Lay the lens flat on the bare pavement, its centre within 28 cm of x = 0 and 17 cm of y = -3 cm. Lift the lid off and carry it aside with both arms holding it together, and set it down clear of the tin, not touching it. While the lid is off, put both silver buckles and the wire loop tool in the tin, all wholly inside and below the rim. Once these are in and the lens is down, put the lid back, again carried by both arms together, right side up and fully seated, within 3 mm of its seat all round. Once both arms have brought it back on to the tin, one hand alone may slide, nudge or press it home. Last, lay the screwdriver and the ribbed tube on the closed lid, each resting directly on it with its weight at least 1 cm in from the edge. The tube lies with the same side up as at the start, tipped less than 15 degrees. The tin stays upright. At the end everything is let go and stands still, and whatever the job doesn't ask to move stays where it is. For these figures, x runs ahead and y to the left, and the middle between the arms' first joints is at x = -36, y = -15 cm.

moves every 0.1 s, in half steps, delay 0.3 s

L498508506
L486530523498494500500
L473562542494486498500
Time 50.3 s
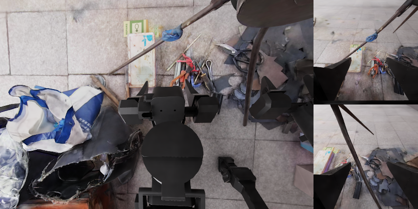C596 R571578260499563578600500502087 L500576259500562578600499501087

L462592553492480497500
L452614555492474497500
L444632548492472497500
L441640536492472497500
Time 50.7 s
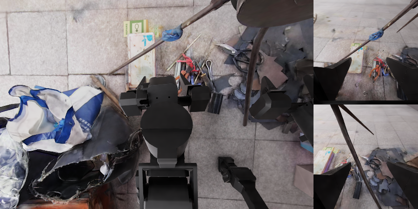C596 R571578260499563578600500502087 L497585264496564577600498507086

L442640520492472499500
L448628504492474499500
L454610493494476500500
L467584489496482500500
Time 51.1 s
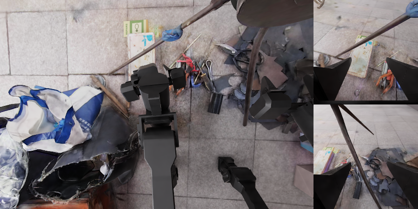C596 R571578260499563578600500502087 L486611272482569571596498526086

L481550491498490500500
L492518495
L498504500
hold
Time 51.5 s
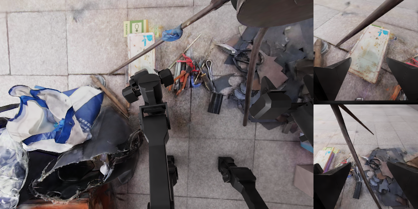C596 R571578260499563578600500502087 L478630271473571565592499540086

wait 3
L500502502
L500504504
L500506506
L498506506
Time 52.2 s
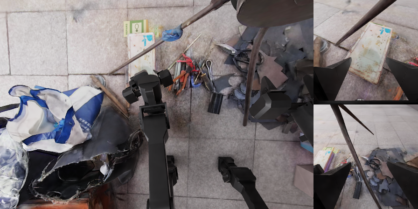C596 R571578260499563578600500502087 L477633271472571564591499541086

L498508506
L500506506
L500506506
L500508506
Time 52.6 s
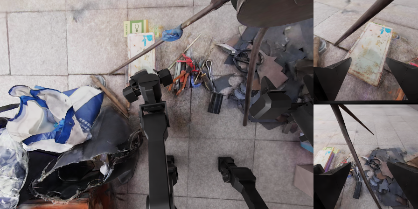C596 R571578260499563578600500502087 L477634271472571564591499541086

L498508506
L498508506
L500508504
L500508504
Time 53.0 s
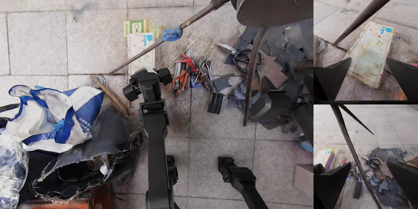C596 R571578260499563578600500502087 L477635273472571564591499541086

L500508504
L498506502
L498508500
L500504500
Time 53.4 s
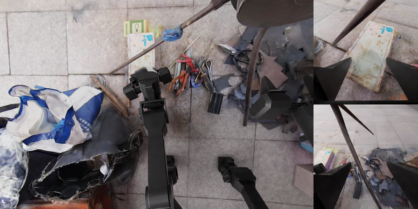C596 R571578260499563578600500502087 L477637274472571564591499541086

L500506498
L500504500
L500506500
L500506500
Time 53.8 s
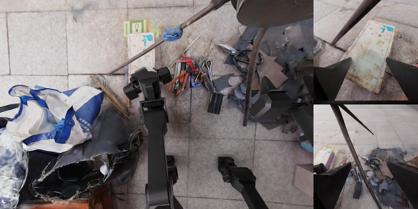C596 R571578260499563578600500502087 L477638274472571564591499541086

L500504500
L500504500
L500506498
L500508498
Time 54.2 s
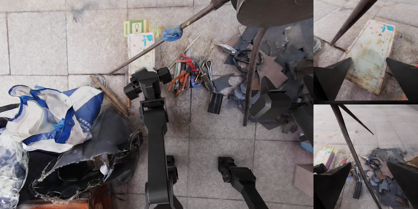C596 R571578260499563578600500502087 L477638274472571565591499541086

L500500500
hold
hold
hold
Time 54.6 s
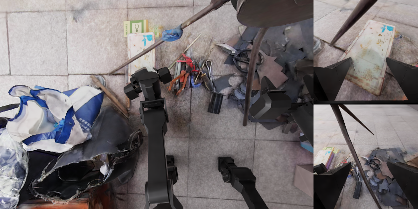C596 R571578260499563578600500502087 L477638274472571565591499541086

hold
L500502500502500500496
hold
L498504500500500500492
hold
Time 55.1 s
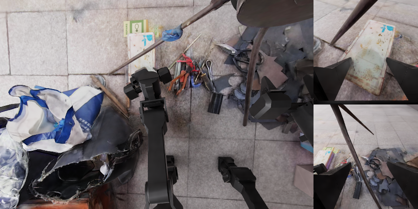C596 R571578260499563578600500502087 L477638274472571565591499541086

L500502500500500500494
L500502500
L500502500500500500494
L500502500498500500494
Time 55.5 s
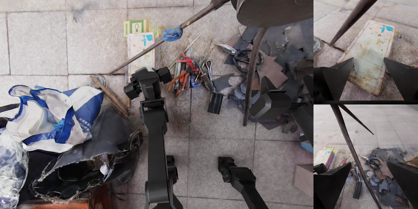C596 R571578260499563578600500502087 L477638274472570565591498541074

L500502500500500500489
L500502498500500500494
L502496496500500500491
L502492494498500500494
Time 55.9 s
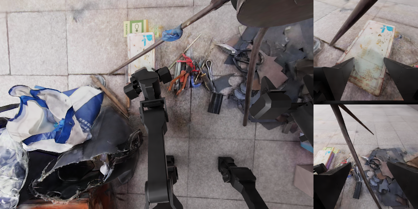C596 R571578260499563578600500502087 L477638274472570565591499541071

L507478486498500500494
L509462483500500500504
L509460485
L509466487
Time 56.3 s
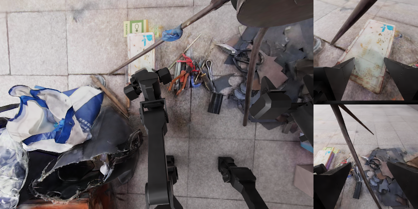C596 R571578260499563578600500502087 L477638273472571565591499541069

L504480494
L500490500
L500494502
L500496502
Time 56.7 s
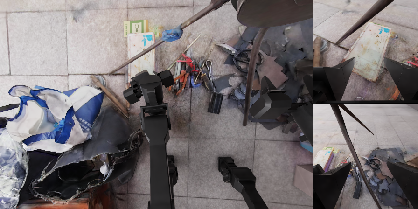C596 R571578260499563578600500502087 L479632270472571564591499541069

L500496502
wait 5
L515502493500502500500
L552508476500508498500
L596520449498514498500
L624530421496520500500
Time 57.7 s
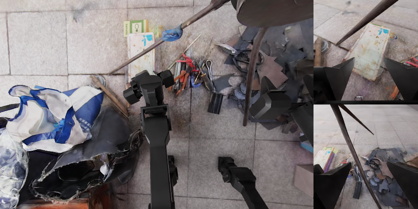C596 R571578260499563578600500502087 L479631270472571565591499541069

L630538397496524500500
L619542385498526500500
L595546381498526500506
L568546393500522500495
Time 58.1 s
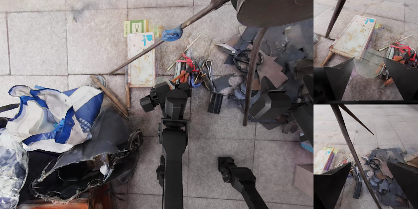C596 R571578260499563578600500502087 L498634258480572567595499530061

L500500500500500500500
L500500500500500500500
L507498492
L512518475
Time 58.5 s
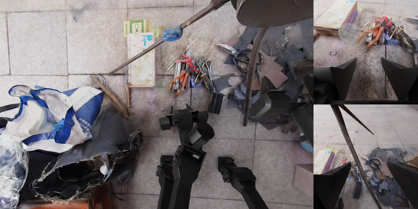C596 R571578260499563578600500502087 L514642239490572568599499516059

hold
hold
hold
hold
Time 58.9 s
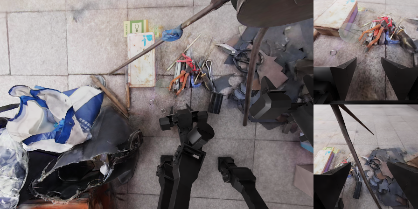C596 R571578260499563578600500502087 L515642239490572569599498515059

L498498500500500500507
L498498500500500500507
L500498500500500500517
L500498500500500500514
L500496500500500500512
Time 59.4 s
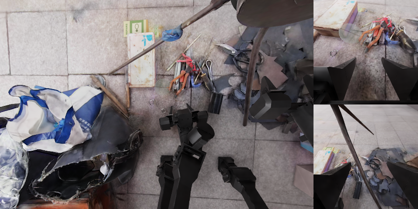C596 R571578260499563578600500502087 L515641239490572569599499515063

L500496500
hold
hold
hold
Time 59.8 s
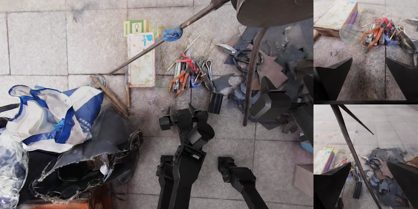C596 R571578260499563578600500502087 L515641239490572569599499515084

hold
L498498502498496498500
L495496512494486494500
L490490525491474487500
L485486535485462483500
L479482543483450481500
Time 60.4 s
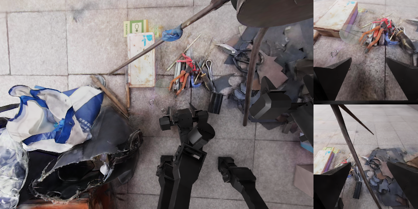C596 R571578260499563578600500502087 L515641239490572569599499516086

L472482546482442479500
L466484546482436479500
L463486545484434479500
L463490541485434483500
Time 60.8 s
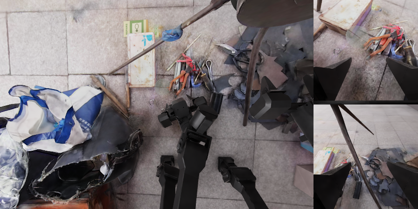C596 R571579260499563578600500502087 L511638246480580556589491545086

L463492535487440485500
L466494526489448489500
L473496518490460493500
L483498511494476496500
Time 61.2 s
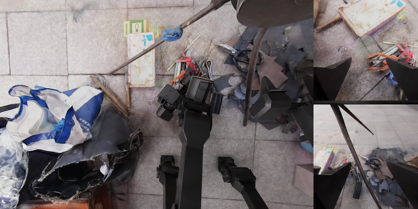C596 R570579260499563578600500502087 L504636254470589535558488581086

L494500504498490498500
hold
hold
hold
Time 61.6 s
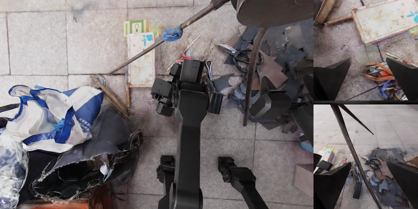C596 R570579260499563578600500502087 L499635257467591523537490593086

hold
L498504500
L498510502
L496516502
L496516502
L496514500
L496512500
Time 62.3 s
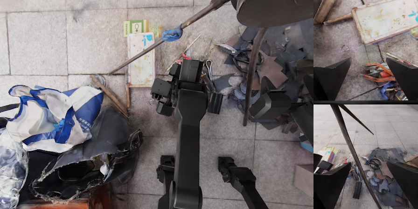C596 R570579260499563578600500502087 L499636257467592522536490593086

L498508500
L498508500
L498508500
L496508502
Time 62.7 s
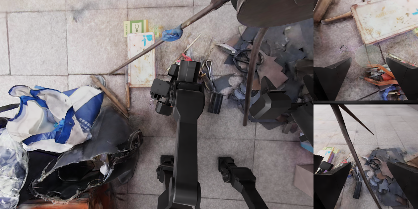C596 R570579260499563578600500502087 L498638257467592522536490593086

L496510502
L498512500
L498508500
L498506500
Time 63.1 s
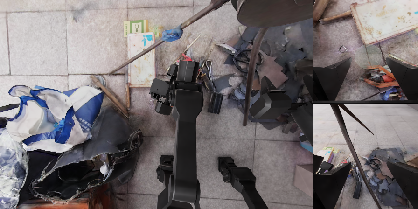C596 R570579260499563578600500502087 L498640258467592522536490593086

L498506502
L498508502
L498510502
L498508502
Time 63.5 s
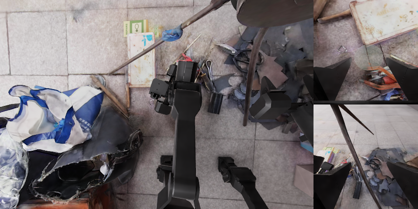C596 R570579260499563578600500502087 L497641258467592522536490593086

L498506502
L498506502
L498506500498500500494
L500502498498500500494
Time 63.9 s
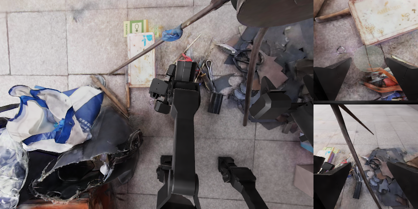C596 R570579260499563578600500502087 L497643258467592522536491593086

L500500500500500500488
L500500500500502500488
L500500500500500498488
L500500500500500498488
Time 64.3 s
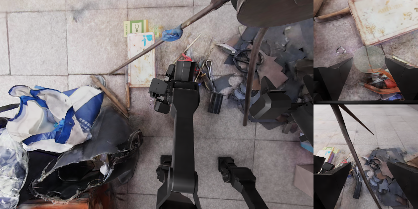C596 R570579260499563578600500502087 L496644258466592521536491593075

L500500500500500500490
L500500500500500500491
L500500502500500500494
L498500500500500500494
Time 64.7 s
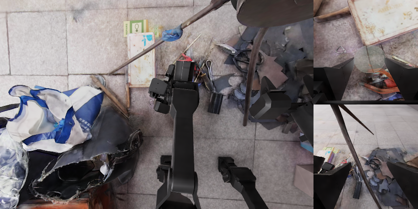C596 R570579260499563578600500502087 L496644258467592522536491593069

L500500500500500500504
hold
hold
hold
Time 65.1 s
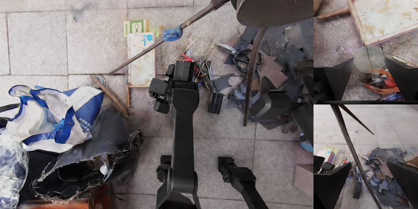C596 R570579260499563578600500502087 L496644258467592522536491593069

L500496498
L502490500
L506480496
L509470493
L511466489500506500500
L509468487498512502500
L507478490498520502500
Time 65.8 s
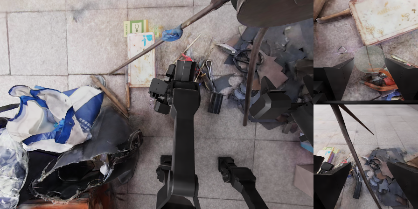C596 R570579260499563578600500502087 L497642258467592521536491593069

L504486494498526502500
L504494496498522502500
L502498498498516502500
L500500498500508502500
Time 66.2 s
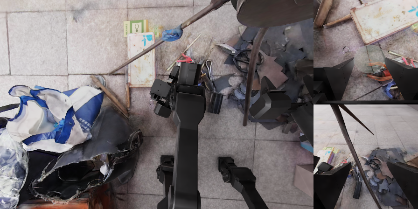C596 R570579260499563578600500502087 L499636256469592524545493589069

hold
hold
hold
hold
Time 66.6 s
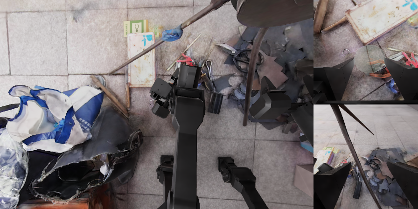C596 R570579260499563578600500502087 L499635255470592526554494584069

L513508487494508496500
L544530453479528488500
L577548414464554477500
L589554384458566471500
L581546386462562471500
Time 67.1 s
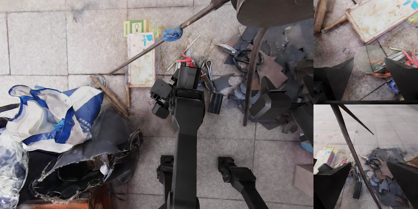C596 R570579260499563578600500502087 L500636253472593524557495582069

L552530420475542480500
L521512463489518491500
L505502492
hold
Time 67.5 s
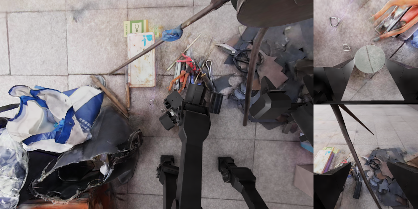C596 R570579260499563578600500502087 L516646233496600505584500554069

hold
hold
L500506500
L500512502
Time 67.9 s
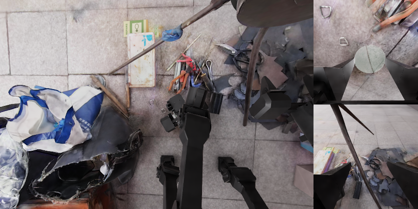C596 R570579260499563578600500502087 L517646230499600502587500550069

L500518500
L500522500
L500518500
L500512500
L500504498500500500516
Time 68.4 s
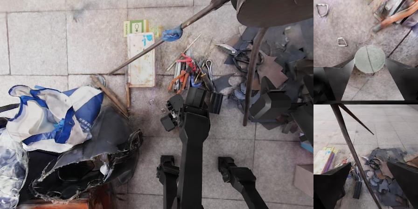C596 R570579260499563578600500502087 L517648231499600502587500550069

L500502498500500500516
L500500500500502500510
hold
hold
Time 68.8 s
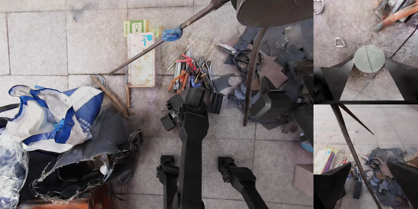C596 R570579260499563578600500502087 L517651230499600502587500550080

hold
L502490500
L500482500
L500472500500500500495
L498468500500500500495
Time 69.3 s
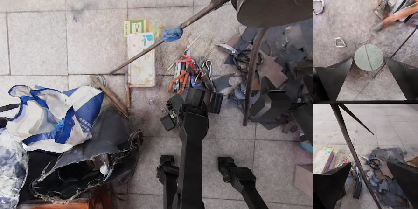C596 R570579260499563578600500502087 L517651230499600502587500550083

L496474504502502500488
L494484506502504500488
L494490504500506500488
L494490506500506500488
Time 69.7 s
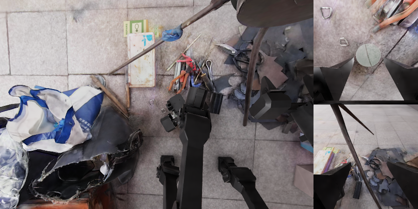C596 R570579260499563578600500502087 L517645231499600503587499550073

L494492506502506500488
L494492506502504500488
L492490505502506500488
L489488507502508500488
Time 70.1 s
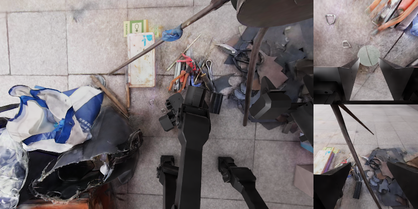C596 R570579260499563578600500502087 L516643232499600503588499547048

L477476514504516500488
L466462520506522500488
L469464518506522500492
L475472512506518500489
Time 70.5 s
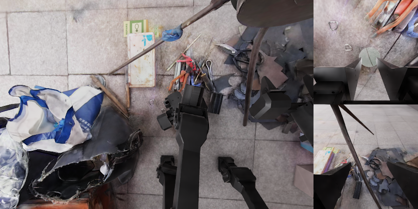C596 R570579260499563578600500502087 L514641233500600505591498542025

L488486505502510500492
L496494502
L500500500500500500495
hold
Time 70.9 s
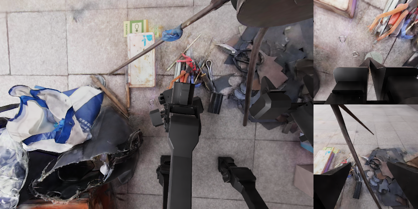C596 R570579260499563578600500502087 L509635236500600508595497531000

hold
L496498504
L483492519502502498504
L465488539504504494500
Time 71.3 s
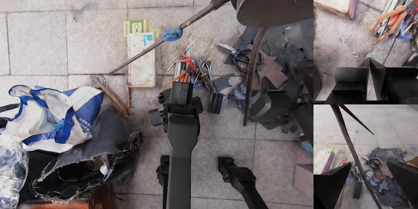C596 R570579260499563578600500502087 L508634237500600509596497529000

L444482558507508490500
L425478565509510491500
L407474569513510491500
L391474564515510493500
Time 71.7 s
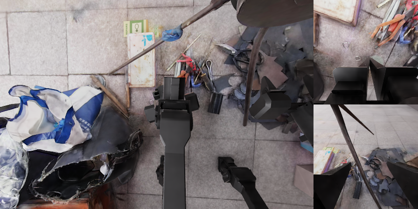C596 R570579260499563578600500502087 L503633242503599510596494528000

L384476555517510493500
L383478541516510495500
L393482530516508499500
L414486518514506501500
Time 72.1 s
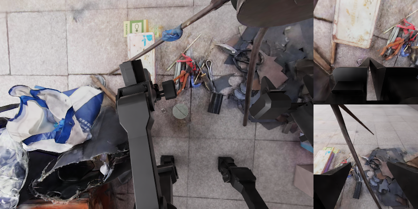C596 R570579260499563578600500502087 L484628255511598518597486520000

L447492510508504501500
L478498504
hold
hold
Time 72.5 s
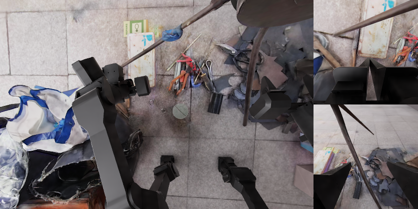C596 R570579260499563578600500502087 L465625260513595527597483514000

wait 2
L500500500502502500500
L498502504504508502500
L496508506504516504500
L491508511508524507500
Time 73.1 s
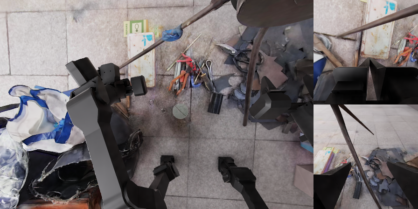C596 R570579260499563578600500502087 L463625261513595527598482513000

L489510513511530509500
L487514515513536511500
L487518515513542513500
L485518517515544513500
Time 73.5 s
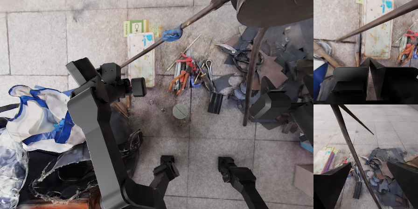C596 R570579260499563578600500502087 L463627262514595529599485501000

L483518517517546515500
L483518517517548517500
L483518515517546519500
L483516515517544519500
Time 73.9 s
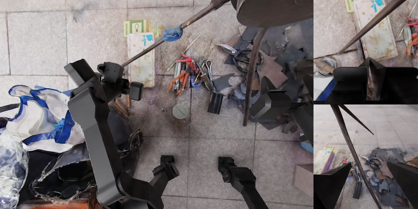C596 R570579260499563578600500502087 L460630266516593534596494471000

L485516513515542517500
L485516513515538515500
L487512511513532515500
L489510509511526513500
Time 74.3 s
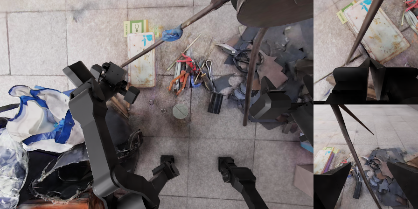C596 R570579260499563578600500502087 L457633269517590539582509443000

L492508505507520511500
L496506504506512506500
L498502502502506502500
hold
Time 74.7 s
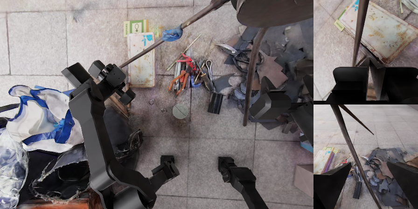C596 R570579260499563578600500502087 L454635271518589543568520430000

hold
hold
hold
R496496500502500500493
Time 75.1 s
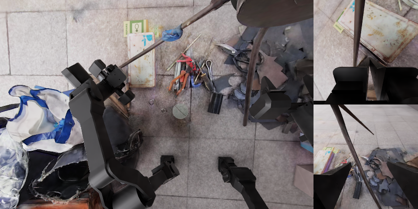C596 R570579260499563578600500502087 L454636271519588543564523426000

R492492499504498500493
R484486497506496502482
R480480497508496503487
R470468494512494505483
R463462491516492505500
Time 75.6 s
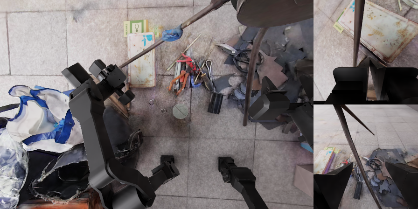C596 R569578260498562578600500503077 L454636271519588543564523426000

R453448486521490508492
R445444482523490510500
R457456485517492509500
R471468488514494507500
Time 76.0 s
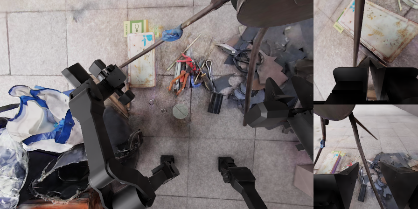C596 R564573259493556583600502507048 L454636271519588543564523426000

R488484493506498502500
R496494498
hold
hold
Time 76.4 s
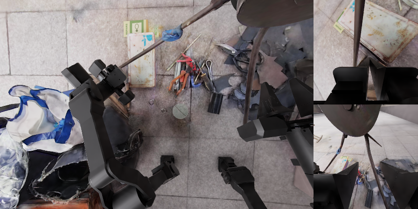C596 R555563256485544589599506514050 L454636271519588543564523426000

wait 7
R494504506500498500500
R476518520496490500500
R451540538490482499500
R424562554484474499500
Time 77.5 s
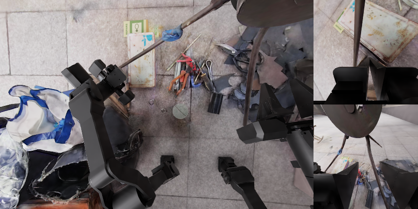C596 R554563256485544589599506514050 L454636271519588543564523426000

R401580563482468499500
R385600562480462499500
R372618553478458498500
R365632540476458498500
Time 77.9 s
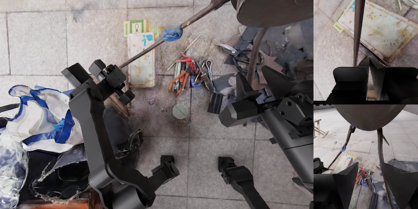C596 R544572264474550582596508526050 L454636271519588543564523426000

R366640524476458498500
R369644506478458498500
R382642491478462498500
R399630480480466499500
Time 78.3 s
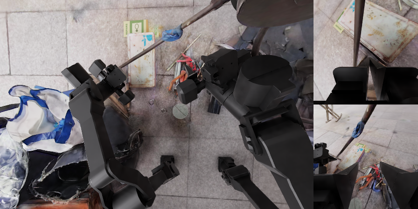C596 R518597275454562563586513550050 L454636271519588543564523426000

R418610476484472501500
R442584476488480501500
R467552483492488499500
R486522493496494500500
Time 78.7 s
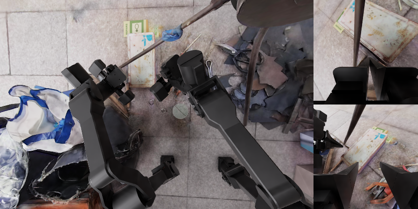C596 R497622273442570542572521566050 L454636271519588543564523426000

R498504500
hold
hold
hold
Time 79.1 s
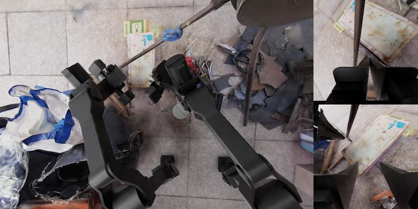C596 R489634270438572531565525571050 L454636271519588543564523426000

hold
R498506498 L500504500
R496514498498502500500 L502508502
R494518498 L502514500
R496522500 L504518500
R496518500 L506516500
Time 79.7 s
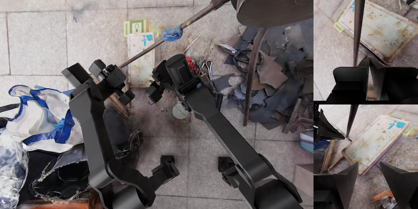C596 R489635270438572531565525571050 L454637271519588543564523426000

R494512500 L506512500
R492508499 L506508500
R494506500 L506506500
R490504499 L510504501
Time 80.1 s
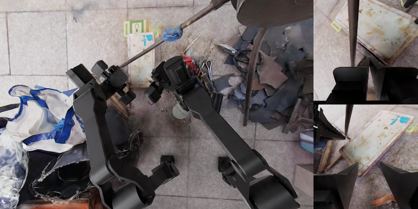C596 R488638270438572531566526571050 L455640272519588544563523426000

R490504499 L512504499
R486500495500496502500 L514502501500502498500
R485498491 L516502501
R482496493502494502500 L516502501500502496500
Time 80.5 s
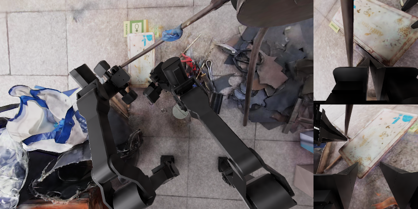C596 R487639270438572531566526571050 L456641272519588543563523426000

R483496491502494504500 L516502501498504496500
R487494491 L516498501
R487492491 L514496501
R486486493 L512492501
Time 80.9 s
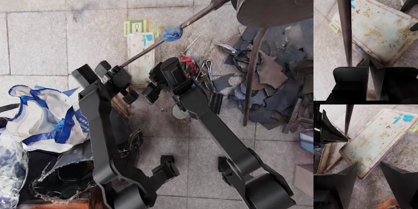C596 R486639270438572532566525571052 L457641272518588544563524426000

R486480493 L512486501
R487476489 L512480499
R487472487 L512476497
R489474487 L512480497
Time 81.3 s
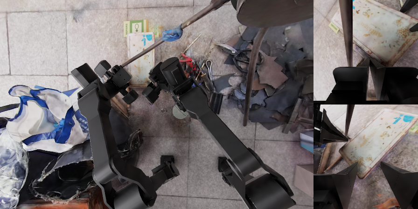C596 R486639270438572531566526571052 L457640272518588543563523426000

R487478489 L514486497
R489486491 L514492499
R488492493 L512498501
R488494493 L512500503
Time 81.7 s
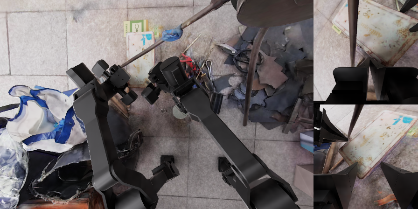C596 R486635269438572531566526571052 L457636271518588543563523426000

R488494493 L512500503
R488496493 L514500501
R488494493 L514500501
R488494493 L514500503
R488494493 L514500503
R488494493 L512500503
R495494488500498502500 L518500497
R501496484500498500500 L525502494
R510496479498500500500 L533502490500506496500
R512498477 L535502489500508496500
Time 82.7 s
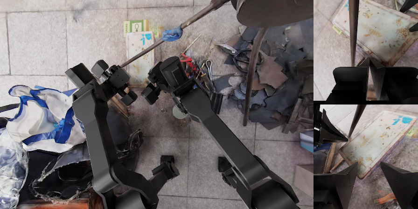C596 R486634269438572532566525571052 L457635271518588543563523426000

R514498477498500500500 L537502487500508496500
R505496482 L529502492500506498500
R507496482500500500500 L531502492500506498500
R511498481498500500500 L535500491500506496500
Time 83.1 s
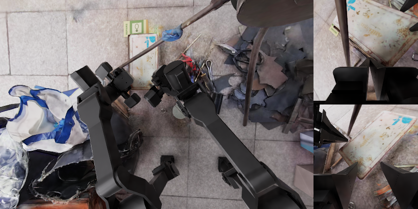C596 R490634266440573532568525569052 L461636268519588543562523425000

R516500479498502500500 L537502489500508496500
R507498482 L531500492500506498500
R509500483498500500500 L533502492500506498500
R513498483 L535502491500506496500
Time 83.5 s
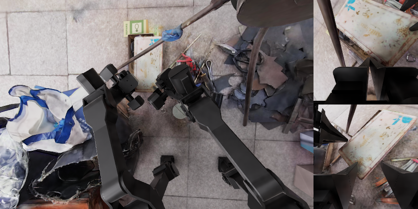C596 R494634263442574533570525567052 L465636266520588542560523423000

R517498481498502500500 L539502491500508496500
R509498485 L529500494500506496500
R507498486 L529500494502506498500
R513498485500500502500 L535502493500506498500
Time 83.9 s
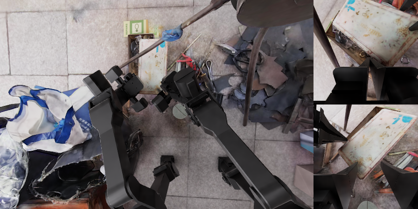C596 R498634261444576534572525565052 L469637264522588542558523421000

R517500483498502500500 L539502491500508498500
R509498487 L531500494500506496500
R509496489500500502500 L531502494500506496500
R515498487500502500500 L536502495500506496500
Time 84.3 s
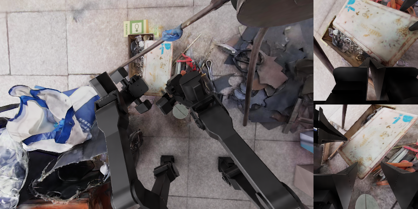C596 R503635259445576535574524563052 L474637263523588541555524420000

R519500483498502500500 L541502493500508498500
R509498489 L531502494498506498500
R509500489498500502500 L530502496500506496500
R515498489498502502500 L534502497500508496500
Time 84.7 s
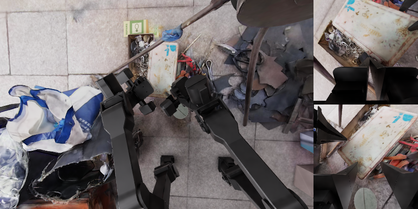C596 R507635257447577536576524561052 L478637262524588541553523419000

R519498489500502500500 L540504495500508498500
R509496493 L530502496500506498500
R511498493500502500500 L530502496498506496500
R515498491 L534500499500508496500
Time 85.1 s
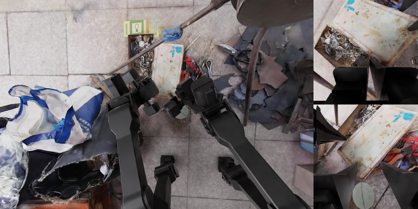C596 R512635255449578536578524558052 L483637261526588540550523417000

R519500491498504502500 L540502499500510498500
R511500493 L530502498500508498500
R508498495500500502500 L530502500500506498500
R514500495500502500500 L534502501500506498500
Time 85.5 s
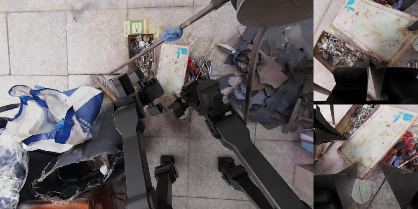C596 R516636254451579538580523555052 L488638261527588539547523415000

R518500495498504500500 L540502501498508496500
R510498495 L532502500498508496500
R510498497500500502500 L530502502500508498500
R514502499500502502500 L534502503500508498500
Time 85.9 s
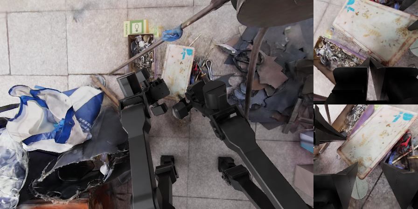C596 R520636253453579539582523552052 L492638261528588538545524414000

R518502499500504502500 L540504503498510498500
R508500497 L530502502498506496500
R506504498500500500500 L528508504500506496500
R508510501500502500500 L528514504500506498500
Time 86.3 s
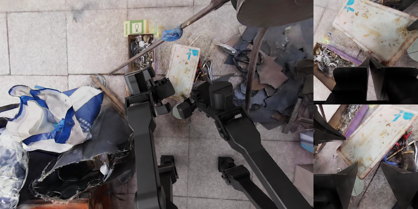C596 R525637253455580540584523549052 L497639262529588537541523412000

R504516500 L524520502498506498500
R496520500 L514524499
R490518499 L510522497
R490514497 L510518495
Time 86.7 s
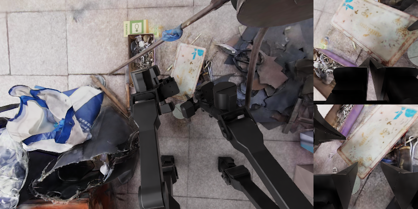C596 R529639253457581541586522546052 L501641263530588536538523410000

R490508497 L510510497
R492504497 L510508497
R496504498498498502500 L504504498500502498500
R502506498498500500500 L498502500500500500500
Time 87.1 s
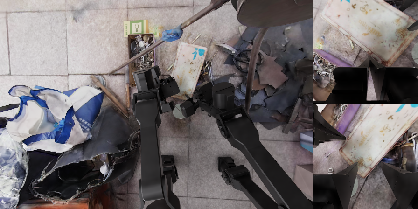C596 R529642253458581541586522546052 L501644263530588536538523410000

R506506498 L494502502500498500500
R508508495496500498500 L490500503500498502500
R508502495 L490498503
R508496497 L492492505
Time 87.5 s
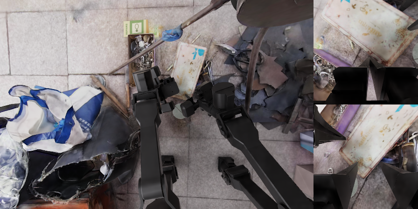C596 R529643253457580541586523546052 L501645263531588536538523411000

R508486499 L492486503
R506482498 L492482501
R504476498 L494478502
R504476498 L494474502
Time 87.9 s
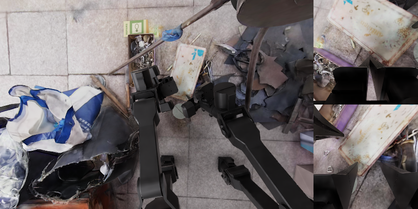C596 R530643252457581539586523546052 L500644264531588536538523410000

R504482500502502502491 L496482502502500500514
R504490502502504502491 L498494500500500500508
R508492505502506502482 L500500498500500500518
R510490507502508504483 L500498500500500502509
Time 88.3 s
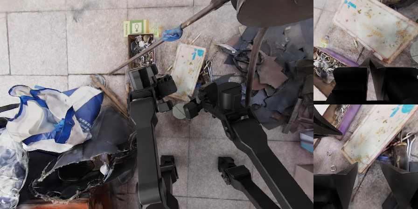C596 R531639252457581540586523546048 L499640264531588536538523411001

R508492507502508502492 L500500498500500502511
R506494504502508502500 L500498500500500502510
R506492504502506502490 L500498498498498500513
R506492504502506502492 L500498498498498502506
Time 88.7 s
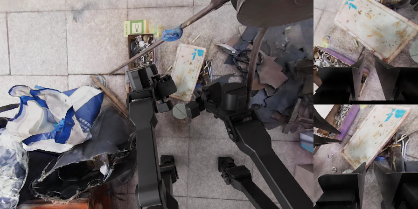C596 R533637253457580543587524542022 L499640264531588536538523411023

R506492506502506502500
R506494504502506504500
R506494504502506504500
R506494504502506502500
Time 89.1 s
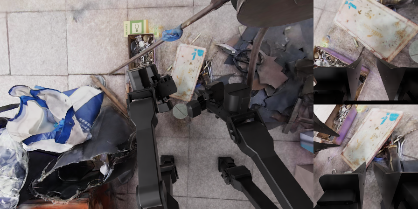C596 R534635254458579545589525539017 L499640264530589535538523410033

R506494502500506502500
R506492502502506502500 L498498498
R506492504 L498498498498500502500
R506494504502506502500
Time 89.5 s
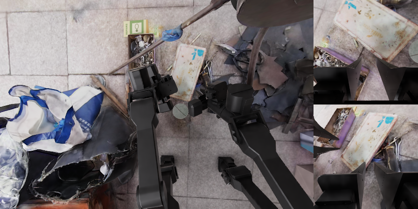C596 R535634255459577548590526535018 L499640264529589535538523410033

R506494504502506502500 L500498498500500504505
R506494502502506502500
R504494502
R504498502
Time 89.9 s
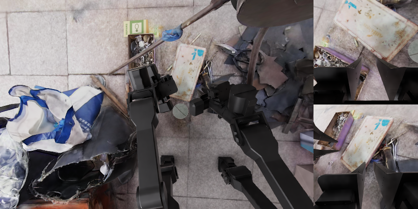C596 R536633256459576550591527532018 L498639264528589535538523410035

hold
hold
hold
hold
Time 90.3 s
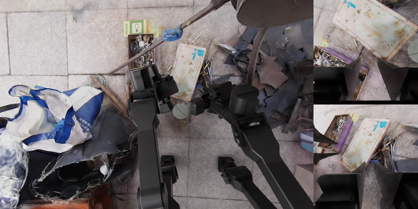C596 R537632256460576552591527530018 L499639263528590535538523410038

R505502512500504496500
R517512539503510486500
R533526571506518472500
R545536590509522461500
R549536590509522459500
R544532576507520464500
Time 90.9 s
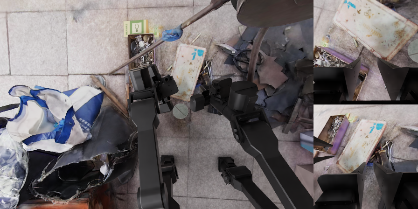C596 R538633259464577553593524528018 L499639263528590535538523410038

R528522548504514476500
R512512521501506490500
R504504504
hold
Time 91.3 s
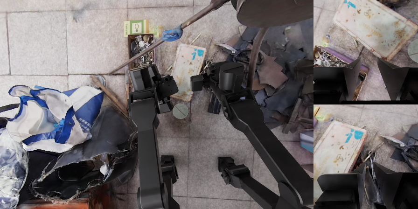C596 R548640277495579561599495514018 L499639263527590535538523410038

hold
hold
hold
hold
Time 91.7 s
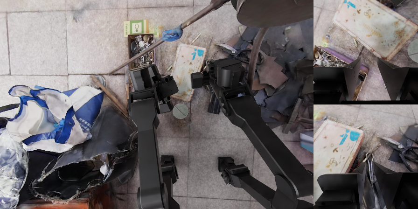C596 R549641278498579561599493512018 L499639263527590535538523410038

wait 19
L503510462484492505500
L503530380453478516500
L502538312432470529500
L495528327442476530500
L494510417475490516500
L497500484
L500500502
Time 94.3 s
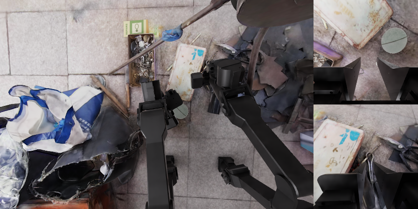C596 R549641278498579561599493512018 L499643242515598512547503412038

hold
hold
hold
hold
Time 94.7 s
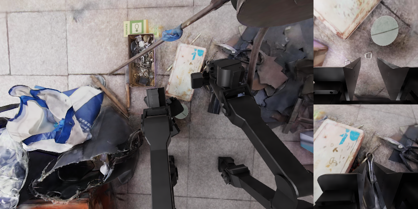C596 R549641278498579561599493512018 L498645232507600501551498414038

hold
L500504500500500500494
L500506500500500500494
L500508500
L500510500
L500510500
L500510500
L500510498
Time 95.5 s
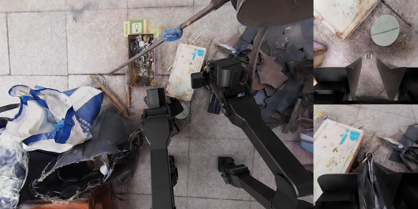C596 R549641278498579561599493512018 L498645232507600502551498414034

L500510500
L502508498
L502508500
L500510500
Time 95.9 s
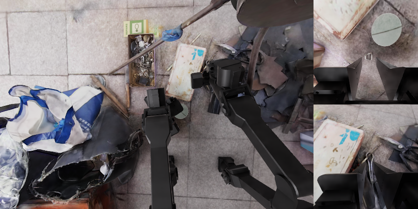C596 R549641278498579561599493512018 L498647232507600502551498414032

L500510500
L500508500
L500506500
L500506500
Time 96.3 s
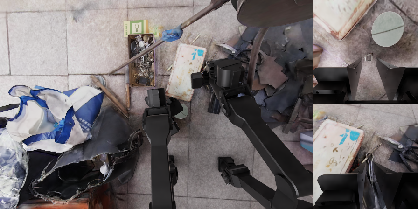C596 R549641278498579561599493512018 L498649232507600502551498414032

L500506500
L500506500
L500504500
L500504500
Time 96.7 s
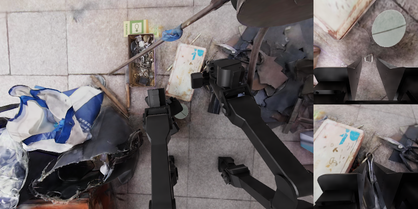C596 R549641278498579561599493512018 L498650232507600502551498414032

L500504500
L500506498
hold
L500504500
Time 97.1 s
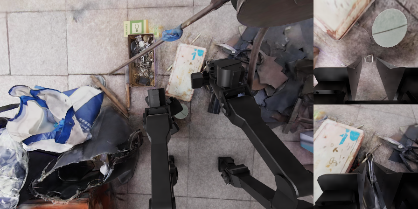C596 R549641278498579561599493512018 L498651232507600502551498414032

L500500500
L500500500
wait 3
L500502502
L500504502500500500495
L502504500500500500495
L502502498500500500492
L502500500500500498495
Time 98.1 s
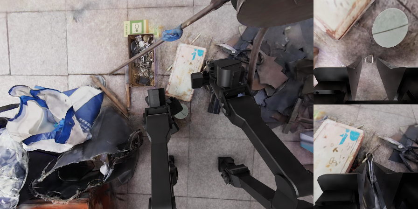C596 R549641278498579561599493512018 L498651232507600502551498414031

L500502500500500500495
L500502504
L500502502500500500495
L500500502500500500495
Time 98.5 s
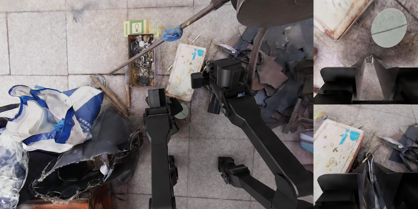C596 R549641278498579561599493512018 L498651232508600501551497414020

L498492502500500500495
L500486502502500500494
L498470506504498500495
L495460510504496502495
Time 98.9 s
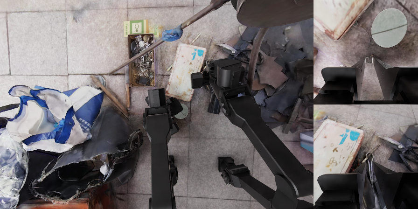C596 R549641278498579561599493512018 L498651232507600501551497414019

L488450525512488503506
L481448535518480503500
L477446540520478503500
L475446542520478503500
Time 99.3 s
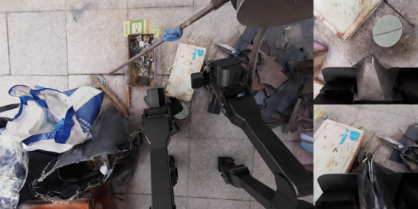C596 R549641278498579561599493512018 L498645234507600504553500415018

L480460531516482503500
L487472519512486503500
L493486510506494500500
L500494504
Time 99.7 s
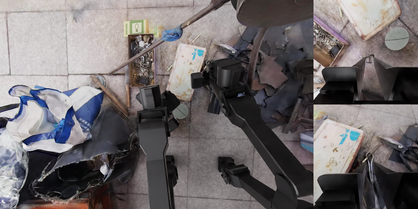C596 R549641278498579561599493512018 L493635241503598518564512424018

hold
hold
hold
hold
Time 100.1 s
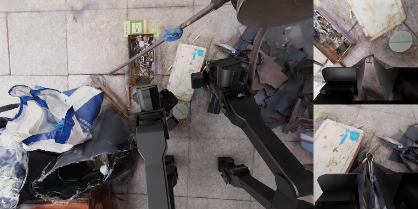C596 R549641278498579561599493512018 L492633243501598522568515428018

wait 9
L495500508502492500500
L493504514504486498500
L490504523508480497500
L490506527510476495500
L490504525508478495500
L490504523509478493500
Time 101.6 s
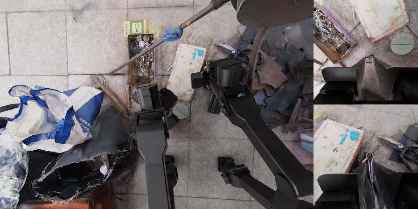C596 R549641278498579561599493512018 L491633245501597524572516432018

L488504527509476493500
L488506525508478495500
L488504525511476493500
L488504525511476493500
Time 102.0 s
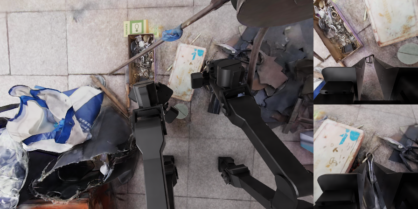C596 R549641278498579561599493512018 L489634250500595530582517445018

L490504521509478493500
L490502523509478493500
L488504525511476491500
L488504523509478491500
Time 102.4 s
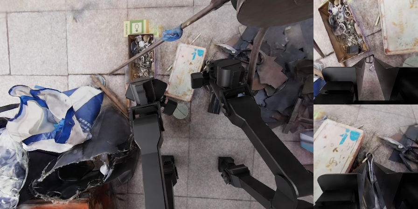C596 R549641278498579561599493512018 L486635255498593537591517461018

L488502523511478491500
L486502523511476491500
L488502521509478493500
L486502521509478491500
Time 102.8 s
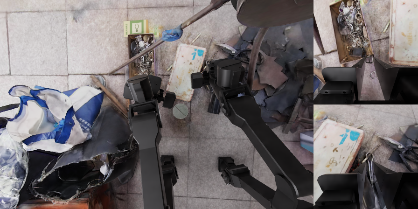C596 R549641278498579561599493512018 L484636259497591542596514477018

L484502523511476489500
L488500521511480491500
L488502521511480491500
L486502523511478489500
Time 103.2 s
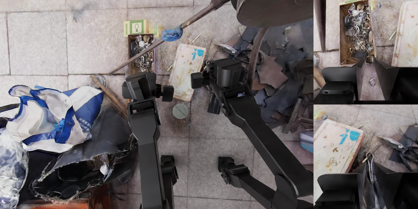C596 R549641278498579561599493512018 L482636264496588548599509493018

L489502519509482491500
L491506515509486493500
L493514514506488494500
L495522510504492496500
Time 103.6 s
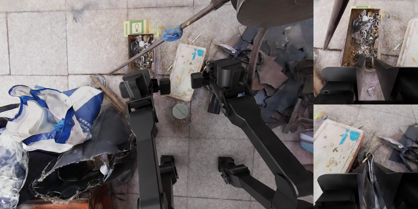C596 R549641278498579561599493512018 L479636268494585553600503506018

L498526506
L500526502
L500524502
L500518502
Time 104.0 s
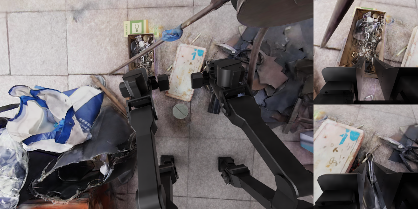C596 R549641278498579561599493512018 L478640270493582556599498515018

L500512502
L500504502500500500514
L500500500500500500513
L500498500500500500507
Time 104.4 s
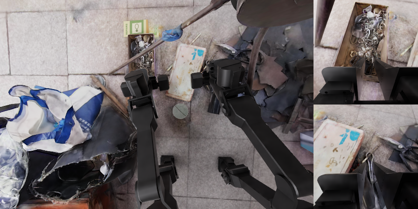C596 R549641278498579561599493512018 L478644271493582556599498515018

hold
L500488498
L500478494
L501462488496498498505
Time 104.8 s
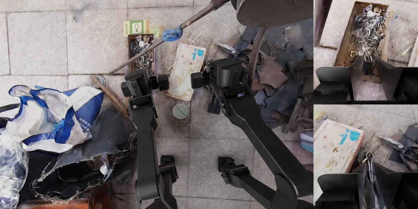C596 R549641278498579561599493512018 L478644271493583556599498515028

L501454482492496497505
L504456474482492495507
L506464470475490492505
L504474474479490492500
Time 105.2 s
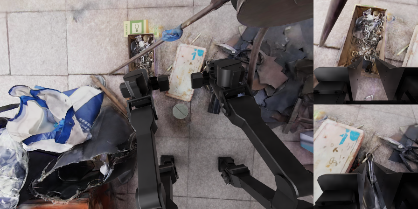C596 R549641278498579561599493512018 L478640270493583555599498515031

L503482480484492495500
L503492490492496497500
L500496496
hold
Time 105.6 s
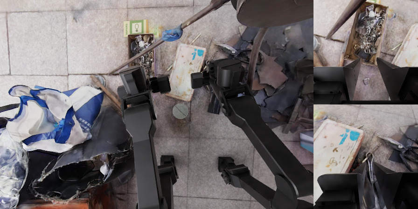C596 R549641278498579561599493512018 L479632264494591542597496522038

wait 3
L501512490492496495500
L505538462473484488500
L511562429451470480500
L517564409440462477500
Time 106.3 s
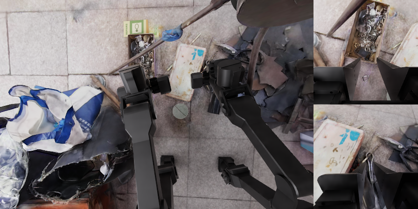C596 R549641278498579561599493512018 L479632263494592539597496524038

L517550411441464482500
L511528439459474489500
L504510474482488497500
L500502496
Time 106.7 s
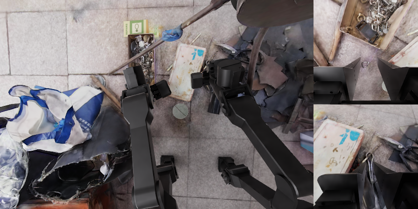C596 R549641278498579561599493512018 L481641251500599512591495541038

hold
hold
hold
L500502500500500500495
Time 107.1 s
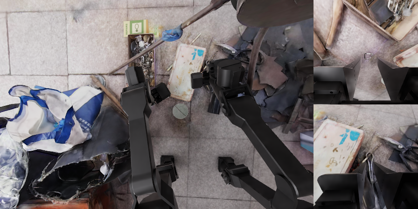C596 R549641278498579561599493512018 L483645242504600495585499552038

L500506500500500500495
L500510500
L500512498
L500510498
L500508500
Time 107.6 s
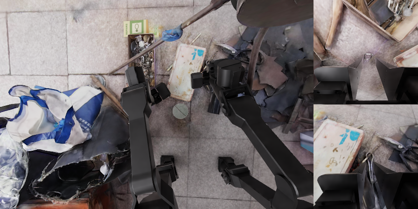C596 R549641278498579561599493512018 L483645243504600495585499552032

L500508500
L500510500
L500510498
L500508500
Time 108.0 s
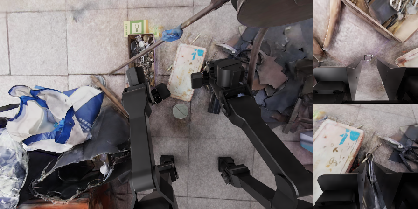C596 R549641278498579561599493512018 L483647243504600495585499552033

L500508500
L500510500
L502508498
L500506500
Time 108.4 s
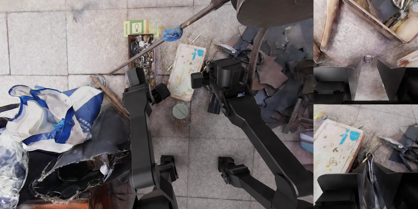C596 R549641278498579561599493512018 L483649243504600495585499552033

L500506500
L500504500
L500504500
L500506498
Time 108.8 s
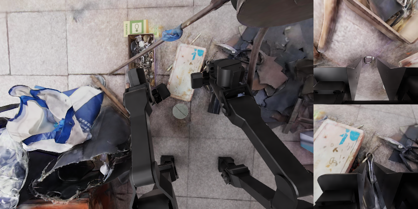C596 R549641278498579561599493512018 L483650242504600495585499552033

L502506498
L500504500
L500504500
L500504500
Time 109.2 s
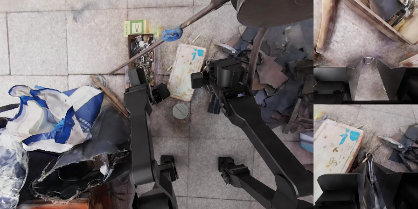C596 R549641278498579561599493512018 L483651243504600495585499552033

L500504500
L500500500
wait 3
L498502502
L498504502
L500502500500500500495
L500502500500500500495
L500502500500500500492
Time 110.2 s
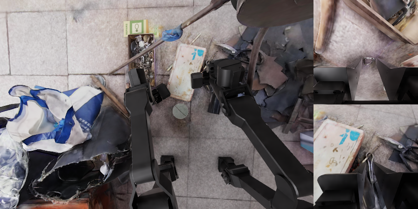C596 R549641278498579561599493512018 L483651242504600494585499552033

L498502498500500502494
L498502500500500500492
L496502498500500500493
L498502498500500500495
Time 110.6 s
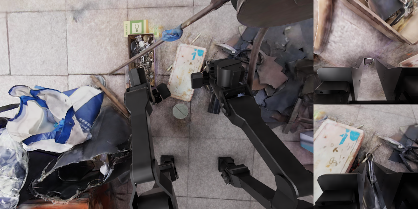C596 R549641278498579561599493512018 L483651243505600495586498552025

L498502498500498502495
L498494498498500502506
L498484498
L496468506504500502500
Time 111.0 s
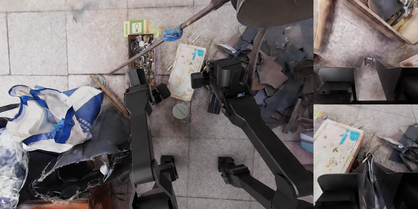C596 R549641278498579561599493512018 L483652243505600496586498552022

L497456512510500503500
L490448525519502507500
L485446537529504510500
L483444543533506513500
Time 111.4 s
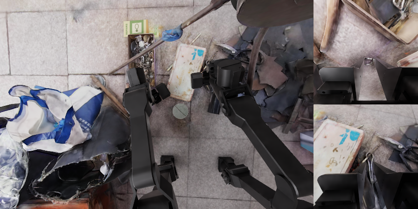C596 R549641278498579561599493512018 L482648243503600496585499552022

L483446543533506513500
L488458531525504510500
L493470519518502505500
L495486508508502503500
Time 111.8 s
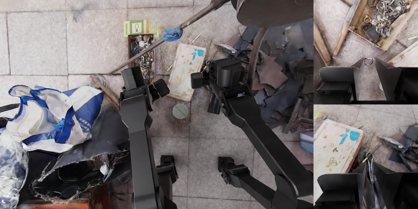C596 R549641278498579561599493512018 L480639250498599513587495550022

L500496502
hold
hold
hold
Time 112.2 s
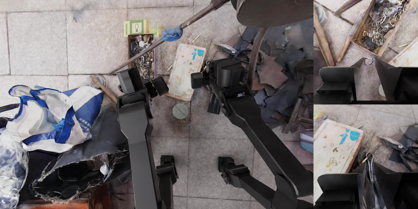C596 R549641278498579561599493512018 L478632255493596526588493547022

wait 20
L497504510504504500500
L495508518510508503500
L492510523514514505500
L492512525514516507500
L492510527516516507500
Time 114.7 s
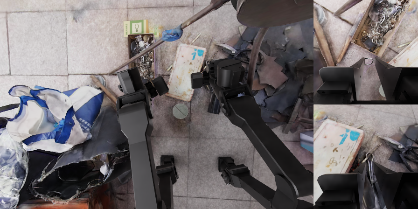C596 R549641278498579561599493512018 L477633255493596528589493546022

L495508520510510505500
L495508520510512505500
L490506523514516507500
L490508525515516509500
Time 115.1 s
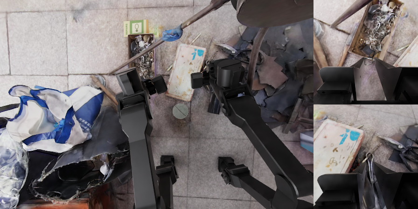C596 R549641278498579561599493512018 L476635261493592538593493536022

L490506525517518511500
L490508527517518511500
L495506520513514509500
L495512514510508507500
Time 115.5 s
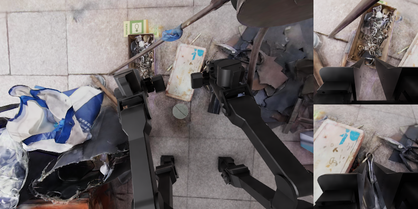C596 R549641278498579561599493512018 L474636265493588547596495526022

L495518512506506504500
L497524510504506502500
L500524506
L500524504
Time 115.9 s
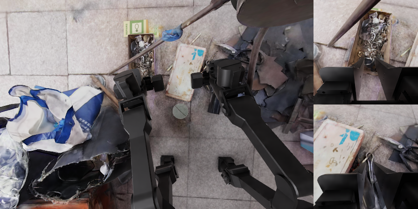C596 R549641278498579561599493512018 L473638269492583555599498517022

L500524502
L500516502
L500512500
L500506500500500500514
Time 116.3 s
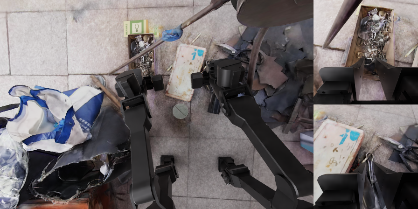C596 R549641278498579561599493512018 L473642270493582556599498515022

L500502500500498500508
hold
hold
L498490498500500500505
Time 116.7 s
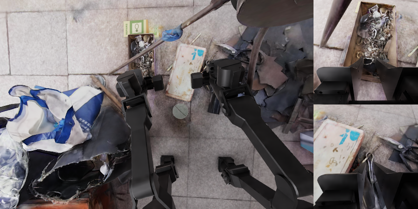C596 R549641278498579561599493512018 L473644271493582556599498515027

L498480494
L497464490500500502495
L495454488500500502495
L489456485504502504492
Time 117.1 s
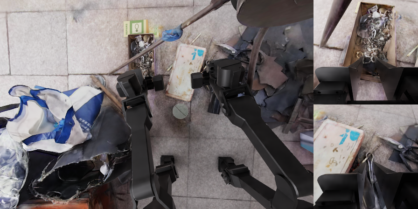C596 R549641278498579561599493512018 L473644270493582556599498515029

L485464483505502508492
L476460474505502512495
L468452466507502517495
L470456468507502517494
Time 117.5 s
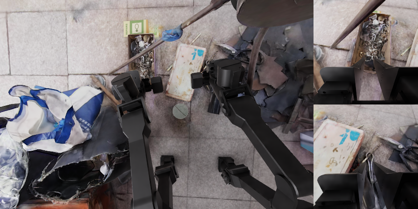C596 R549641278498579561599493512018 L471635268491582557599500515016

L476468472505502512495
L487482485502502506500
L494494494
hold
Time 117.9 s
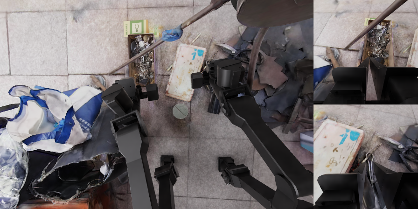C596 R549641278498579561599493512018 L466627262485578561599509513001

hold
hold
hold
hold
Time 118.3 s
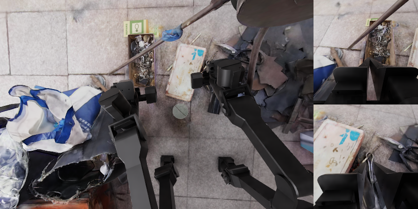C596 R549641278498579561599493512018 L465625261484577561599511512000

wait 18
L483484491502498506500
L443440464500492524500
L400390422499484542500
L383356379492478554500
L399354352486474555500
L431376356484476547500
L463420401488484531500
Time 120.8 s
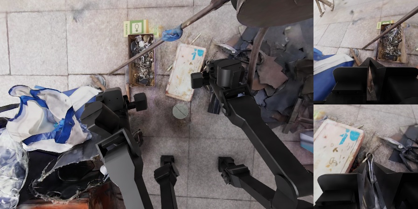C596 R549641278498579561599493512018 L452610250465572560594529519000

L487468455493492512500
L499496490
hold
hold
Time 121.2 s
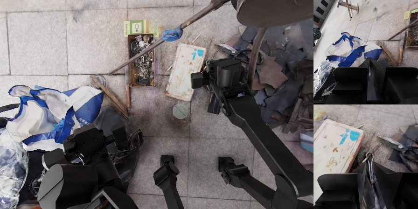C596 R549641278498579561599493512018 L439589227439564548579555527000

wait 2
R508500499500500498500
R514498497502500496500
R512500497
R508506501494500498500
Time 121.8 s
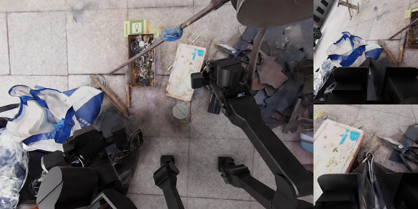C596 R549641278498579561599493512018 L439588226439564547578556527000

R508512501488502497500
R508512501488502497500
R506508498492500497500
R504508500492500499500
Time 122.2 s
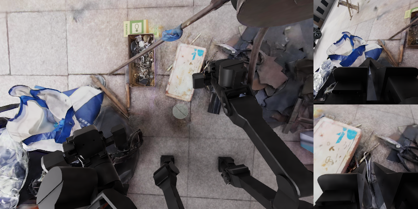C596 R551642278500580560599491512018 L439588226439564547578556527000

R504510500488502499500
R502510502488502499500
R502510500488502499500
R500508500492500499500
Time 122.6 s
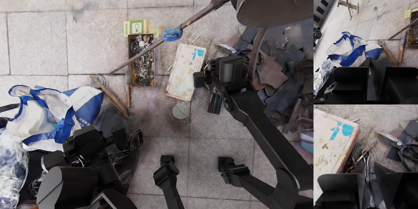C596 R552644278501584554599491513018 L439588226439564547578556527000

R500506500492500499500
R500508500492502497500
R496504500
R492502497
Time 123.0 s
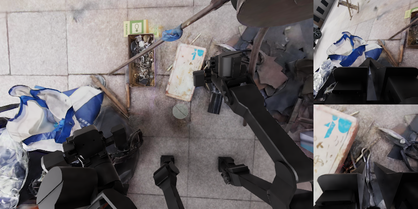C596 R552645278502588548599491513018 L439588226439564547578556527000

R494500498
R494500498
R494500498502500500500
R494500498
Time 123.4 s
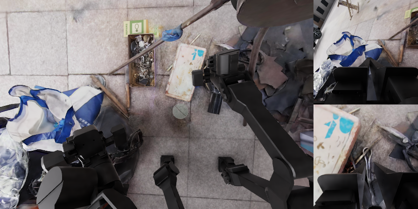C596 R552646278503589545599491512018 L439588226439564547578556527000

R494500498
R492500497
R496500498
hold
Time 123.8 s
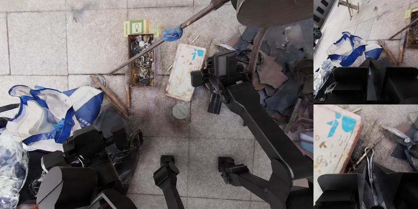C596 R550646277503589546599491513018 L439588226439564547578556527000

hold
hold
hold
R502502500
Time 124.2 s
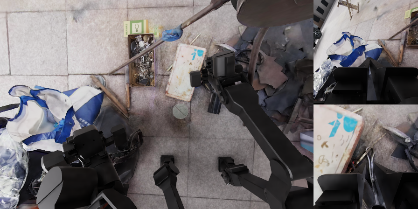C596 R550646277503589546599490512018 L439588226439564547578556527000

R504504502
R508504503
R508506501
R506504500
R504504500
R502506502
R502510500
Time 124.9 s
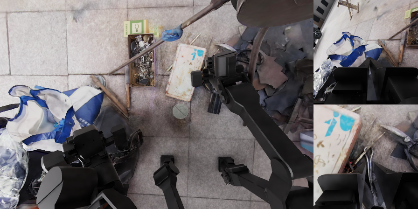C596 R551647277503589546599490512018 L439588226439564547578556527000

R500510500
R500506500
R500506500
R500504500
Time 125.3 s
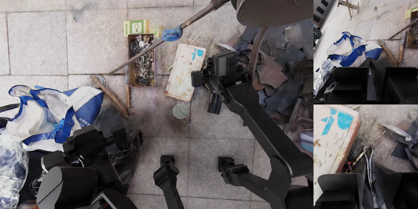C596 R551648277503589546599490512018 L439588226439564547578556527000

hold
R500504500500500500493
R500504502500500500493
R502502500
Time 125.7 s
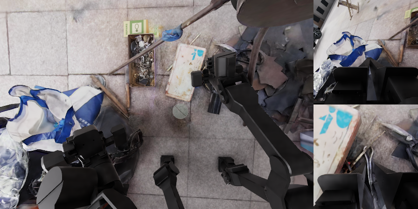C596 R551648278503588547599490512018 L439588226439564547578556527000

hold
hold
R502502502
R502502500500500500490
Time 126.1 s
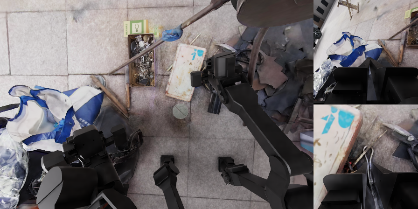C596 R551649277502588547599491512010 L439588226439564547578556527000

R502500500500500498490
R504502498498500498492
R504502500500500500493
R502500500500500500493
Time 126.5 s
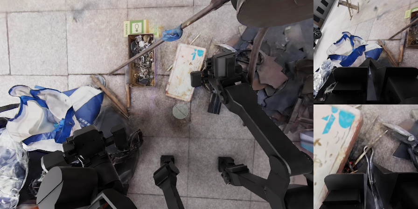C596 R551649277502588547599491513008 L439588226439564547578556527000

hold
hold
hold
R504500500500504500493
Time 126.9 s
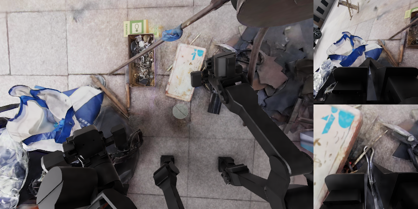C596 R551649278502588547599491513007 L439588226439564547578556527000

R504500500
R506500500500508500493
R510500501500510500493
R510500501500510500493
R508498503500508500493
R502500500
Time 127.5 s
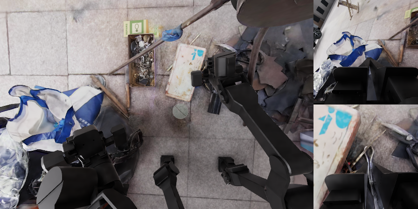C596 R552649278504588547599491509007 L439588226439564547578556527000

hold
hold
hold
hold
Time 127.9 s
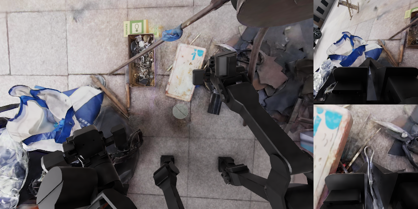C596 R554649278507589546599490504007 L439588226439564547578556527000

hold
R500498500502500500493
R504494500504502500493
R504486504510504501493
R508478507516504499493
R503466514520500500493
R499458518522498500493
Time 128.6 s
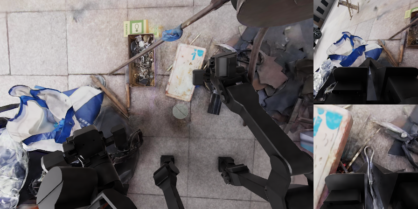C596 R554648277507588547599490504007 L439588226439564547578556527000

R479442512522490496493
R462436503521484490493
R442428492521478482493
R431424483522474480493
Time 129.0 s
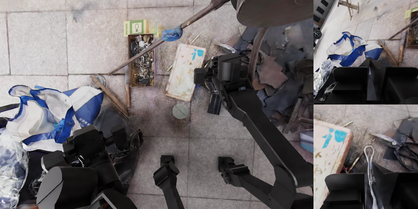C596 R554642280507581558599490502007 L439588226439564547578556527000

R430420475522472478493
R432422471522474480493
R450440474515480485493
R465456479511486489493
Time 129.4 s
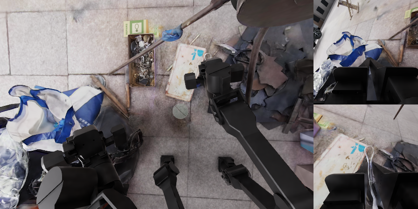C596 R541628278505571570596477516007 L439588226439564547578556527000

R487476491506494494493
R494490498
hold
hold
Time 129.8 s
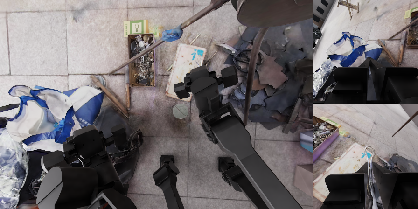C596 R533617274502564577591466525007 L439588226439564547578556527000

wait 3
R475498510502496504493
R410502529505486514493
R328508543508472527493
R272516539507462535493
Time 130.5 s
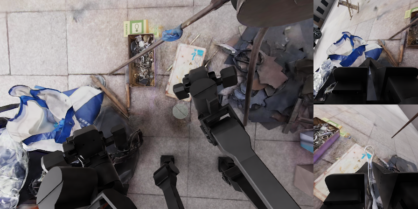C596 R531616274502563578590465526007 L439588226439564547578556527000

R258524520505460536493
R287530500504464532493
R358524489502476522493
R442510494501490510493
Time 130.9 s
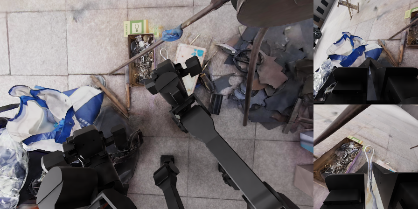C596 R497619281476557578588479542007 L439588226439564547578556527000

R490500501
hold
hold
hold
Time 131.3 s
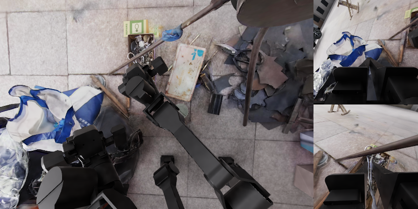C596 R473624280458552574584490554007 L439588226439564547578556527000

hold
R500506500
R500512500
R500522500
R500528498
R500530500
R502534500
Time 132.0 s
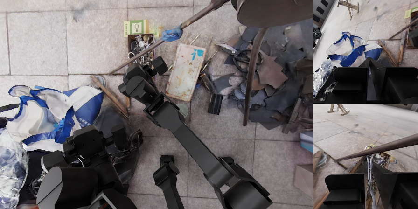C596 R473624281458552575584490554007 L439588226439564547578556527000

R500532500
R498530500
R500528502
R500528504
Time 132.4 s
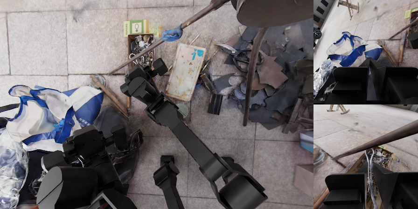C596 R473629281458551575584490554007 L439588226439564547578556527000

R498528504
R498528504
R498524504
R498522504
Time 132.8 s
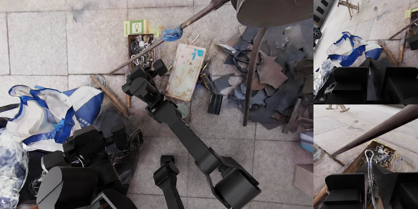C596 R473635281458551575584490554007 L439588226439564547578556527000

R500514502
R500510502
R502506500500500500515
R502502500500500500515
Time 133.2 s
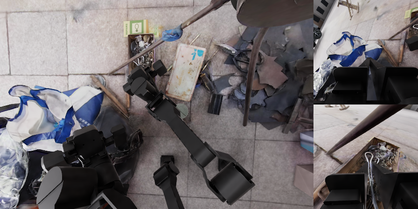C596 R472639282458552575584490554007 L439588226439564547578556527000

R500502500500500500514
hold
hold
hold
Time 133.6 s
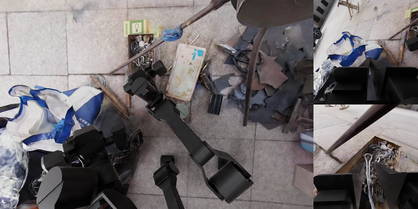C596 R472640282458552575584490554023 L439588226439564547578556527000

R500494498
R502486498
R504472496
R506462494
R504458496
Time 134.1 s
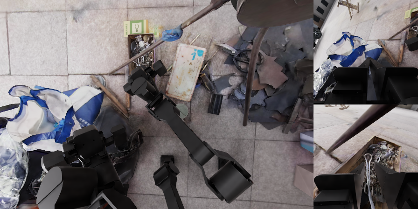C596 R472639282458552575584490554022 L439588226439564547578556527000

R500454500
R500462504500500500515
R500470504500500500515
R508480499502500502519
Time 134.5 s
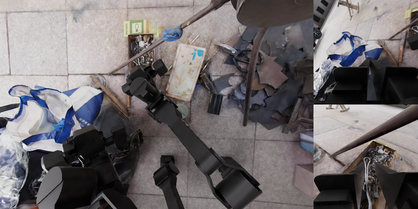C596 R473632281458552575584490554022 L439588226439564547578556527000

R514482495504500504510
R517486491504498502509
R515486493504498502500
R508492495
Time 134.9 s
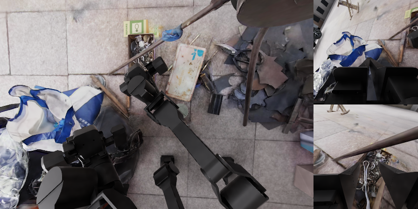C596 R473627281458551575584490554042 L439588226439564547578556527000

R504496498
hold
hold
hold
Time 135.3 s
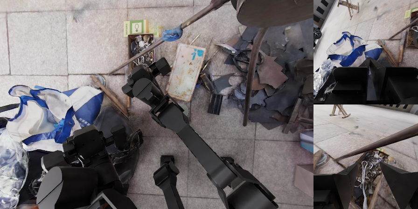C596 R475624280456549576583491554051 L439588226439564547578556527000

hold
R518504499496500498500
R566518497484500495500
R629534486469502492500
R675548463457502491500
R694556432448504494500
R684556400446506502500
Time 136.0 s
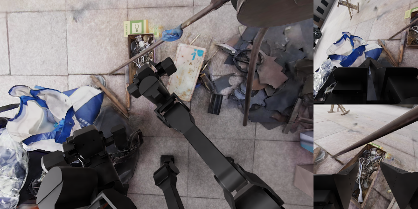C596 R480625280456552574583492555051 L439588226439564547578556527000

R653548385449508508500
R610536396459506511500
R564522429475504508500
R524508470490502505500
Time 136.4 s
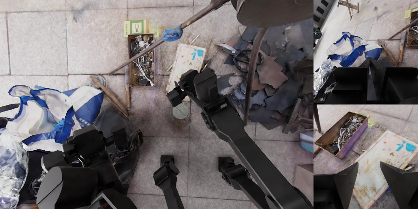C596 R517634267461575553585508552051 L439588226439564547578556527000

R505500492
hold
hold
hold
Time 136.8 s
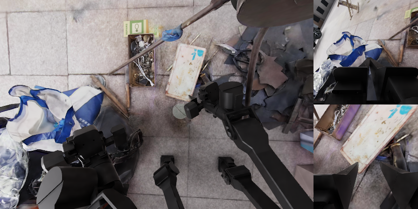C596 R532639252457581539586523546051 L439588226439564547578556527000

hold
L507510517496510498500
L528542556486534493500
L560584605475564488500
L602622636465590483500
L644646641463608481500
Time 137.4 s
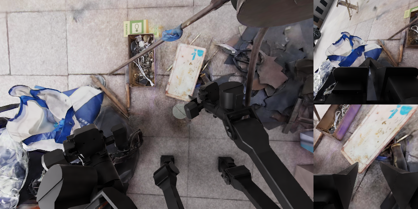C596 R532639252457581539586524546051 L440590229441565548580555522000

L675654621465616479500
L688648586472612478500
L681632552478600478500
L647602523485578483500
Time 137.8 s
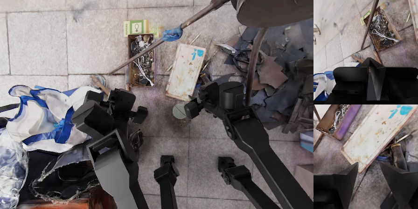C596 R532639252457581539586524546051 L463614255485582555580543457000

L592562507493548489500
L538526501496518494500
L508506501
hold
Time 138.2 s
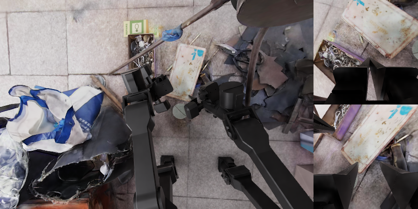C596 R532639252457581539586524546051 L496638264528588538542525412000

hold
hold
hold
hold
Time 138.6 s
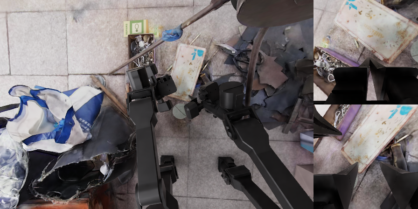C596 R532639252457581539586524546051 L499640264531588536538523411000

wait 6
R496500502500498500500 L496510498500498500500
R492498501500494498500 L490516499500494500500
R490506501 L494522498
R492516501 L500520498
R496518500 L504516498
R494514500 L506512498
R494510502 L506508498
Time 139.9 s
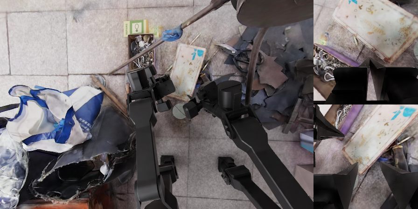C596 R530639253456581538585523548051 L498643264530588537541523412000

R494508502 L506508496
R494506502 L508506497
R492504501 L510504497
R490500501502498502500 L512502497500502498500
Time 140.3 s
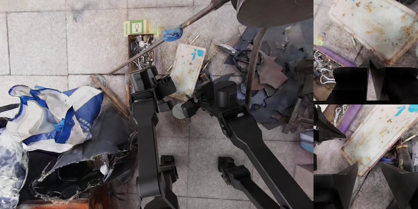C596 R529641253456581538584523548051 L499645264530588537541523411000

R488498499 L512500497
R488498499502496504500 L512500495498504498500
R488496499 L514500495498506496500
R490494497 L512496497
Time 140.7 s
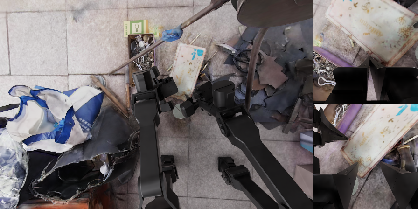C596 R528642253456581539585523548051 L500646264530588537541523412000

R490490497 L510492497
R492484497 L508484497
R492478497 L508476497
R490474495 L510470495
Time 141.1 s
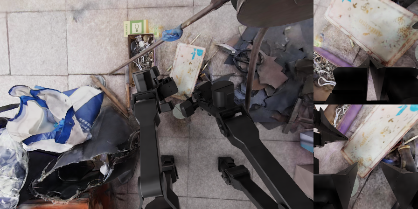C596 R528642253456581539585523548053 L500646263530588536540523411000

R490476493 L509466493
R490480495 L509474491
R490484497 L509482493
R492492497 L510492497
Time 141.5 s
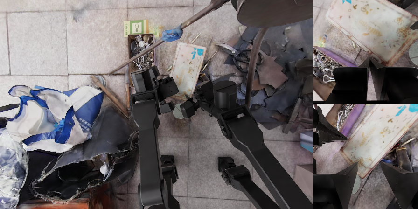C596 R528638253456581539585523548053 L500641263530588536540522411000

R490494497 L510496499
R490496497 L510498499
R492496497 L510500497
R492496497 L510500499
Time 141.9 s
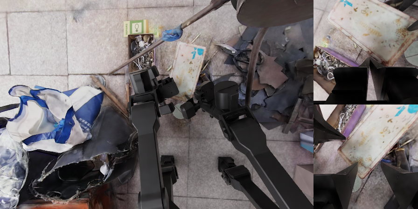C596 R528636253456581539585523548053 L500638262530588536540523411000

R492496497 L510498499
R490498497 L510498497
R490498497 L510500499
R484496499502494504500 L502500496500500498500
R478494498502494504500 L494498496
R468492498502492504500 L484498493498496498500
R464492499502492504500 L482496495
R462494499502490502500 L480496495500496496500
R474496498500492502500 L492498495
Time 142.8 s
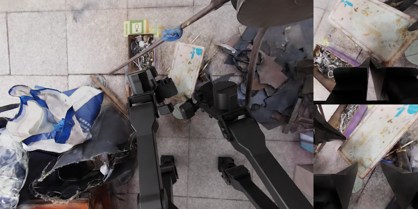C596 R527636253456581539584523549053 L499638262530588537541523412000

R474494498502492502500 L492500495500498498500
R470494502502492504500 L488498497500498498500
R462492503502492504500 L480496497500496498500
R472494500502494504500 L488498499
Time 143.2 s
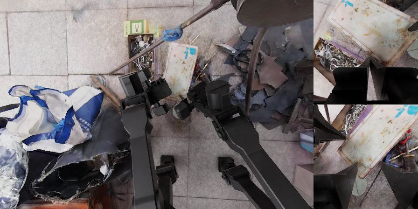C596 R522635253454580538582523552053 L493637261528588538545523414000

R472494502502492504500 L490500499498498496500
R468496504502492504500 L486498501500498496500
R462492505502490504500 L480498500500496498500
R472494500502492502500 L490500499
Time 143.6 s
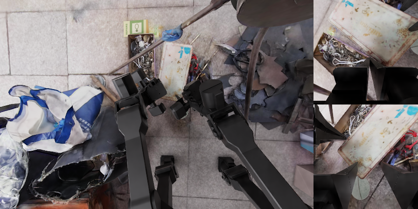C596 R517635254452580537580523555053 L489637261526588539548523415000

R472494502502494502500 L492498501500500496500
R466496503502492504500 L486498503500498496500
R461494507502490504500 L480498504500496498500
R474496504502492504500 L492500503
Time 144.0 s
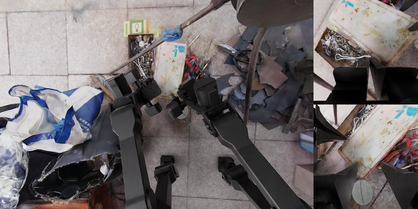C596 R513635255450579536578523558053 L484637261525588540551523417000

R472496502502494502500 L492500503500500498500
R468496504502492504500 L488500505500498496500
R461494507502490504500 L481498507500496496500
R472496504502494504500 L494498506
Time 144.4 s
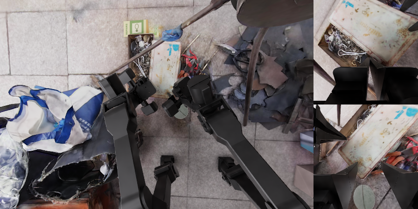C596 R508634256448578535576523560053 L479636262524588541553524419000

R472496504502494504500 L492500505
R467498506502492504500 L487500507500500498500
R463496509502490504500 L483500509500498498500
R472494504502492502500 L493500508
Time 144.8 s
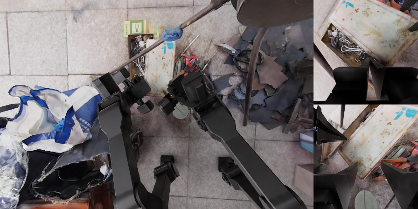C596 R504634258447577534574523563053 L475636263523588542556523420000

R472494504502494504500 L493500508500498498500
R467496506502494504500 L489500509
R463496507502492504500 L485500511500498496500
R470494504502492504500 L491500509
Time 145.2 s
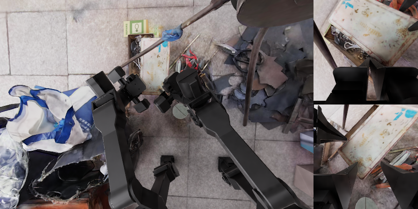C596 R500634261445577533572523565053 L471636264522588542557524422000

R474496502502492504500 L495500508500500498500
R474496504502494504500 L495500510
R471496506502494504500 L493500510500500498500
R472496504502494504500 L495500510
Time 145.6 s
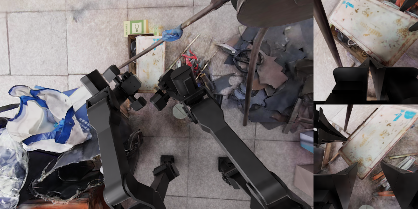C596 R496634263444576533571524567053 L467636266521588543560523423000

R474496502500494504500 L497500508500500496500
R480494499500494504500 L502500506
R480496499500494502500 L504500506
R478496498502494502500 L504500506500500498500
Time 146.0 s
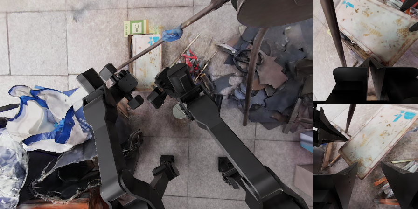C596 R493635265442575533569524568053 L464636267520588543561524424000

R478496500502494504500 L502500506
R480496499502494504500 L504500506
R480496499 L503500508
R480496499 L504502506
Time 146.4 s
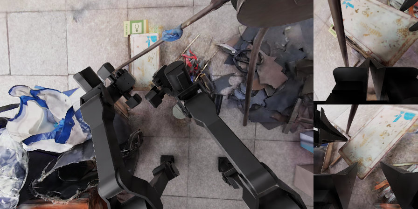C596 R491634266442574532568524569053 L462636268519588543561524425000

R480496497 L504500504502502496500
R480496499 L504500506
R480496499500494504500 L506500506
R482496497500494504500 L508500505
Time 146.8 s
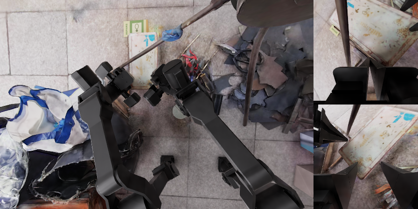C596 R489634267441574532567524570053 L460637269519588544562524426000

R484496495 L508500505500502498500
R480496497 L506502506
R480496499 L506502506
R480496499502496504500 L504500506500500496500
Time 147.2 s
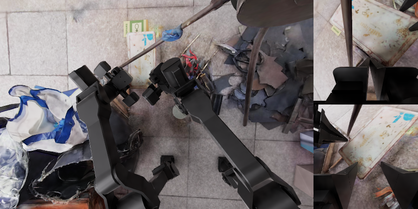C596 R488635268440573532567524570053 L458636270519588544563524426000

R482496495502494504500 L508500507
R486496493 L510502503
R489496491 L512500501
R487496491 L512500501
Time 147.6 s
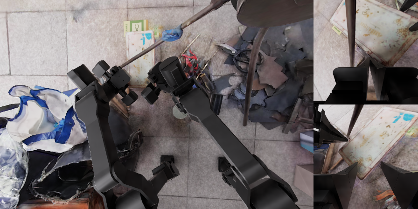C596 R486635269439573532566524571053 L457637271518588544563524426000

R488496493 L512500501
R488496493 L514500503
R489496491 L514500503
R489496491 L512500501
R489498491 L512500501
R485502489498498498500 L510508501500504498500
R481506487496500494500 L506514500498506498500
R483508489 L508516501498506498500
R487506491500496498500 L510514503
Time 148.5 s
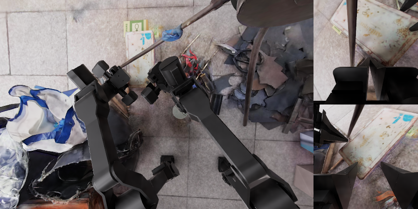C596 R486635269439573532566524571053 L457637271518588544564524427000

R488502495 L512508505
R488502495 L514506505
R488498501 L513500511
R488498503498496502500 L513498515
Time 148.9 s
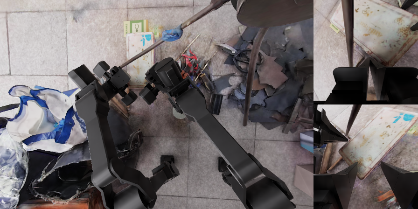C596 R485636269443576532568522570053 L456639271519588543563523426000

R488496499 L515500511
R492498493 L516500503
R496496496 L522500502
R500496494 L526500502
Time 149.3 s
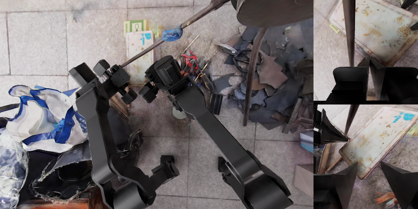C596 R485637270443576531568522570053 L456640272518589543562523425000

R496498494500496506500 L522500504
R492504493499496508500 L516500503
R489508491499496510500 L512502501
R485508489499496508500 L510506499
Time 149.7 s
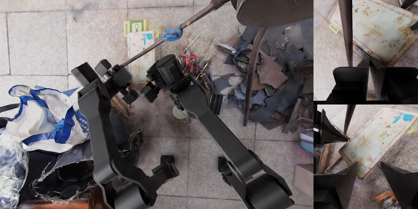C596 R487637270443576531568523570053 L457640272518589543562523425000

R487508489500496506500 L512508499
R487506491 L512510501498502496500
R489504491 L512506501
R489500491502496500500 L512502503
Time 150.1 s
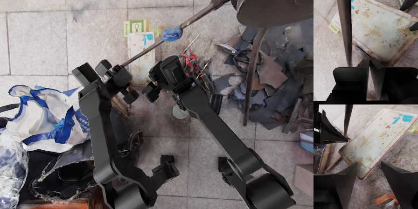C596 R487638270440573531567525570053 L457640272518588543563523426000

R494502496502498498500 L506502500502502498500
R500504498500500498500 L498500500502500500500
R498502498
R500502498498500500500 L498500500
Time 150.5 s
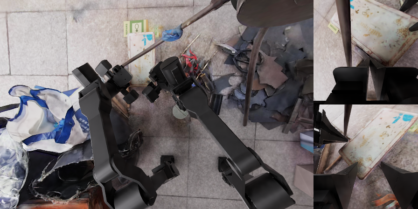C596 R487639270439573532567526570053 L457641272518588543563523426000

R506504500 L494500500500500500500
R508506501 L492500499
R508502501 L492498499
R508498499 L492494499
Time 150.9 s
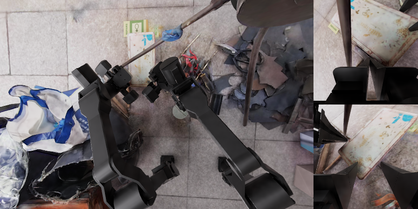C596 R487639270440573532567525570053 L457641272520588544563523426000

R508490499500502498500 L492488499500498502500
R508484499 L492482501
R508478501 L492476499
R506476498 L494474500
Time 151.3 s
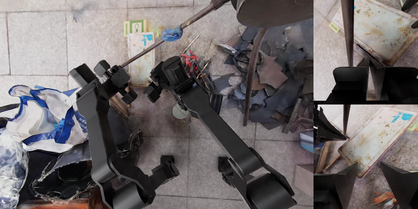C596 R488639270439573531566526570053 L456641272520588543563523426000

R502486498 L498484500
R500494500 L498496500
hold
hold
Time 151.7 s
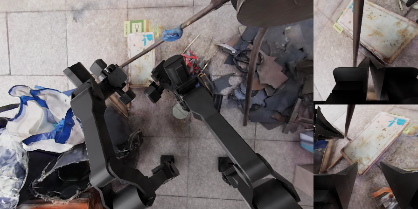C596 R489635270440574532567525570053 L455636272519588543563523426000

hold
R503488490502502500500
R505476480506506500500
R513456461510510499505
R518442447514514499505
R517450455512514499500
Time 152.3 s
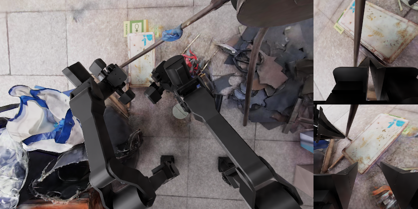C596 R490633269440573533568524570053 L455636272519588543563523426000

R515466467510510501500
R507484482
R502496494
hold
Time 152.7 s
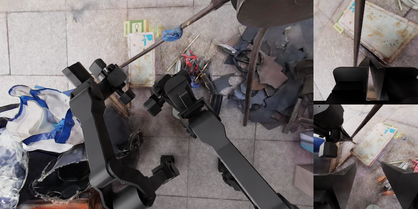C596 R492623260444570544573518566057 L455636272519588543563523426000

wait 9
R518502499498508498500
R568516497490526493500
R631532488485552487500
R680542473483572483500
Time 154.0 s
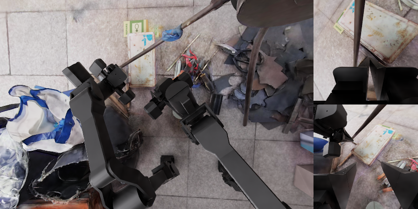C596 R493621259444569545574517565057 L455636272519588543563523426000

R706550453485582481500
R707554435487584481500
R686552426491578481500
R646542429495562484500
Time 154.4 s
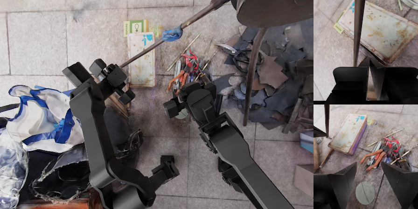C596 R521627254471578555594514531057 L455636272519588543563523426000

R590526451499538490500
R538510479500516496500
R506500496
hold
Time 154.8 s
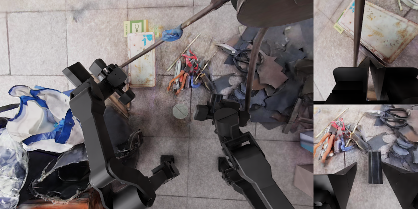C596 R555636240508583556598502482057 L455636272519588543563523426000

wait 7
L494492498
L490488497500496500500
L484482497500492500500
L484484497500492498500
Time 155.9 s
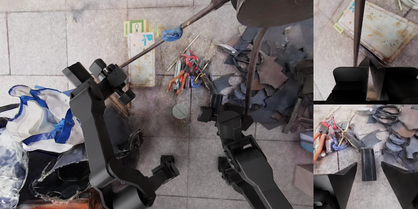C596 R557637239511582556598501479057 L455636272519588543563523426000

L488488497
L496496498
hold
hold
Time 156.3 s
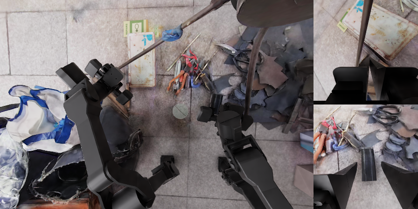C596 R557637239511582556598501479057 L452633271518588544566523428000

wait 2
L431452507512486521500
L286336496537452563500
L316356490532460553500
L290292444537446565500
L323300427532448559500
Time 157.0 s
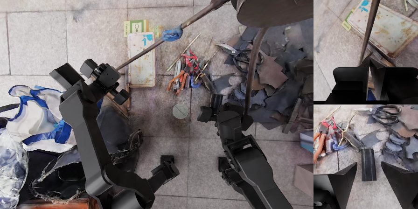C596 R557637239511582556598501479057 L442626272506586550568533435000

L380360441521464540500
L473460484505490512500
L467452480507492513500
L469448480509492513500
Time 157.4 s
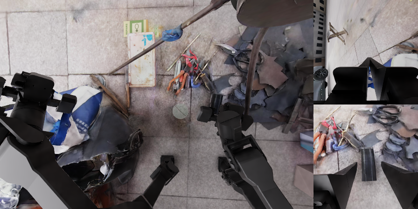C596 R557637239511582556598501479057 L404590263455565561563572470000

L498494498
L500510500
L496504498
L498504498
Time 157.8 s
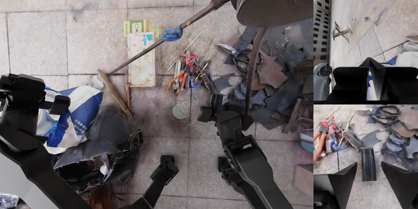C596 R557637239511582556598501479057 L401586262451562562561575474000

L498504498
L498504500
L500504500
hold
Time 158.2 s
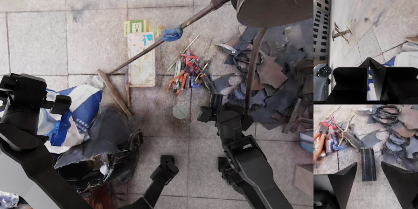C596 R557637239511582556598501479057 L401586262452562562561574473000

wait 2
R500508502 L500494500
R500516502500498500500 L502484500
R500518500 L504478498
R500516500 L506476500
R498516500 L506478500
R498514500 L506480502
R498512500 L504484502
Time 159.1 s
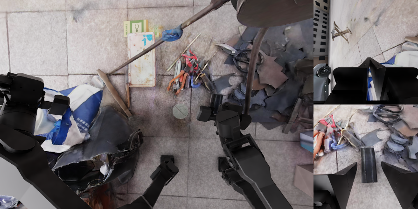C596 R557639239511582556598501479057 L401584262452563561562574473000

R498510500 L504484500
R500508500 L506484502
R500508500 L506484502
R500508498 L504484502
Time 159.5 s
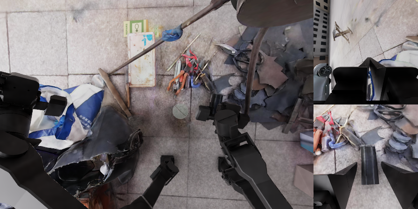C596 R557641239511582556598501479057 L402581261451562561561574473000

R500506498 L504488500
R500508500 L502488500
R500508500 L504486500
R498508498 L504488500
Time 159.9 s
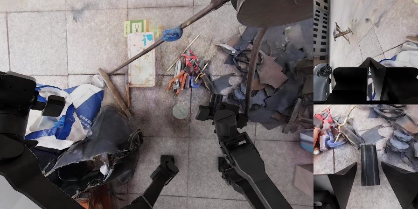C596 R557643239511582556598501479057 L402579261451562561561574473000

R498504500 L504488502
R500504500 L504486500
R500504500 L504486500
R500504500 L504486502
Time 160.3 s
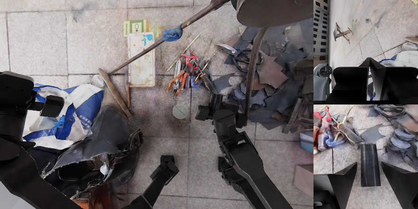C596 R557644239511582556598501479057 L403577261451563561561574473000

R500504500 L504488502
R500504500 L504492502
L504496502
R500500500500498500492 L502494500
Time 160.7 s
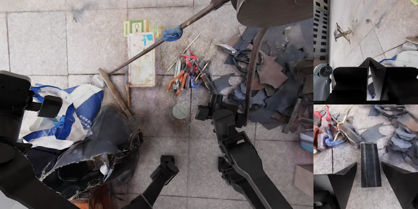C596 R557645239511582556598501480057 L403575261451562561561574473000

R500500500500498500492 L502494500
R500502498500500500485 L502494500
R500500500500500500485
R500500500498498500485
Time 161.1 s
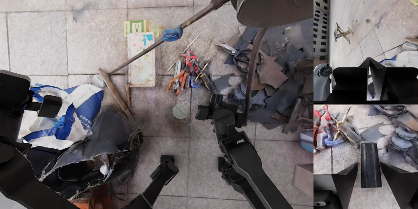C596 R557645239511582556598501479052 L403575261451563561561574473000

R500500500500500500486
R500498500500500500487
R500500500500500500488
R500498502500500500492
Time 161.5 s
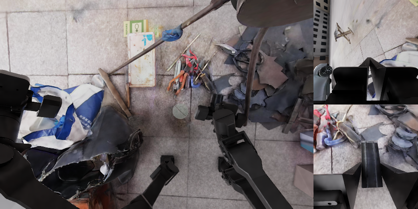C596 R557645239510582556598501480037 L403575261451562561561574473000

R500500500500500500492
R500500500500500500492
hold
hold
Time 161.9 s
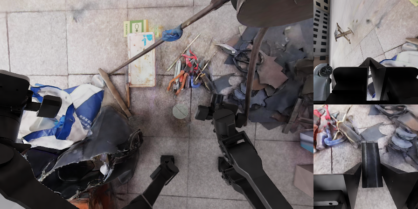C596 R557645239510582556598501480036 L403575261451562561561574473000

hold
R500496500
R500492500
R498476502
R496464504
R483448515500496498490
R472438524500494498490
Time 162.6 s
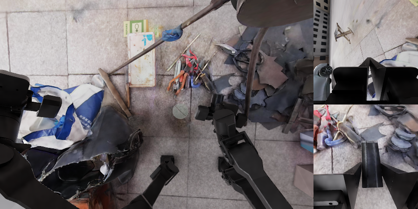C596 R557644239511583555598501480036 L403575261451562561561574473000

R457428537502490496490
R447428542502488494490
R443430540500488494490
R443432536500488494490
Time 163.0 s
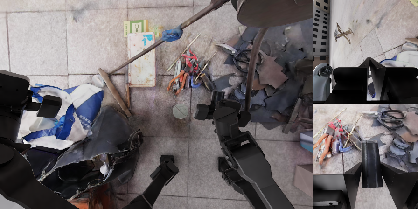C596 R553633242509582556599500483036 L403575261451562561561574473000

R456448527500490496490
R469464518500494498490
R487484507
R496494502
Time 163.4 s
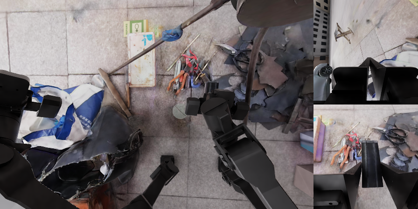C596 R542620250508582557600497491036 L403575261451562561561574473000

R502502502
hold
hold
hold
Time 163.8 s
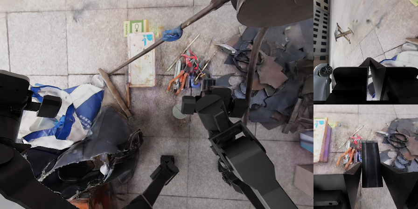C596 R539617252507582557600496494036 L403575261451562561561574473000

hold
R494498504
R479494512
R460490525502498500490
R437488535502496502490
R419488542500494504490
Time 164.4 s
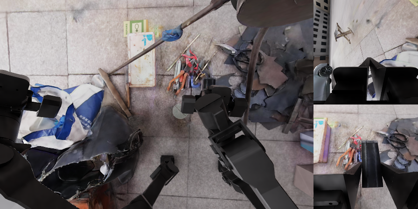C596 R539617252507582557600496493036 L403575261451562561561574473000

R402492547
R388500546500496502490
R378506543500494504490
R375514537500494504490
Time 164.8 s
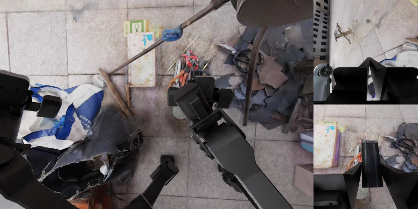C596 R525615260505582557600497496036 L403575261451562561561574473000

R376524527500496504490
R378532517500496504490
R387534508500496504490
R402534501500494502490
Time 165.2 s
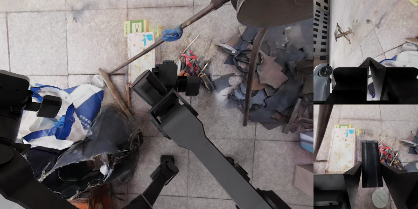C596 R501618268501582557600499500036 L403575261451562561561574473000

R420532496
R442524496500498502490
R466514495
R486504499
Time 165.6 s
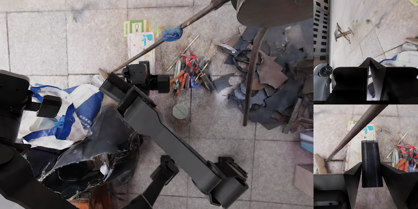C596 R479625269498582557600500503036 L403575261451562561561574473000

hold
hold
hold
hold
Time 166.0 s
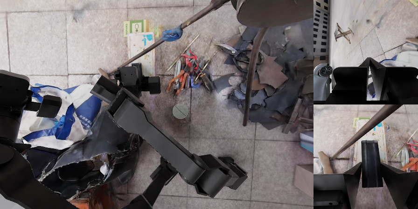C596 R473628269497582557600501504036 L403575261451562561561574473000

R498502502
R496506502
R490510501
R484512499500498502490
R482514499
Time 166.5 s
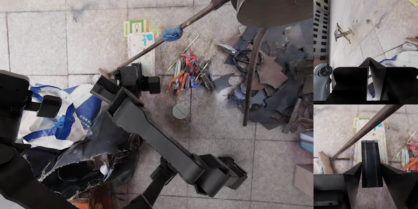C596 R473629269497582557600501504036 L403575261451562561561574473000

R484516501
R488514501
R490510499
R496508500
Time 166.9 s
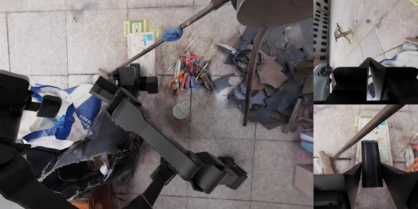C596 R471631269496582557600502504036 L403575261451562561561574473000

R498506498
R498502498498500500515
R500502500498500500515
R500498502500500500511
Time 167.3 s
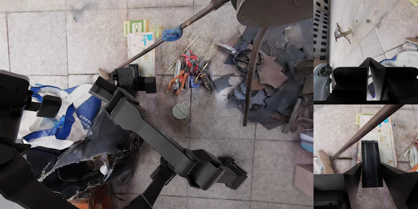C596 R469633269496582556600502504036 L403575261451562561561574473000

hold
hold
hold
R500494498
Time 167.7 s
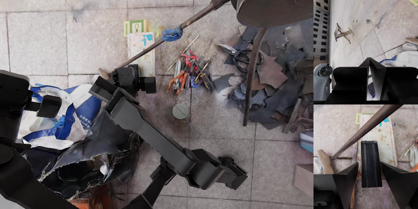C596 R469633269496583556600502504051 L403575261451562561561574473000

R500486498
R500468498500500502500
R502452498502500504500
R506446500503498512495
R508444501504496520495
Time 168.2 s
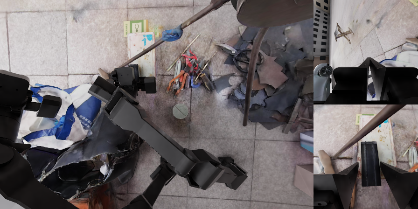C596 R469632269496583556600502504051 L403575261451562561561574473000

R514450499508494527500
R518454497510492531500
R522458496512492531500
R525462492512492529500
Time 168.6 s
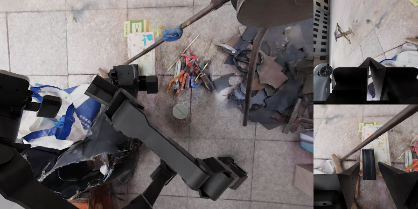C596 R470621269487581558599512506044 L403575261451562561561574473000

R523472492511494519500
R517482491507494513500
R506490496502496506500
R502498498
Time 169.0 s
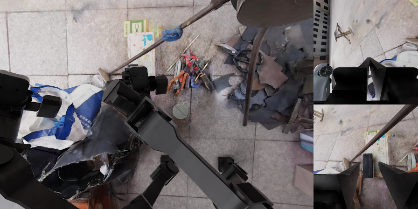C596 R474613268469571563594530512044 L403575261451562561561574473000

hold
hold
hold
hold
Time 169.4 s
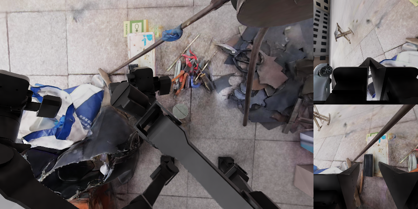C596 R476611267464569563593534515044 L403575261451562561561574473000

R504500504
R519508511502498498500
R541520521504496494500
R564532529505494492500
R582540532507492490500
R596544531509490491500
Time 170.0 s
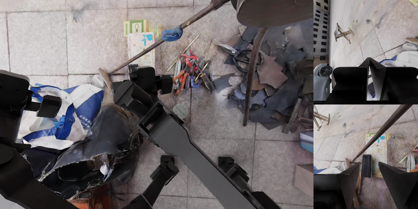C596 R478613269465569564593533516044 L403575261451562561561574473000

R608548526509488489500
R621552519511488487500
R626554507513488487500
R627552495515488485500
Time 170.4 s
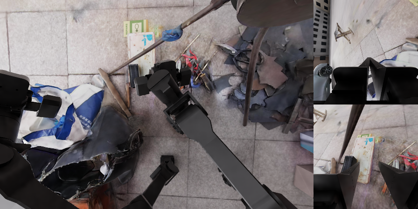C596 R496620275465568565594526523044 L403575261451562561561574473000

R624550481515488485500
R617546471515488485500
R605542464515488485500
R591536459513490487500
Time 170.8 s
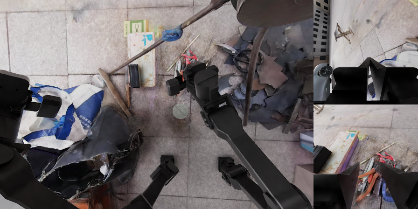C596 R521630275466565568593515532044 L403575261451562561561574473000

R575530458513492487500
R559524462511494489500
R540518469507494492500
R524510480504496496500
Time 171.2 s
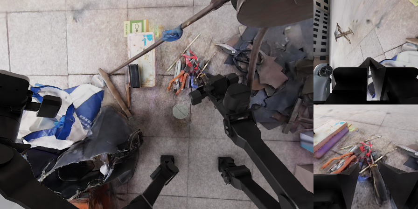C596 R541637268466561572591503540044 L403575261451562561561574473000

R509502493
hold
hold
hold
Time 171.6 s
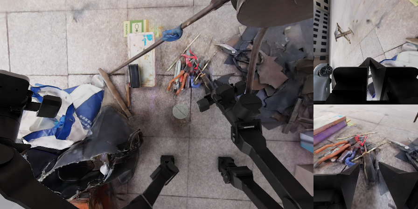C596 R548640263467559573590497543044 L403575261451562561561574473000

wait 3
R500506498494502494500
R502508498489502487500
R502512498483502481500
R504512498482502479500
R502510498485502483500
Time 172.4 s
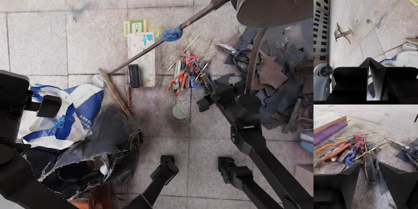C596 R548641263468561572590496543044 L403575261451562561561574473000

R504508498491502489500
R502510500494500494500
R500510500496500496500
R500510500496500496500
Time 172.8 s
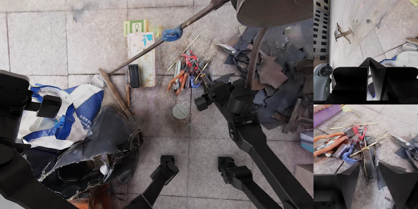C596 R549642262477572565590489543044 L403575261451562561561574473000

R502508498496502496500
R502508500
R502508502
R500510500
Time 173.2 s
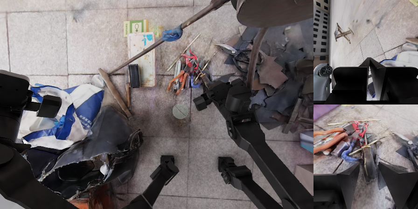C596 R548644262479575563589488543044 L403575261451562561561574473000

R500510500
R500510498
R500508500
R500508500
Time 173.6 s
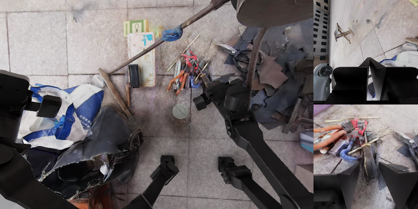C596 R549646262480575563589487543044 L403575261451562561561574473000

R502506500
hold
R500500500500500500492
R500500500500500500492
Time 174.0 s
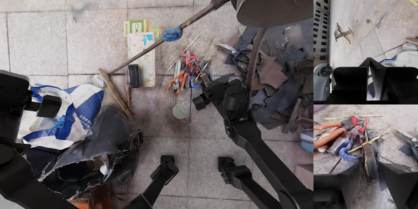C596 R548647262480575563589487543044 L403575261451562561561574473000

R500500500500500500485
R500500500500500500485
R500500500500500500485
R500500500500500500485
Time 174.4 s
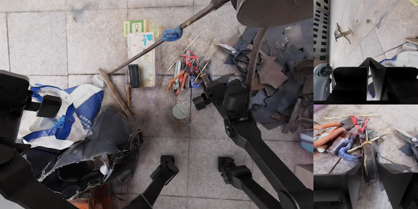C596 R549647262480575563589487543032 L403575261451562561561574473000

R500500500500500500485
R500500500500500500492
R500500500500500500492
R500500500500500500492
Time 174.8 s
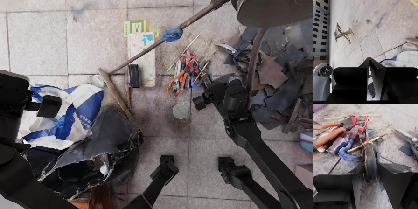C596 R549647262480575563589487543026 L403575261451562561561574473000

hold
hold
hold
hold
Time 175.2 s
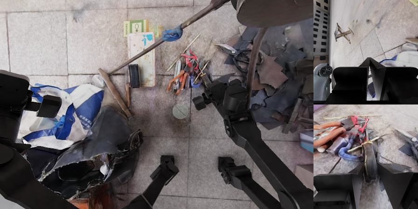C596 R549647262480575563589487543026 L403575261451562561561574473000

R500498500
R498496500500498500490
R496496498500494500490
R494496496500492500490
R494498498
R494500498500494500490
R494500496
R496498498
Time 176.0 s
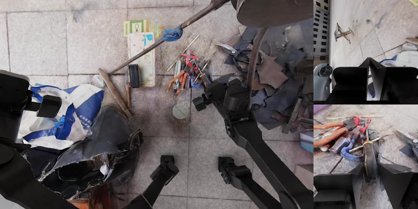C596 R548647262479575562588488546026 L403575261451562561561574473000

hold
hold
hold
hold
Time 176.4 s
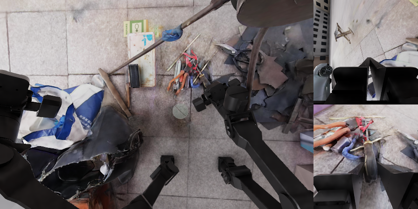C596 R547647261477575562587487548026 L403575261451562561561574473000

hold
R500496498498498498490
R500494496496498498490
R500492496494500496490
R500490496492500495490
R501492492494500496490
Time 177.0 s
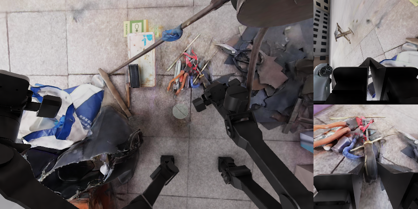C596 R547647261477576561587488548026 L403575261451562561561574473000

R499498488
R501500488
R501500488
R503502488
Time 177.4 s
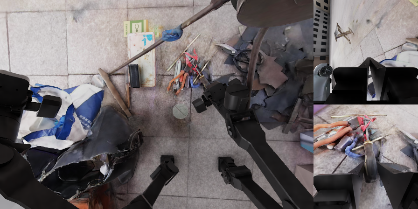C596 R547645260479579557586488549026 L403575261451562561561574473000

R505504488
R507502492
R505502492
R504500496
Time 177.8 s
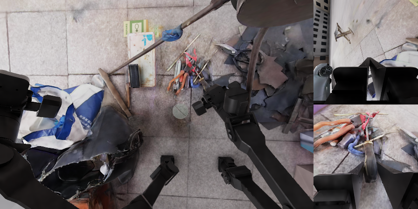C596 R547645257478579557586488550026 L403575261451562561561574473000

R504500494
R505500492
R505502492
R505504492
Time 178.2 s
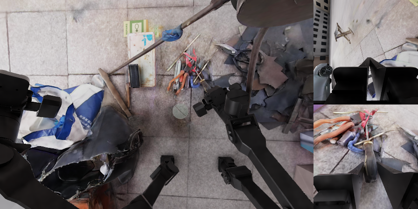C596 R548646256479579557586487549026 L403575261451562561561574473000

R505502492
R504502494
R504500496
R505502492
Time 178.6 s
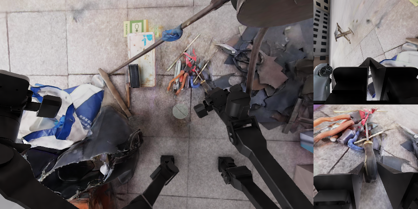C596 R549646254479579557586487549026 L403575261451562561561574473000

R505502492
R504502494
R502502496
hold
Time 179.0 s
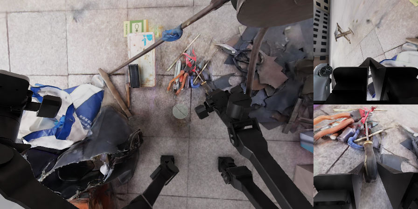C596 R550646253479579557586487549026 L403575261451562561561574473000

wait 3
R498498500
R498494504502500502490
R495482508506500504490
R491470513510500505490
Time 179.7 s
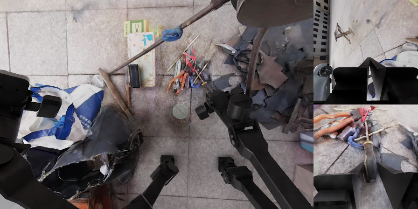C596 R550646253479579557586487549026 L403575261451562561561574473000

R491470513508498505490
R491474513506498502490
R496486506
R498494502
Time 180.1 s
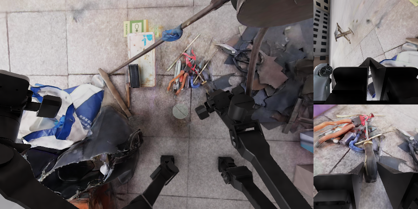C596 R549643254477577560586487549026 L403575261451562561561574473000

hold
hold
hold
hold
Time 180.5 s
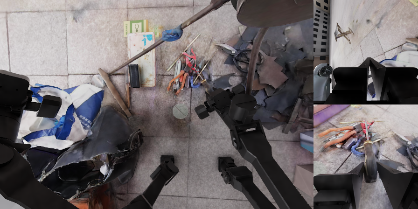C596 R548640255475575561586487550026 L403575261451562561561574473000

R496498506
R485494515498502502490
R466488528496504504490
R445482538494506506490
R426478545492508505490
R410476545490510505490
R396476544492510505490
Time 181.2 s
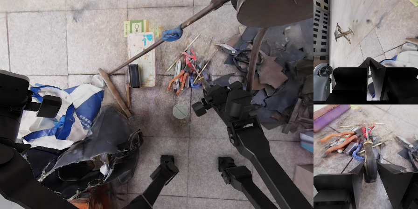C596 R543639259475576560587489549026 L403575261451562561561574473000

R383478537492510505490
R375482529492510505490
R370484518492510505490
R373486509494510504490
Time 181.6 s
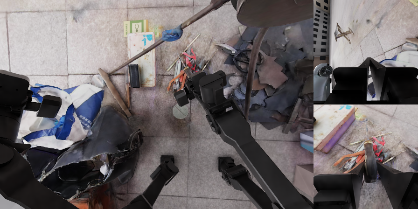C596 R525635268477579557590495543026 L403575261451562561561574473000

R382490499496510504490
R394492492498510504490
R411496485498508502490
R435498487
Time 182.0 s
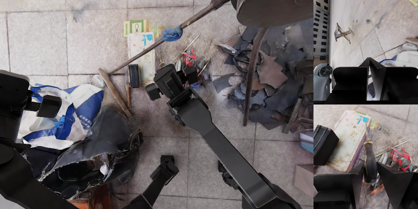C596 R500632271479581554593499537026 L403575261451562561561574473000

R460498493500502502490
R484500497
hold
hold
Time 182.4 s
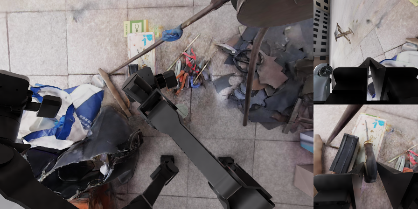C596 R484631268480582554594501533026 L403575261451562561561574473000

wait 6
R500504500
R500508502
R500516500
R500522500
R500520500
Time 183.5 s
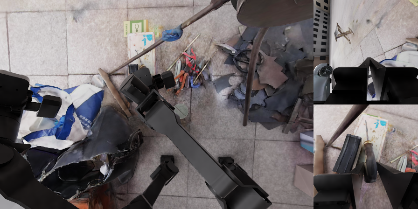C596 R483632268480582554594501533026 L403575261451562561561574473000

R500516500
R500510500
R500506500
R500502500500500500515
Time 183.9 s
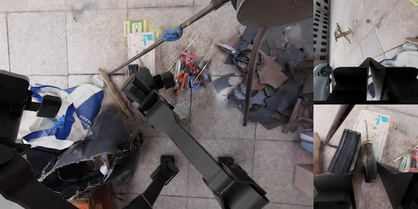C596 R483636268480582554594501533025 L403575261451562561561574473000

R500500500500500500515
R500500500500500500511
hold
hold
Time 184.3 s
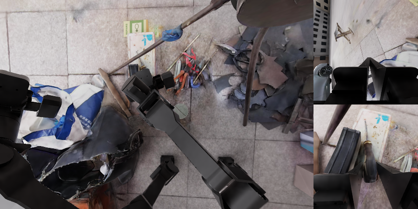C596 R483636268480582554594501533035 L403575261451562561561574473000

hold
R500492500
R502484500
R500462496
R501442492
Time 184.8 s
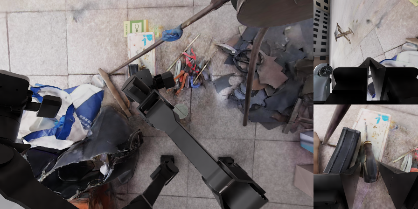C596 R483636268480582554594501533041 L403575261451562561561574473000

R501426480
R500418470
R500434470
R500454478
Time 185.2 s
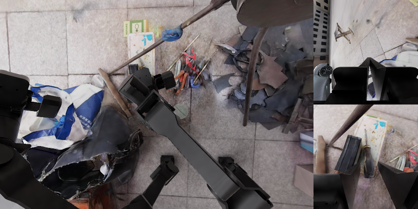C596 R483628267480582554594501533041 L403575261451562561561574473000

R501480490
R500494496
hold
hold
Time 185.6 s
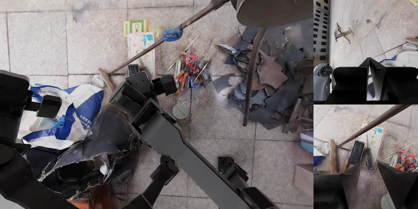C596 R483617262480582554594501533041 L403575261451562561561574473000

hold
hold
R500496500500500502492
R502496500500500502492
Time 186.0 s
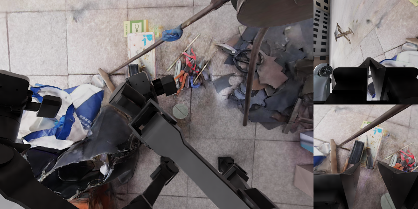C596 R483617262480582554594501533041 L403575261451562561561574473000

R506496502500500502485
R508492501500500504485
R516484501497500510486
R522478502497498514500
R522478500497498514492
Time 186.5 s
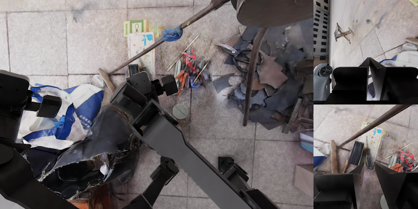C596 R484616262479581554595502533017 L403575261451562561561574473000

R520480500497498512500
R512488499498500506500
R504496500500500502506
R498500498500500500505
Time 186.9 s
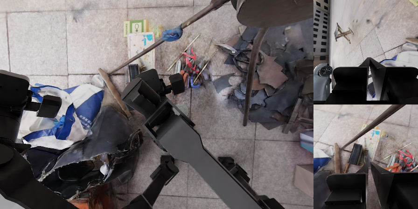C596 R488612262472580553594511533003 L403575261451562561561574473000

R498502498500500500505
R500498500500500500505
R500500500500500500505
R500498502500500500505
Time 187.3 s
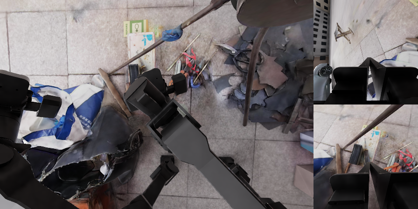C596 R488611262471580552594513533001 L403575261451562561561574473000

R500502500500500500505
R500500500500500500505
R500502498500500500505
R500498500500500500505
R500500500500500500505
R500498500500500500505
R500502500500500500505
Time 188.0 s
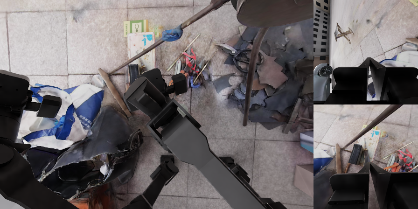C596 R489611262471580552594513533001 L403575261451562561561574473000

R500500502500500500505
R500502498500500500505
R500500500500500500505
R500500500500500500505
R500498502500500500505
R500500500500500500505
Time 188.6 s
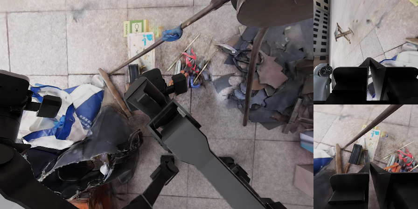C596 R489611262471580553594513533001 L403575261451562561561574473000

R500500500500500500505
R500502498500500500505
R500500500500500500505
R500500500500500500505
R500498500500500500505
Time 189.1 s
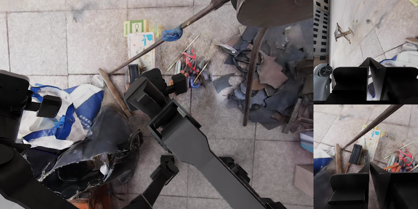C596 R488611262471580553594513533001 L403575261451562561561574473000

R500500500500500500505
R515508511496504504505
R552530530481514511505
R594550551466528520505
R618558557458538527505
R615552545460536527505
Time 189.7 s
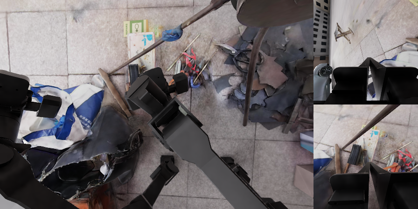C596 R491612264471581551594515530001 L403575261451562561561574473000

R578532526474524522505
R531512508489510511505
R504504498498502504505
R498500498500500500505
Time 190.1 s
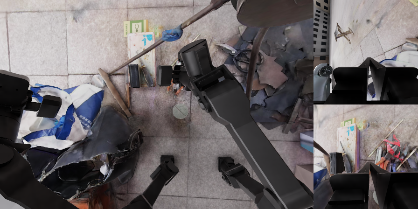C596 R513622273467587538594535501001 L403575261451562561561574473000

R500500498500500500505
R500500500500500500505
R500500500500500500505
R500500500500500500505
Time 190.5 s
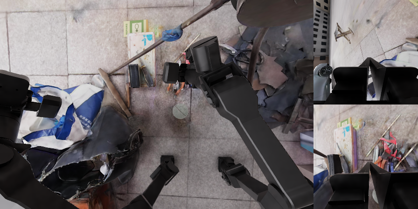C596 R515623273465587536593538498001 L403575261451562561561574473000

R509506515502500494505
R532520551506498476505
R562538589509498457505
R588554611510494443505
R598560606507492438505
R592554585502492446505
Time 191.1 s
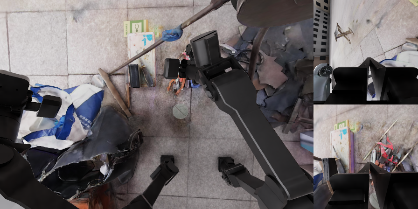C596 R519625280474589538596529499001 L403575261451562561561574473000

R562534551501496464505
R527514520499498484505
R504504504500500496505
R500500502500500500505
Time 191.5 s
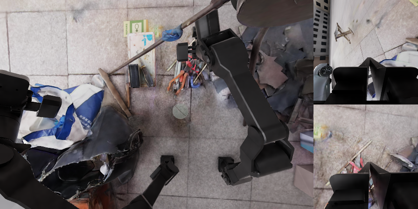C596 R537636298506591540599491505001 L403575261451562561561574473000

R500502500500500500505
R500500500500500500505
R500502498500500500505
R500500500500500500505
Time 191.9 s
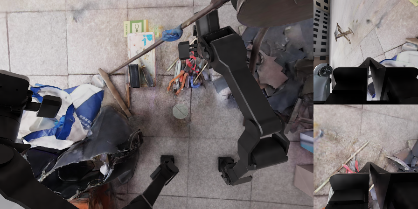C596 R539637300509591540599487506001 L403575261451562561561574473000

R500500500500500500505
R500500500500500500505
R500500500500500500505
R500500500500500500505
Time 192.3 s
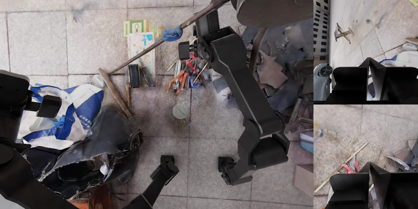C596 R539638300509591540599487506001 L403575261451562561561574473000

R498506500500500500505
R498512500500500500505
R498522500500500500505
R496528502500500500505
R498522502500500500505
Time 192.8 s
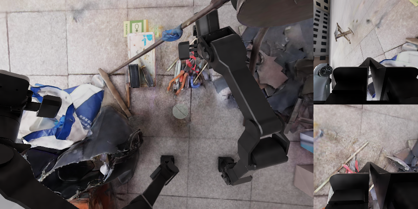C596 R539638300509591540599487506001 L403575261451562561561574473000

R498520500500500500505
R496522500500500500505
R498518500500500500505
R492510499500500500505
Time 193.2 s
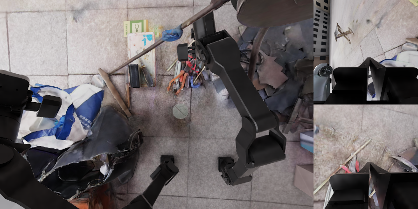C596 R538643300509591540599487506001 L403575261451562561561574473000

R484506499500500500505
R476504500500500500505
R476502498500500500505
R478498498500500500505
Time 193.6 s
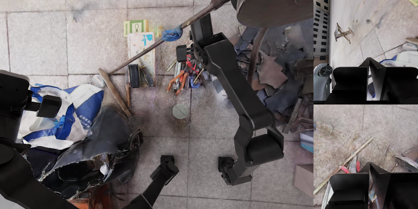C596 R537646300509591540599488506001 L403575261451562561561574473000

R480500497500500500505
R482498497500500498505
R482500497500500500505
R484500499500500500505
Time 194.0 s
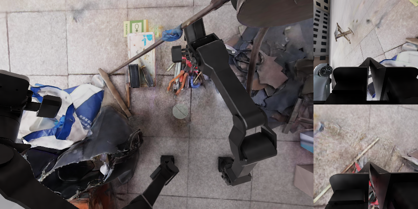C596 R532646299509591540599488506001 L403575261451562561561574473000

R484500497500500500505
R484500497500500500505
R486498497500500500505
R492498497500500500505
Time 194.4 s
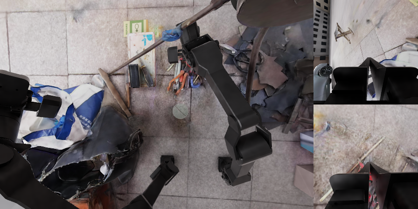C596 R529646299509591540599487506001 L403575261451562561561574473000

R500496500500500500505
R508488501500500500505
R516476501500500500505
R522458500500500500505
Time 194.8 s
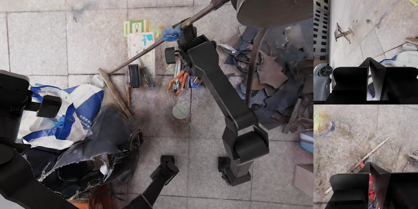C596 R526646298509591540599488506001 L403575261451562561561574473000

R526446496500500500505
R522450496500500500505
R516462497500500500505
R508482499500500500505
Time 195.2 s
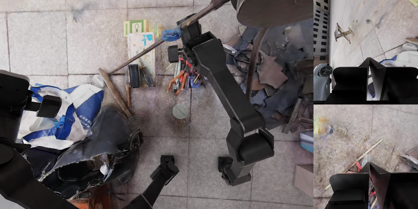C596 R529642298509591540599487506001 L403575261451562561561574473000

R502492500500498500505
R500498500500498500505
R498498500502500500505
R498500500500500500505
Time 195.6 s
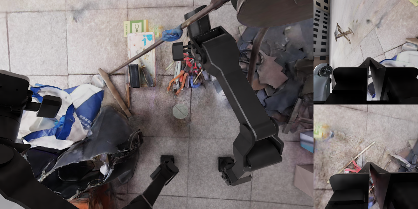C596 R533634298509591540599488505001 L403575261451562561561574473000

R500500500500500500505
R500498500500500500505
R500502498500500500505
R500500500500500500505
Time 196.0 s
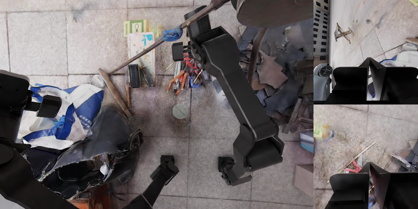C596 R533634298509591540599487506001 L403575261451562561561574473000

R500500500500500500505
R500500500500500500508 L500500502500500500511
R500500500500500500508 L500502502500500500511
L500500500500500500510
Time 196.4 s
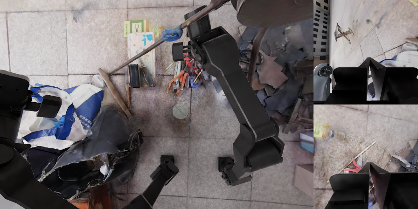C596 R533634298509591540599487506001 L403575261451562561561574473000

hold
hold
hold
hold
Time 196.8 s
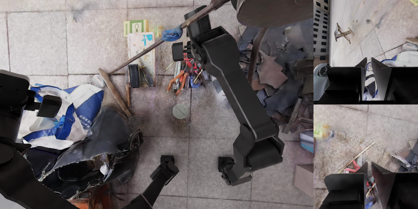C596 R533634298509591540599487506008 L403575261451562561561574473010

R500500500500500500515 L500500500500500500513
R500500500500500500515 L500500500500500500513
R500500500500500500507
hold
hold
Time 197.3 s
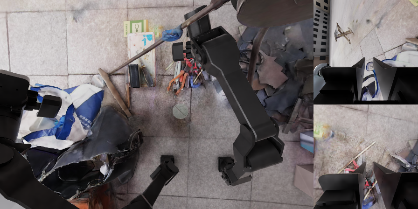C596 R533634298509591540599487506021 L403575261451562561561574473021

hold
hold
R500500500500500500514 L500500500500500500511
R500500500500500500514 L500500500500500500511
R500500500500500500507 L500500500500500500505
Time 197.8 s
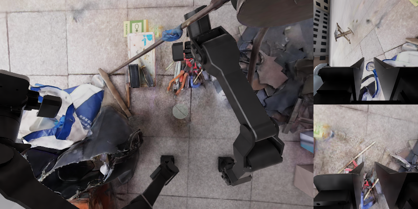C596 R533634298509591540599487506024 L403575261451562561561574473022

hold
hold
hold
hold
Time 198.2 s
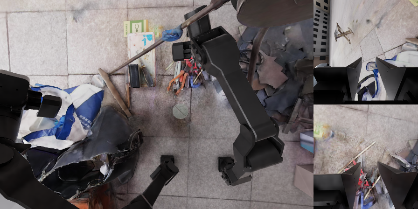C596 R533634298509591540599487506039 L403575261451562561561574473033

R500500500500500500506 L500500500500500500512
R500500500500500500506 L500500500500500500512
L500500500500500500505
hold
hold
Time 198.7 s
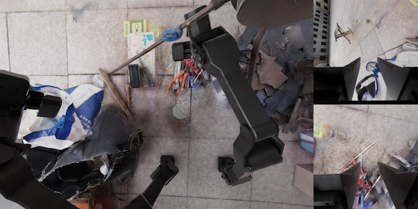C596 R533634298509591540599487506043 L403575261451562561561574473044

hold
hold
hold
hold
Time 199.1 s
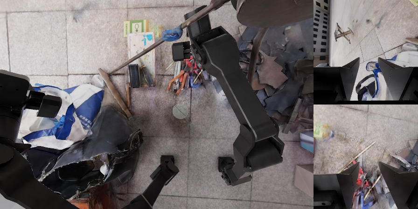C596 R533634298509591540599487506045 L403575261451562561561574473045

hold
hold
hold
hold
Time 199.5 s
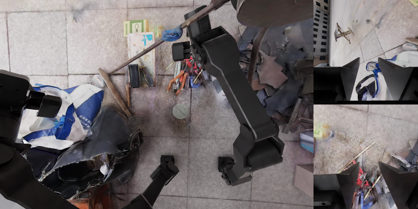C596 R533634298509591540599487506045 L403575261451562561561574473045

hold
hold
hold
hold
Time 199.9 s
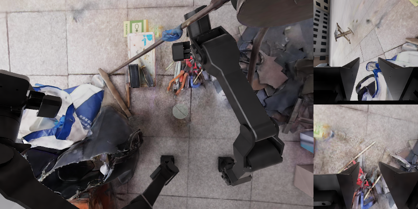C596 R533634298509591540599487506045 L403575261451562561561574473045

hold
hold
hold
hold
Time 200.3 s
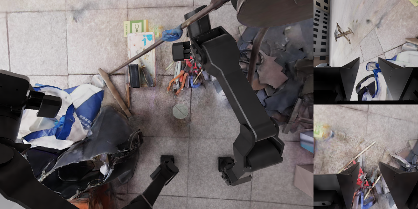C596 R533634298509591540599487506045 L403575261451562561561574473045

done
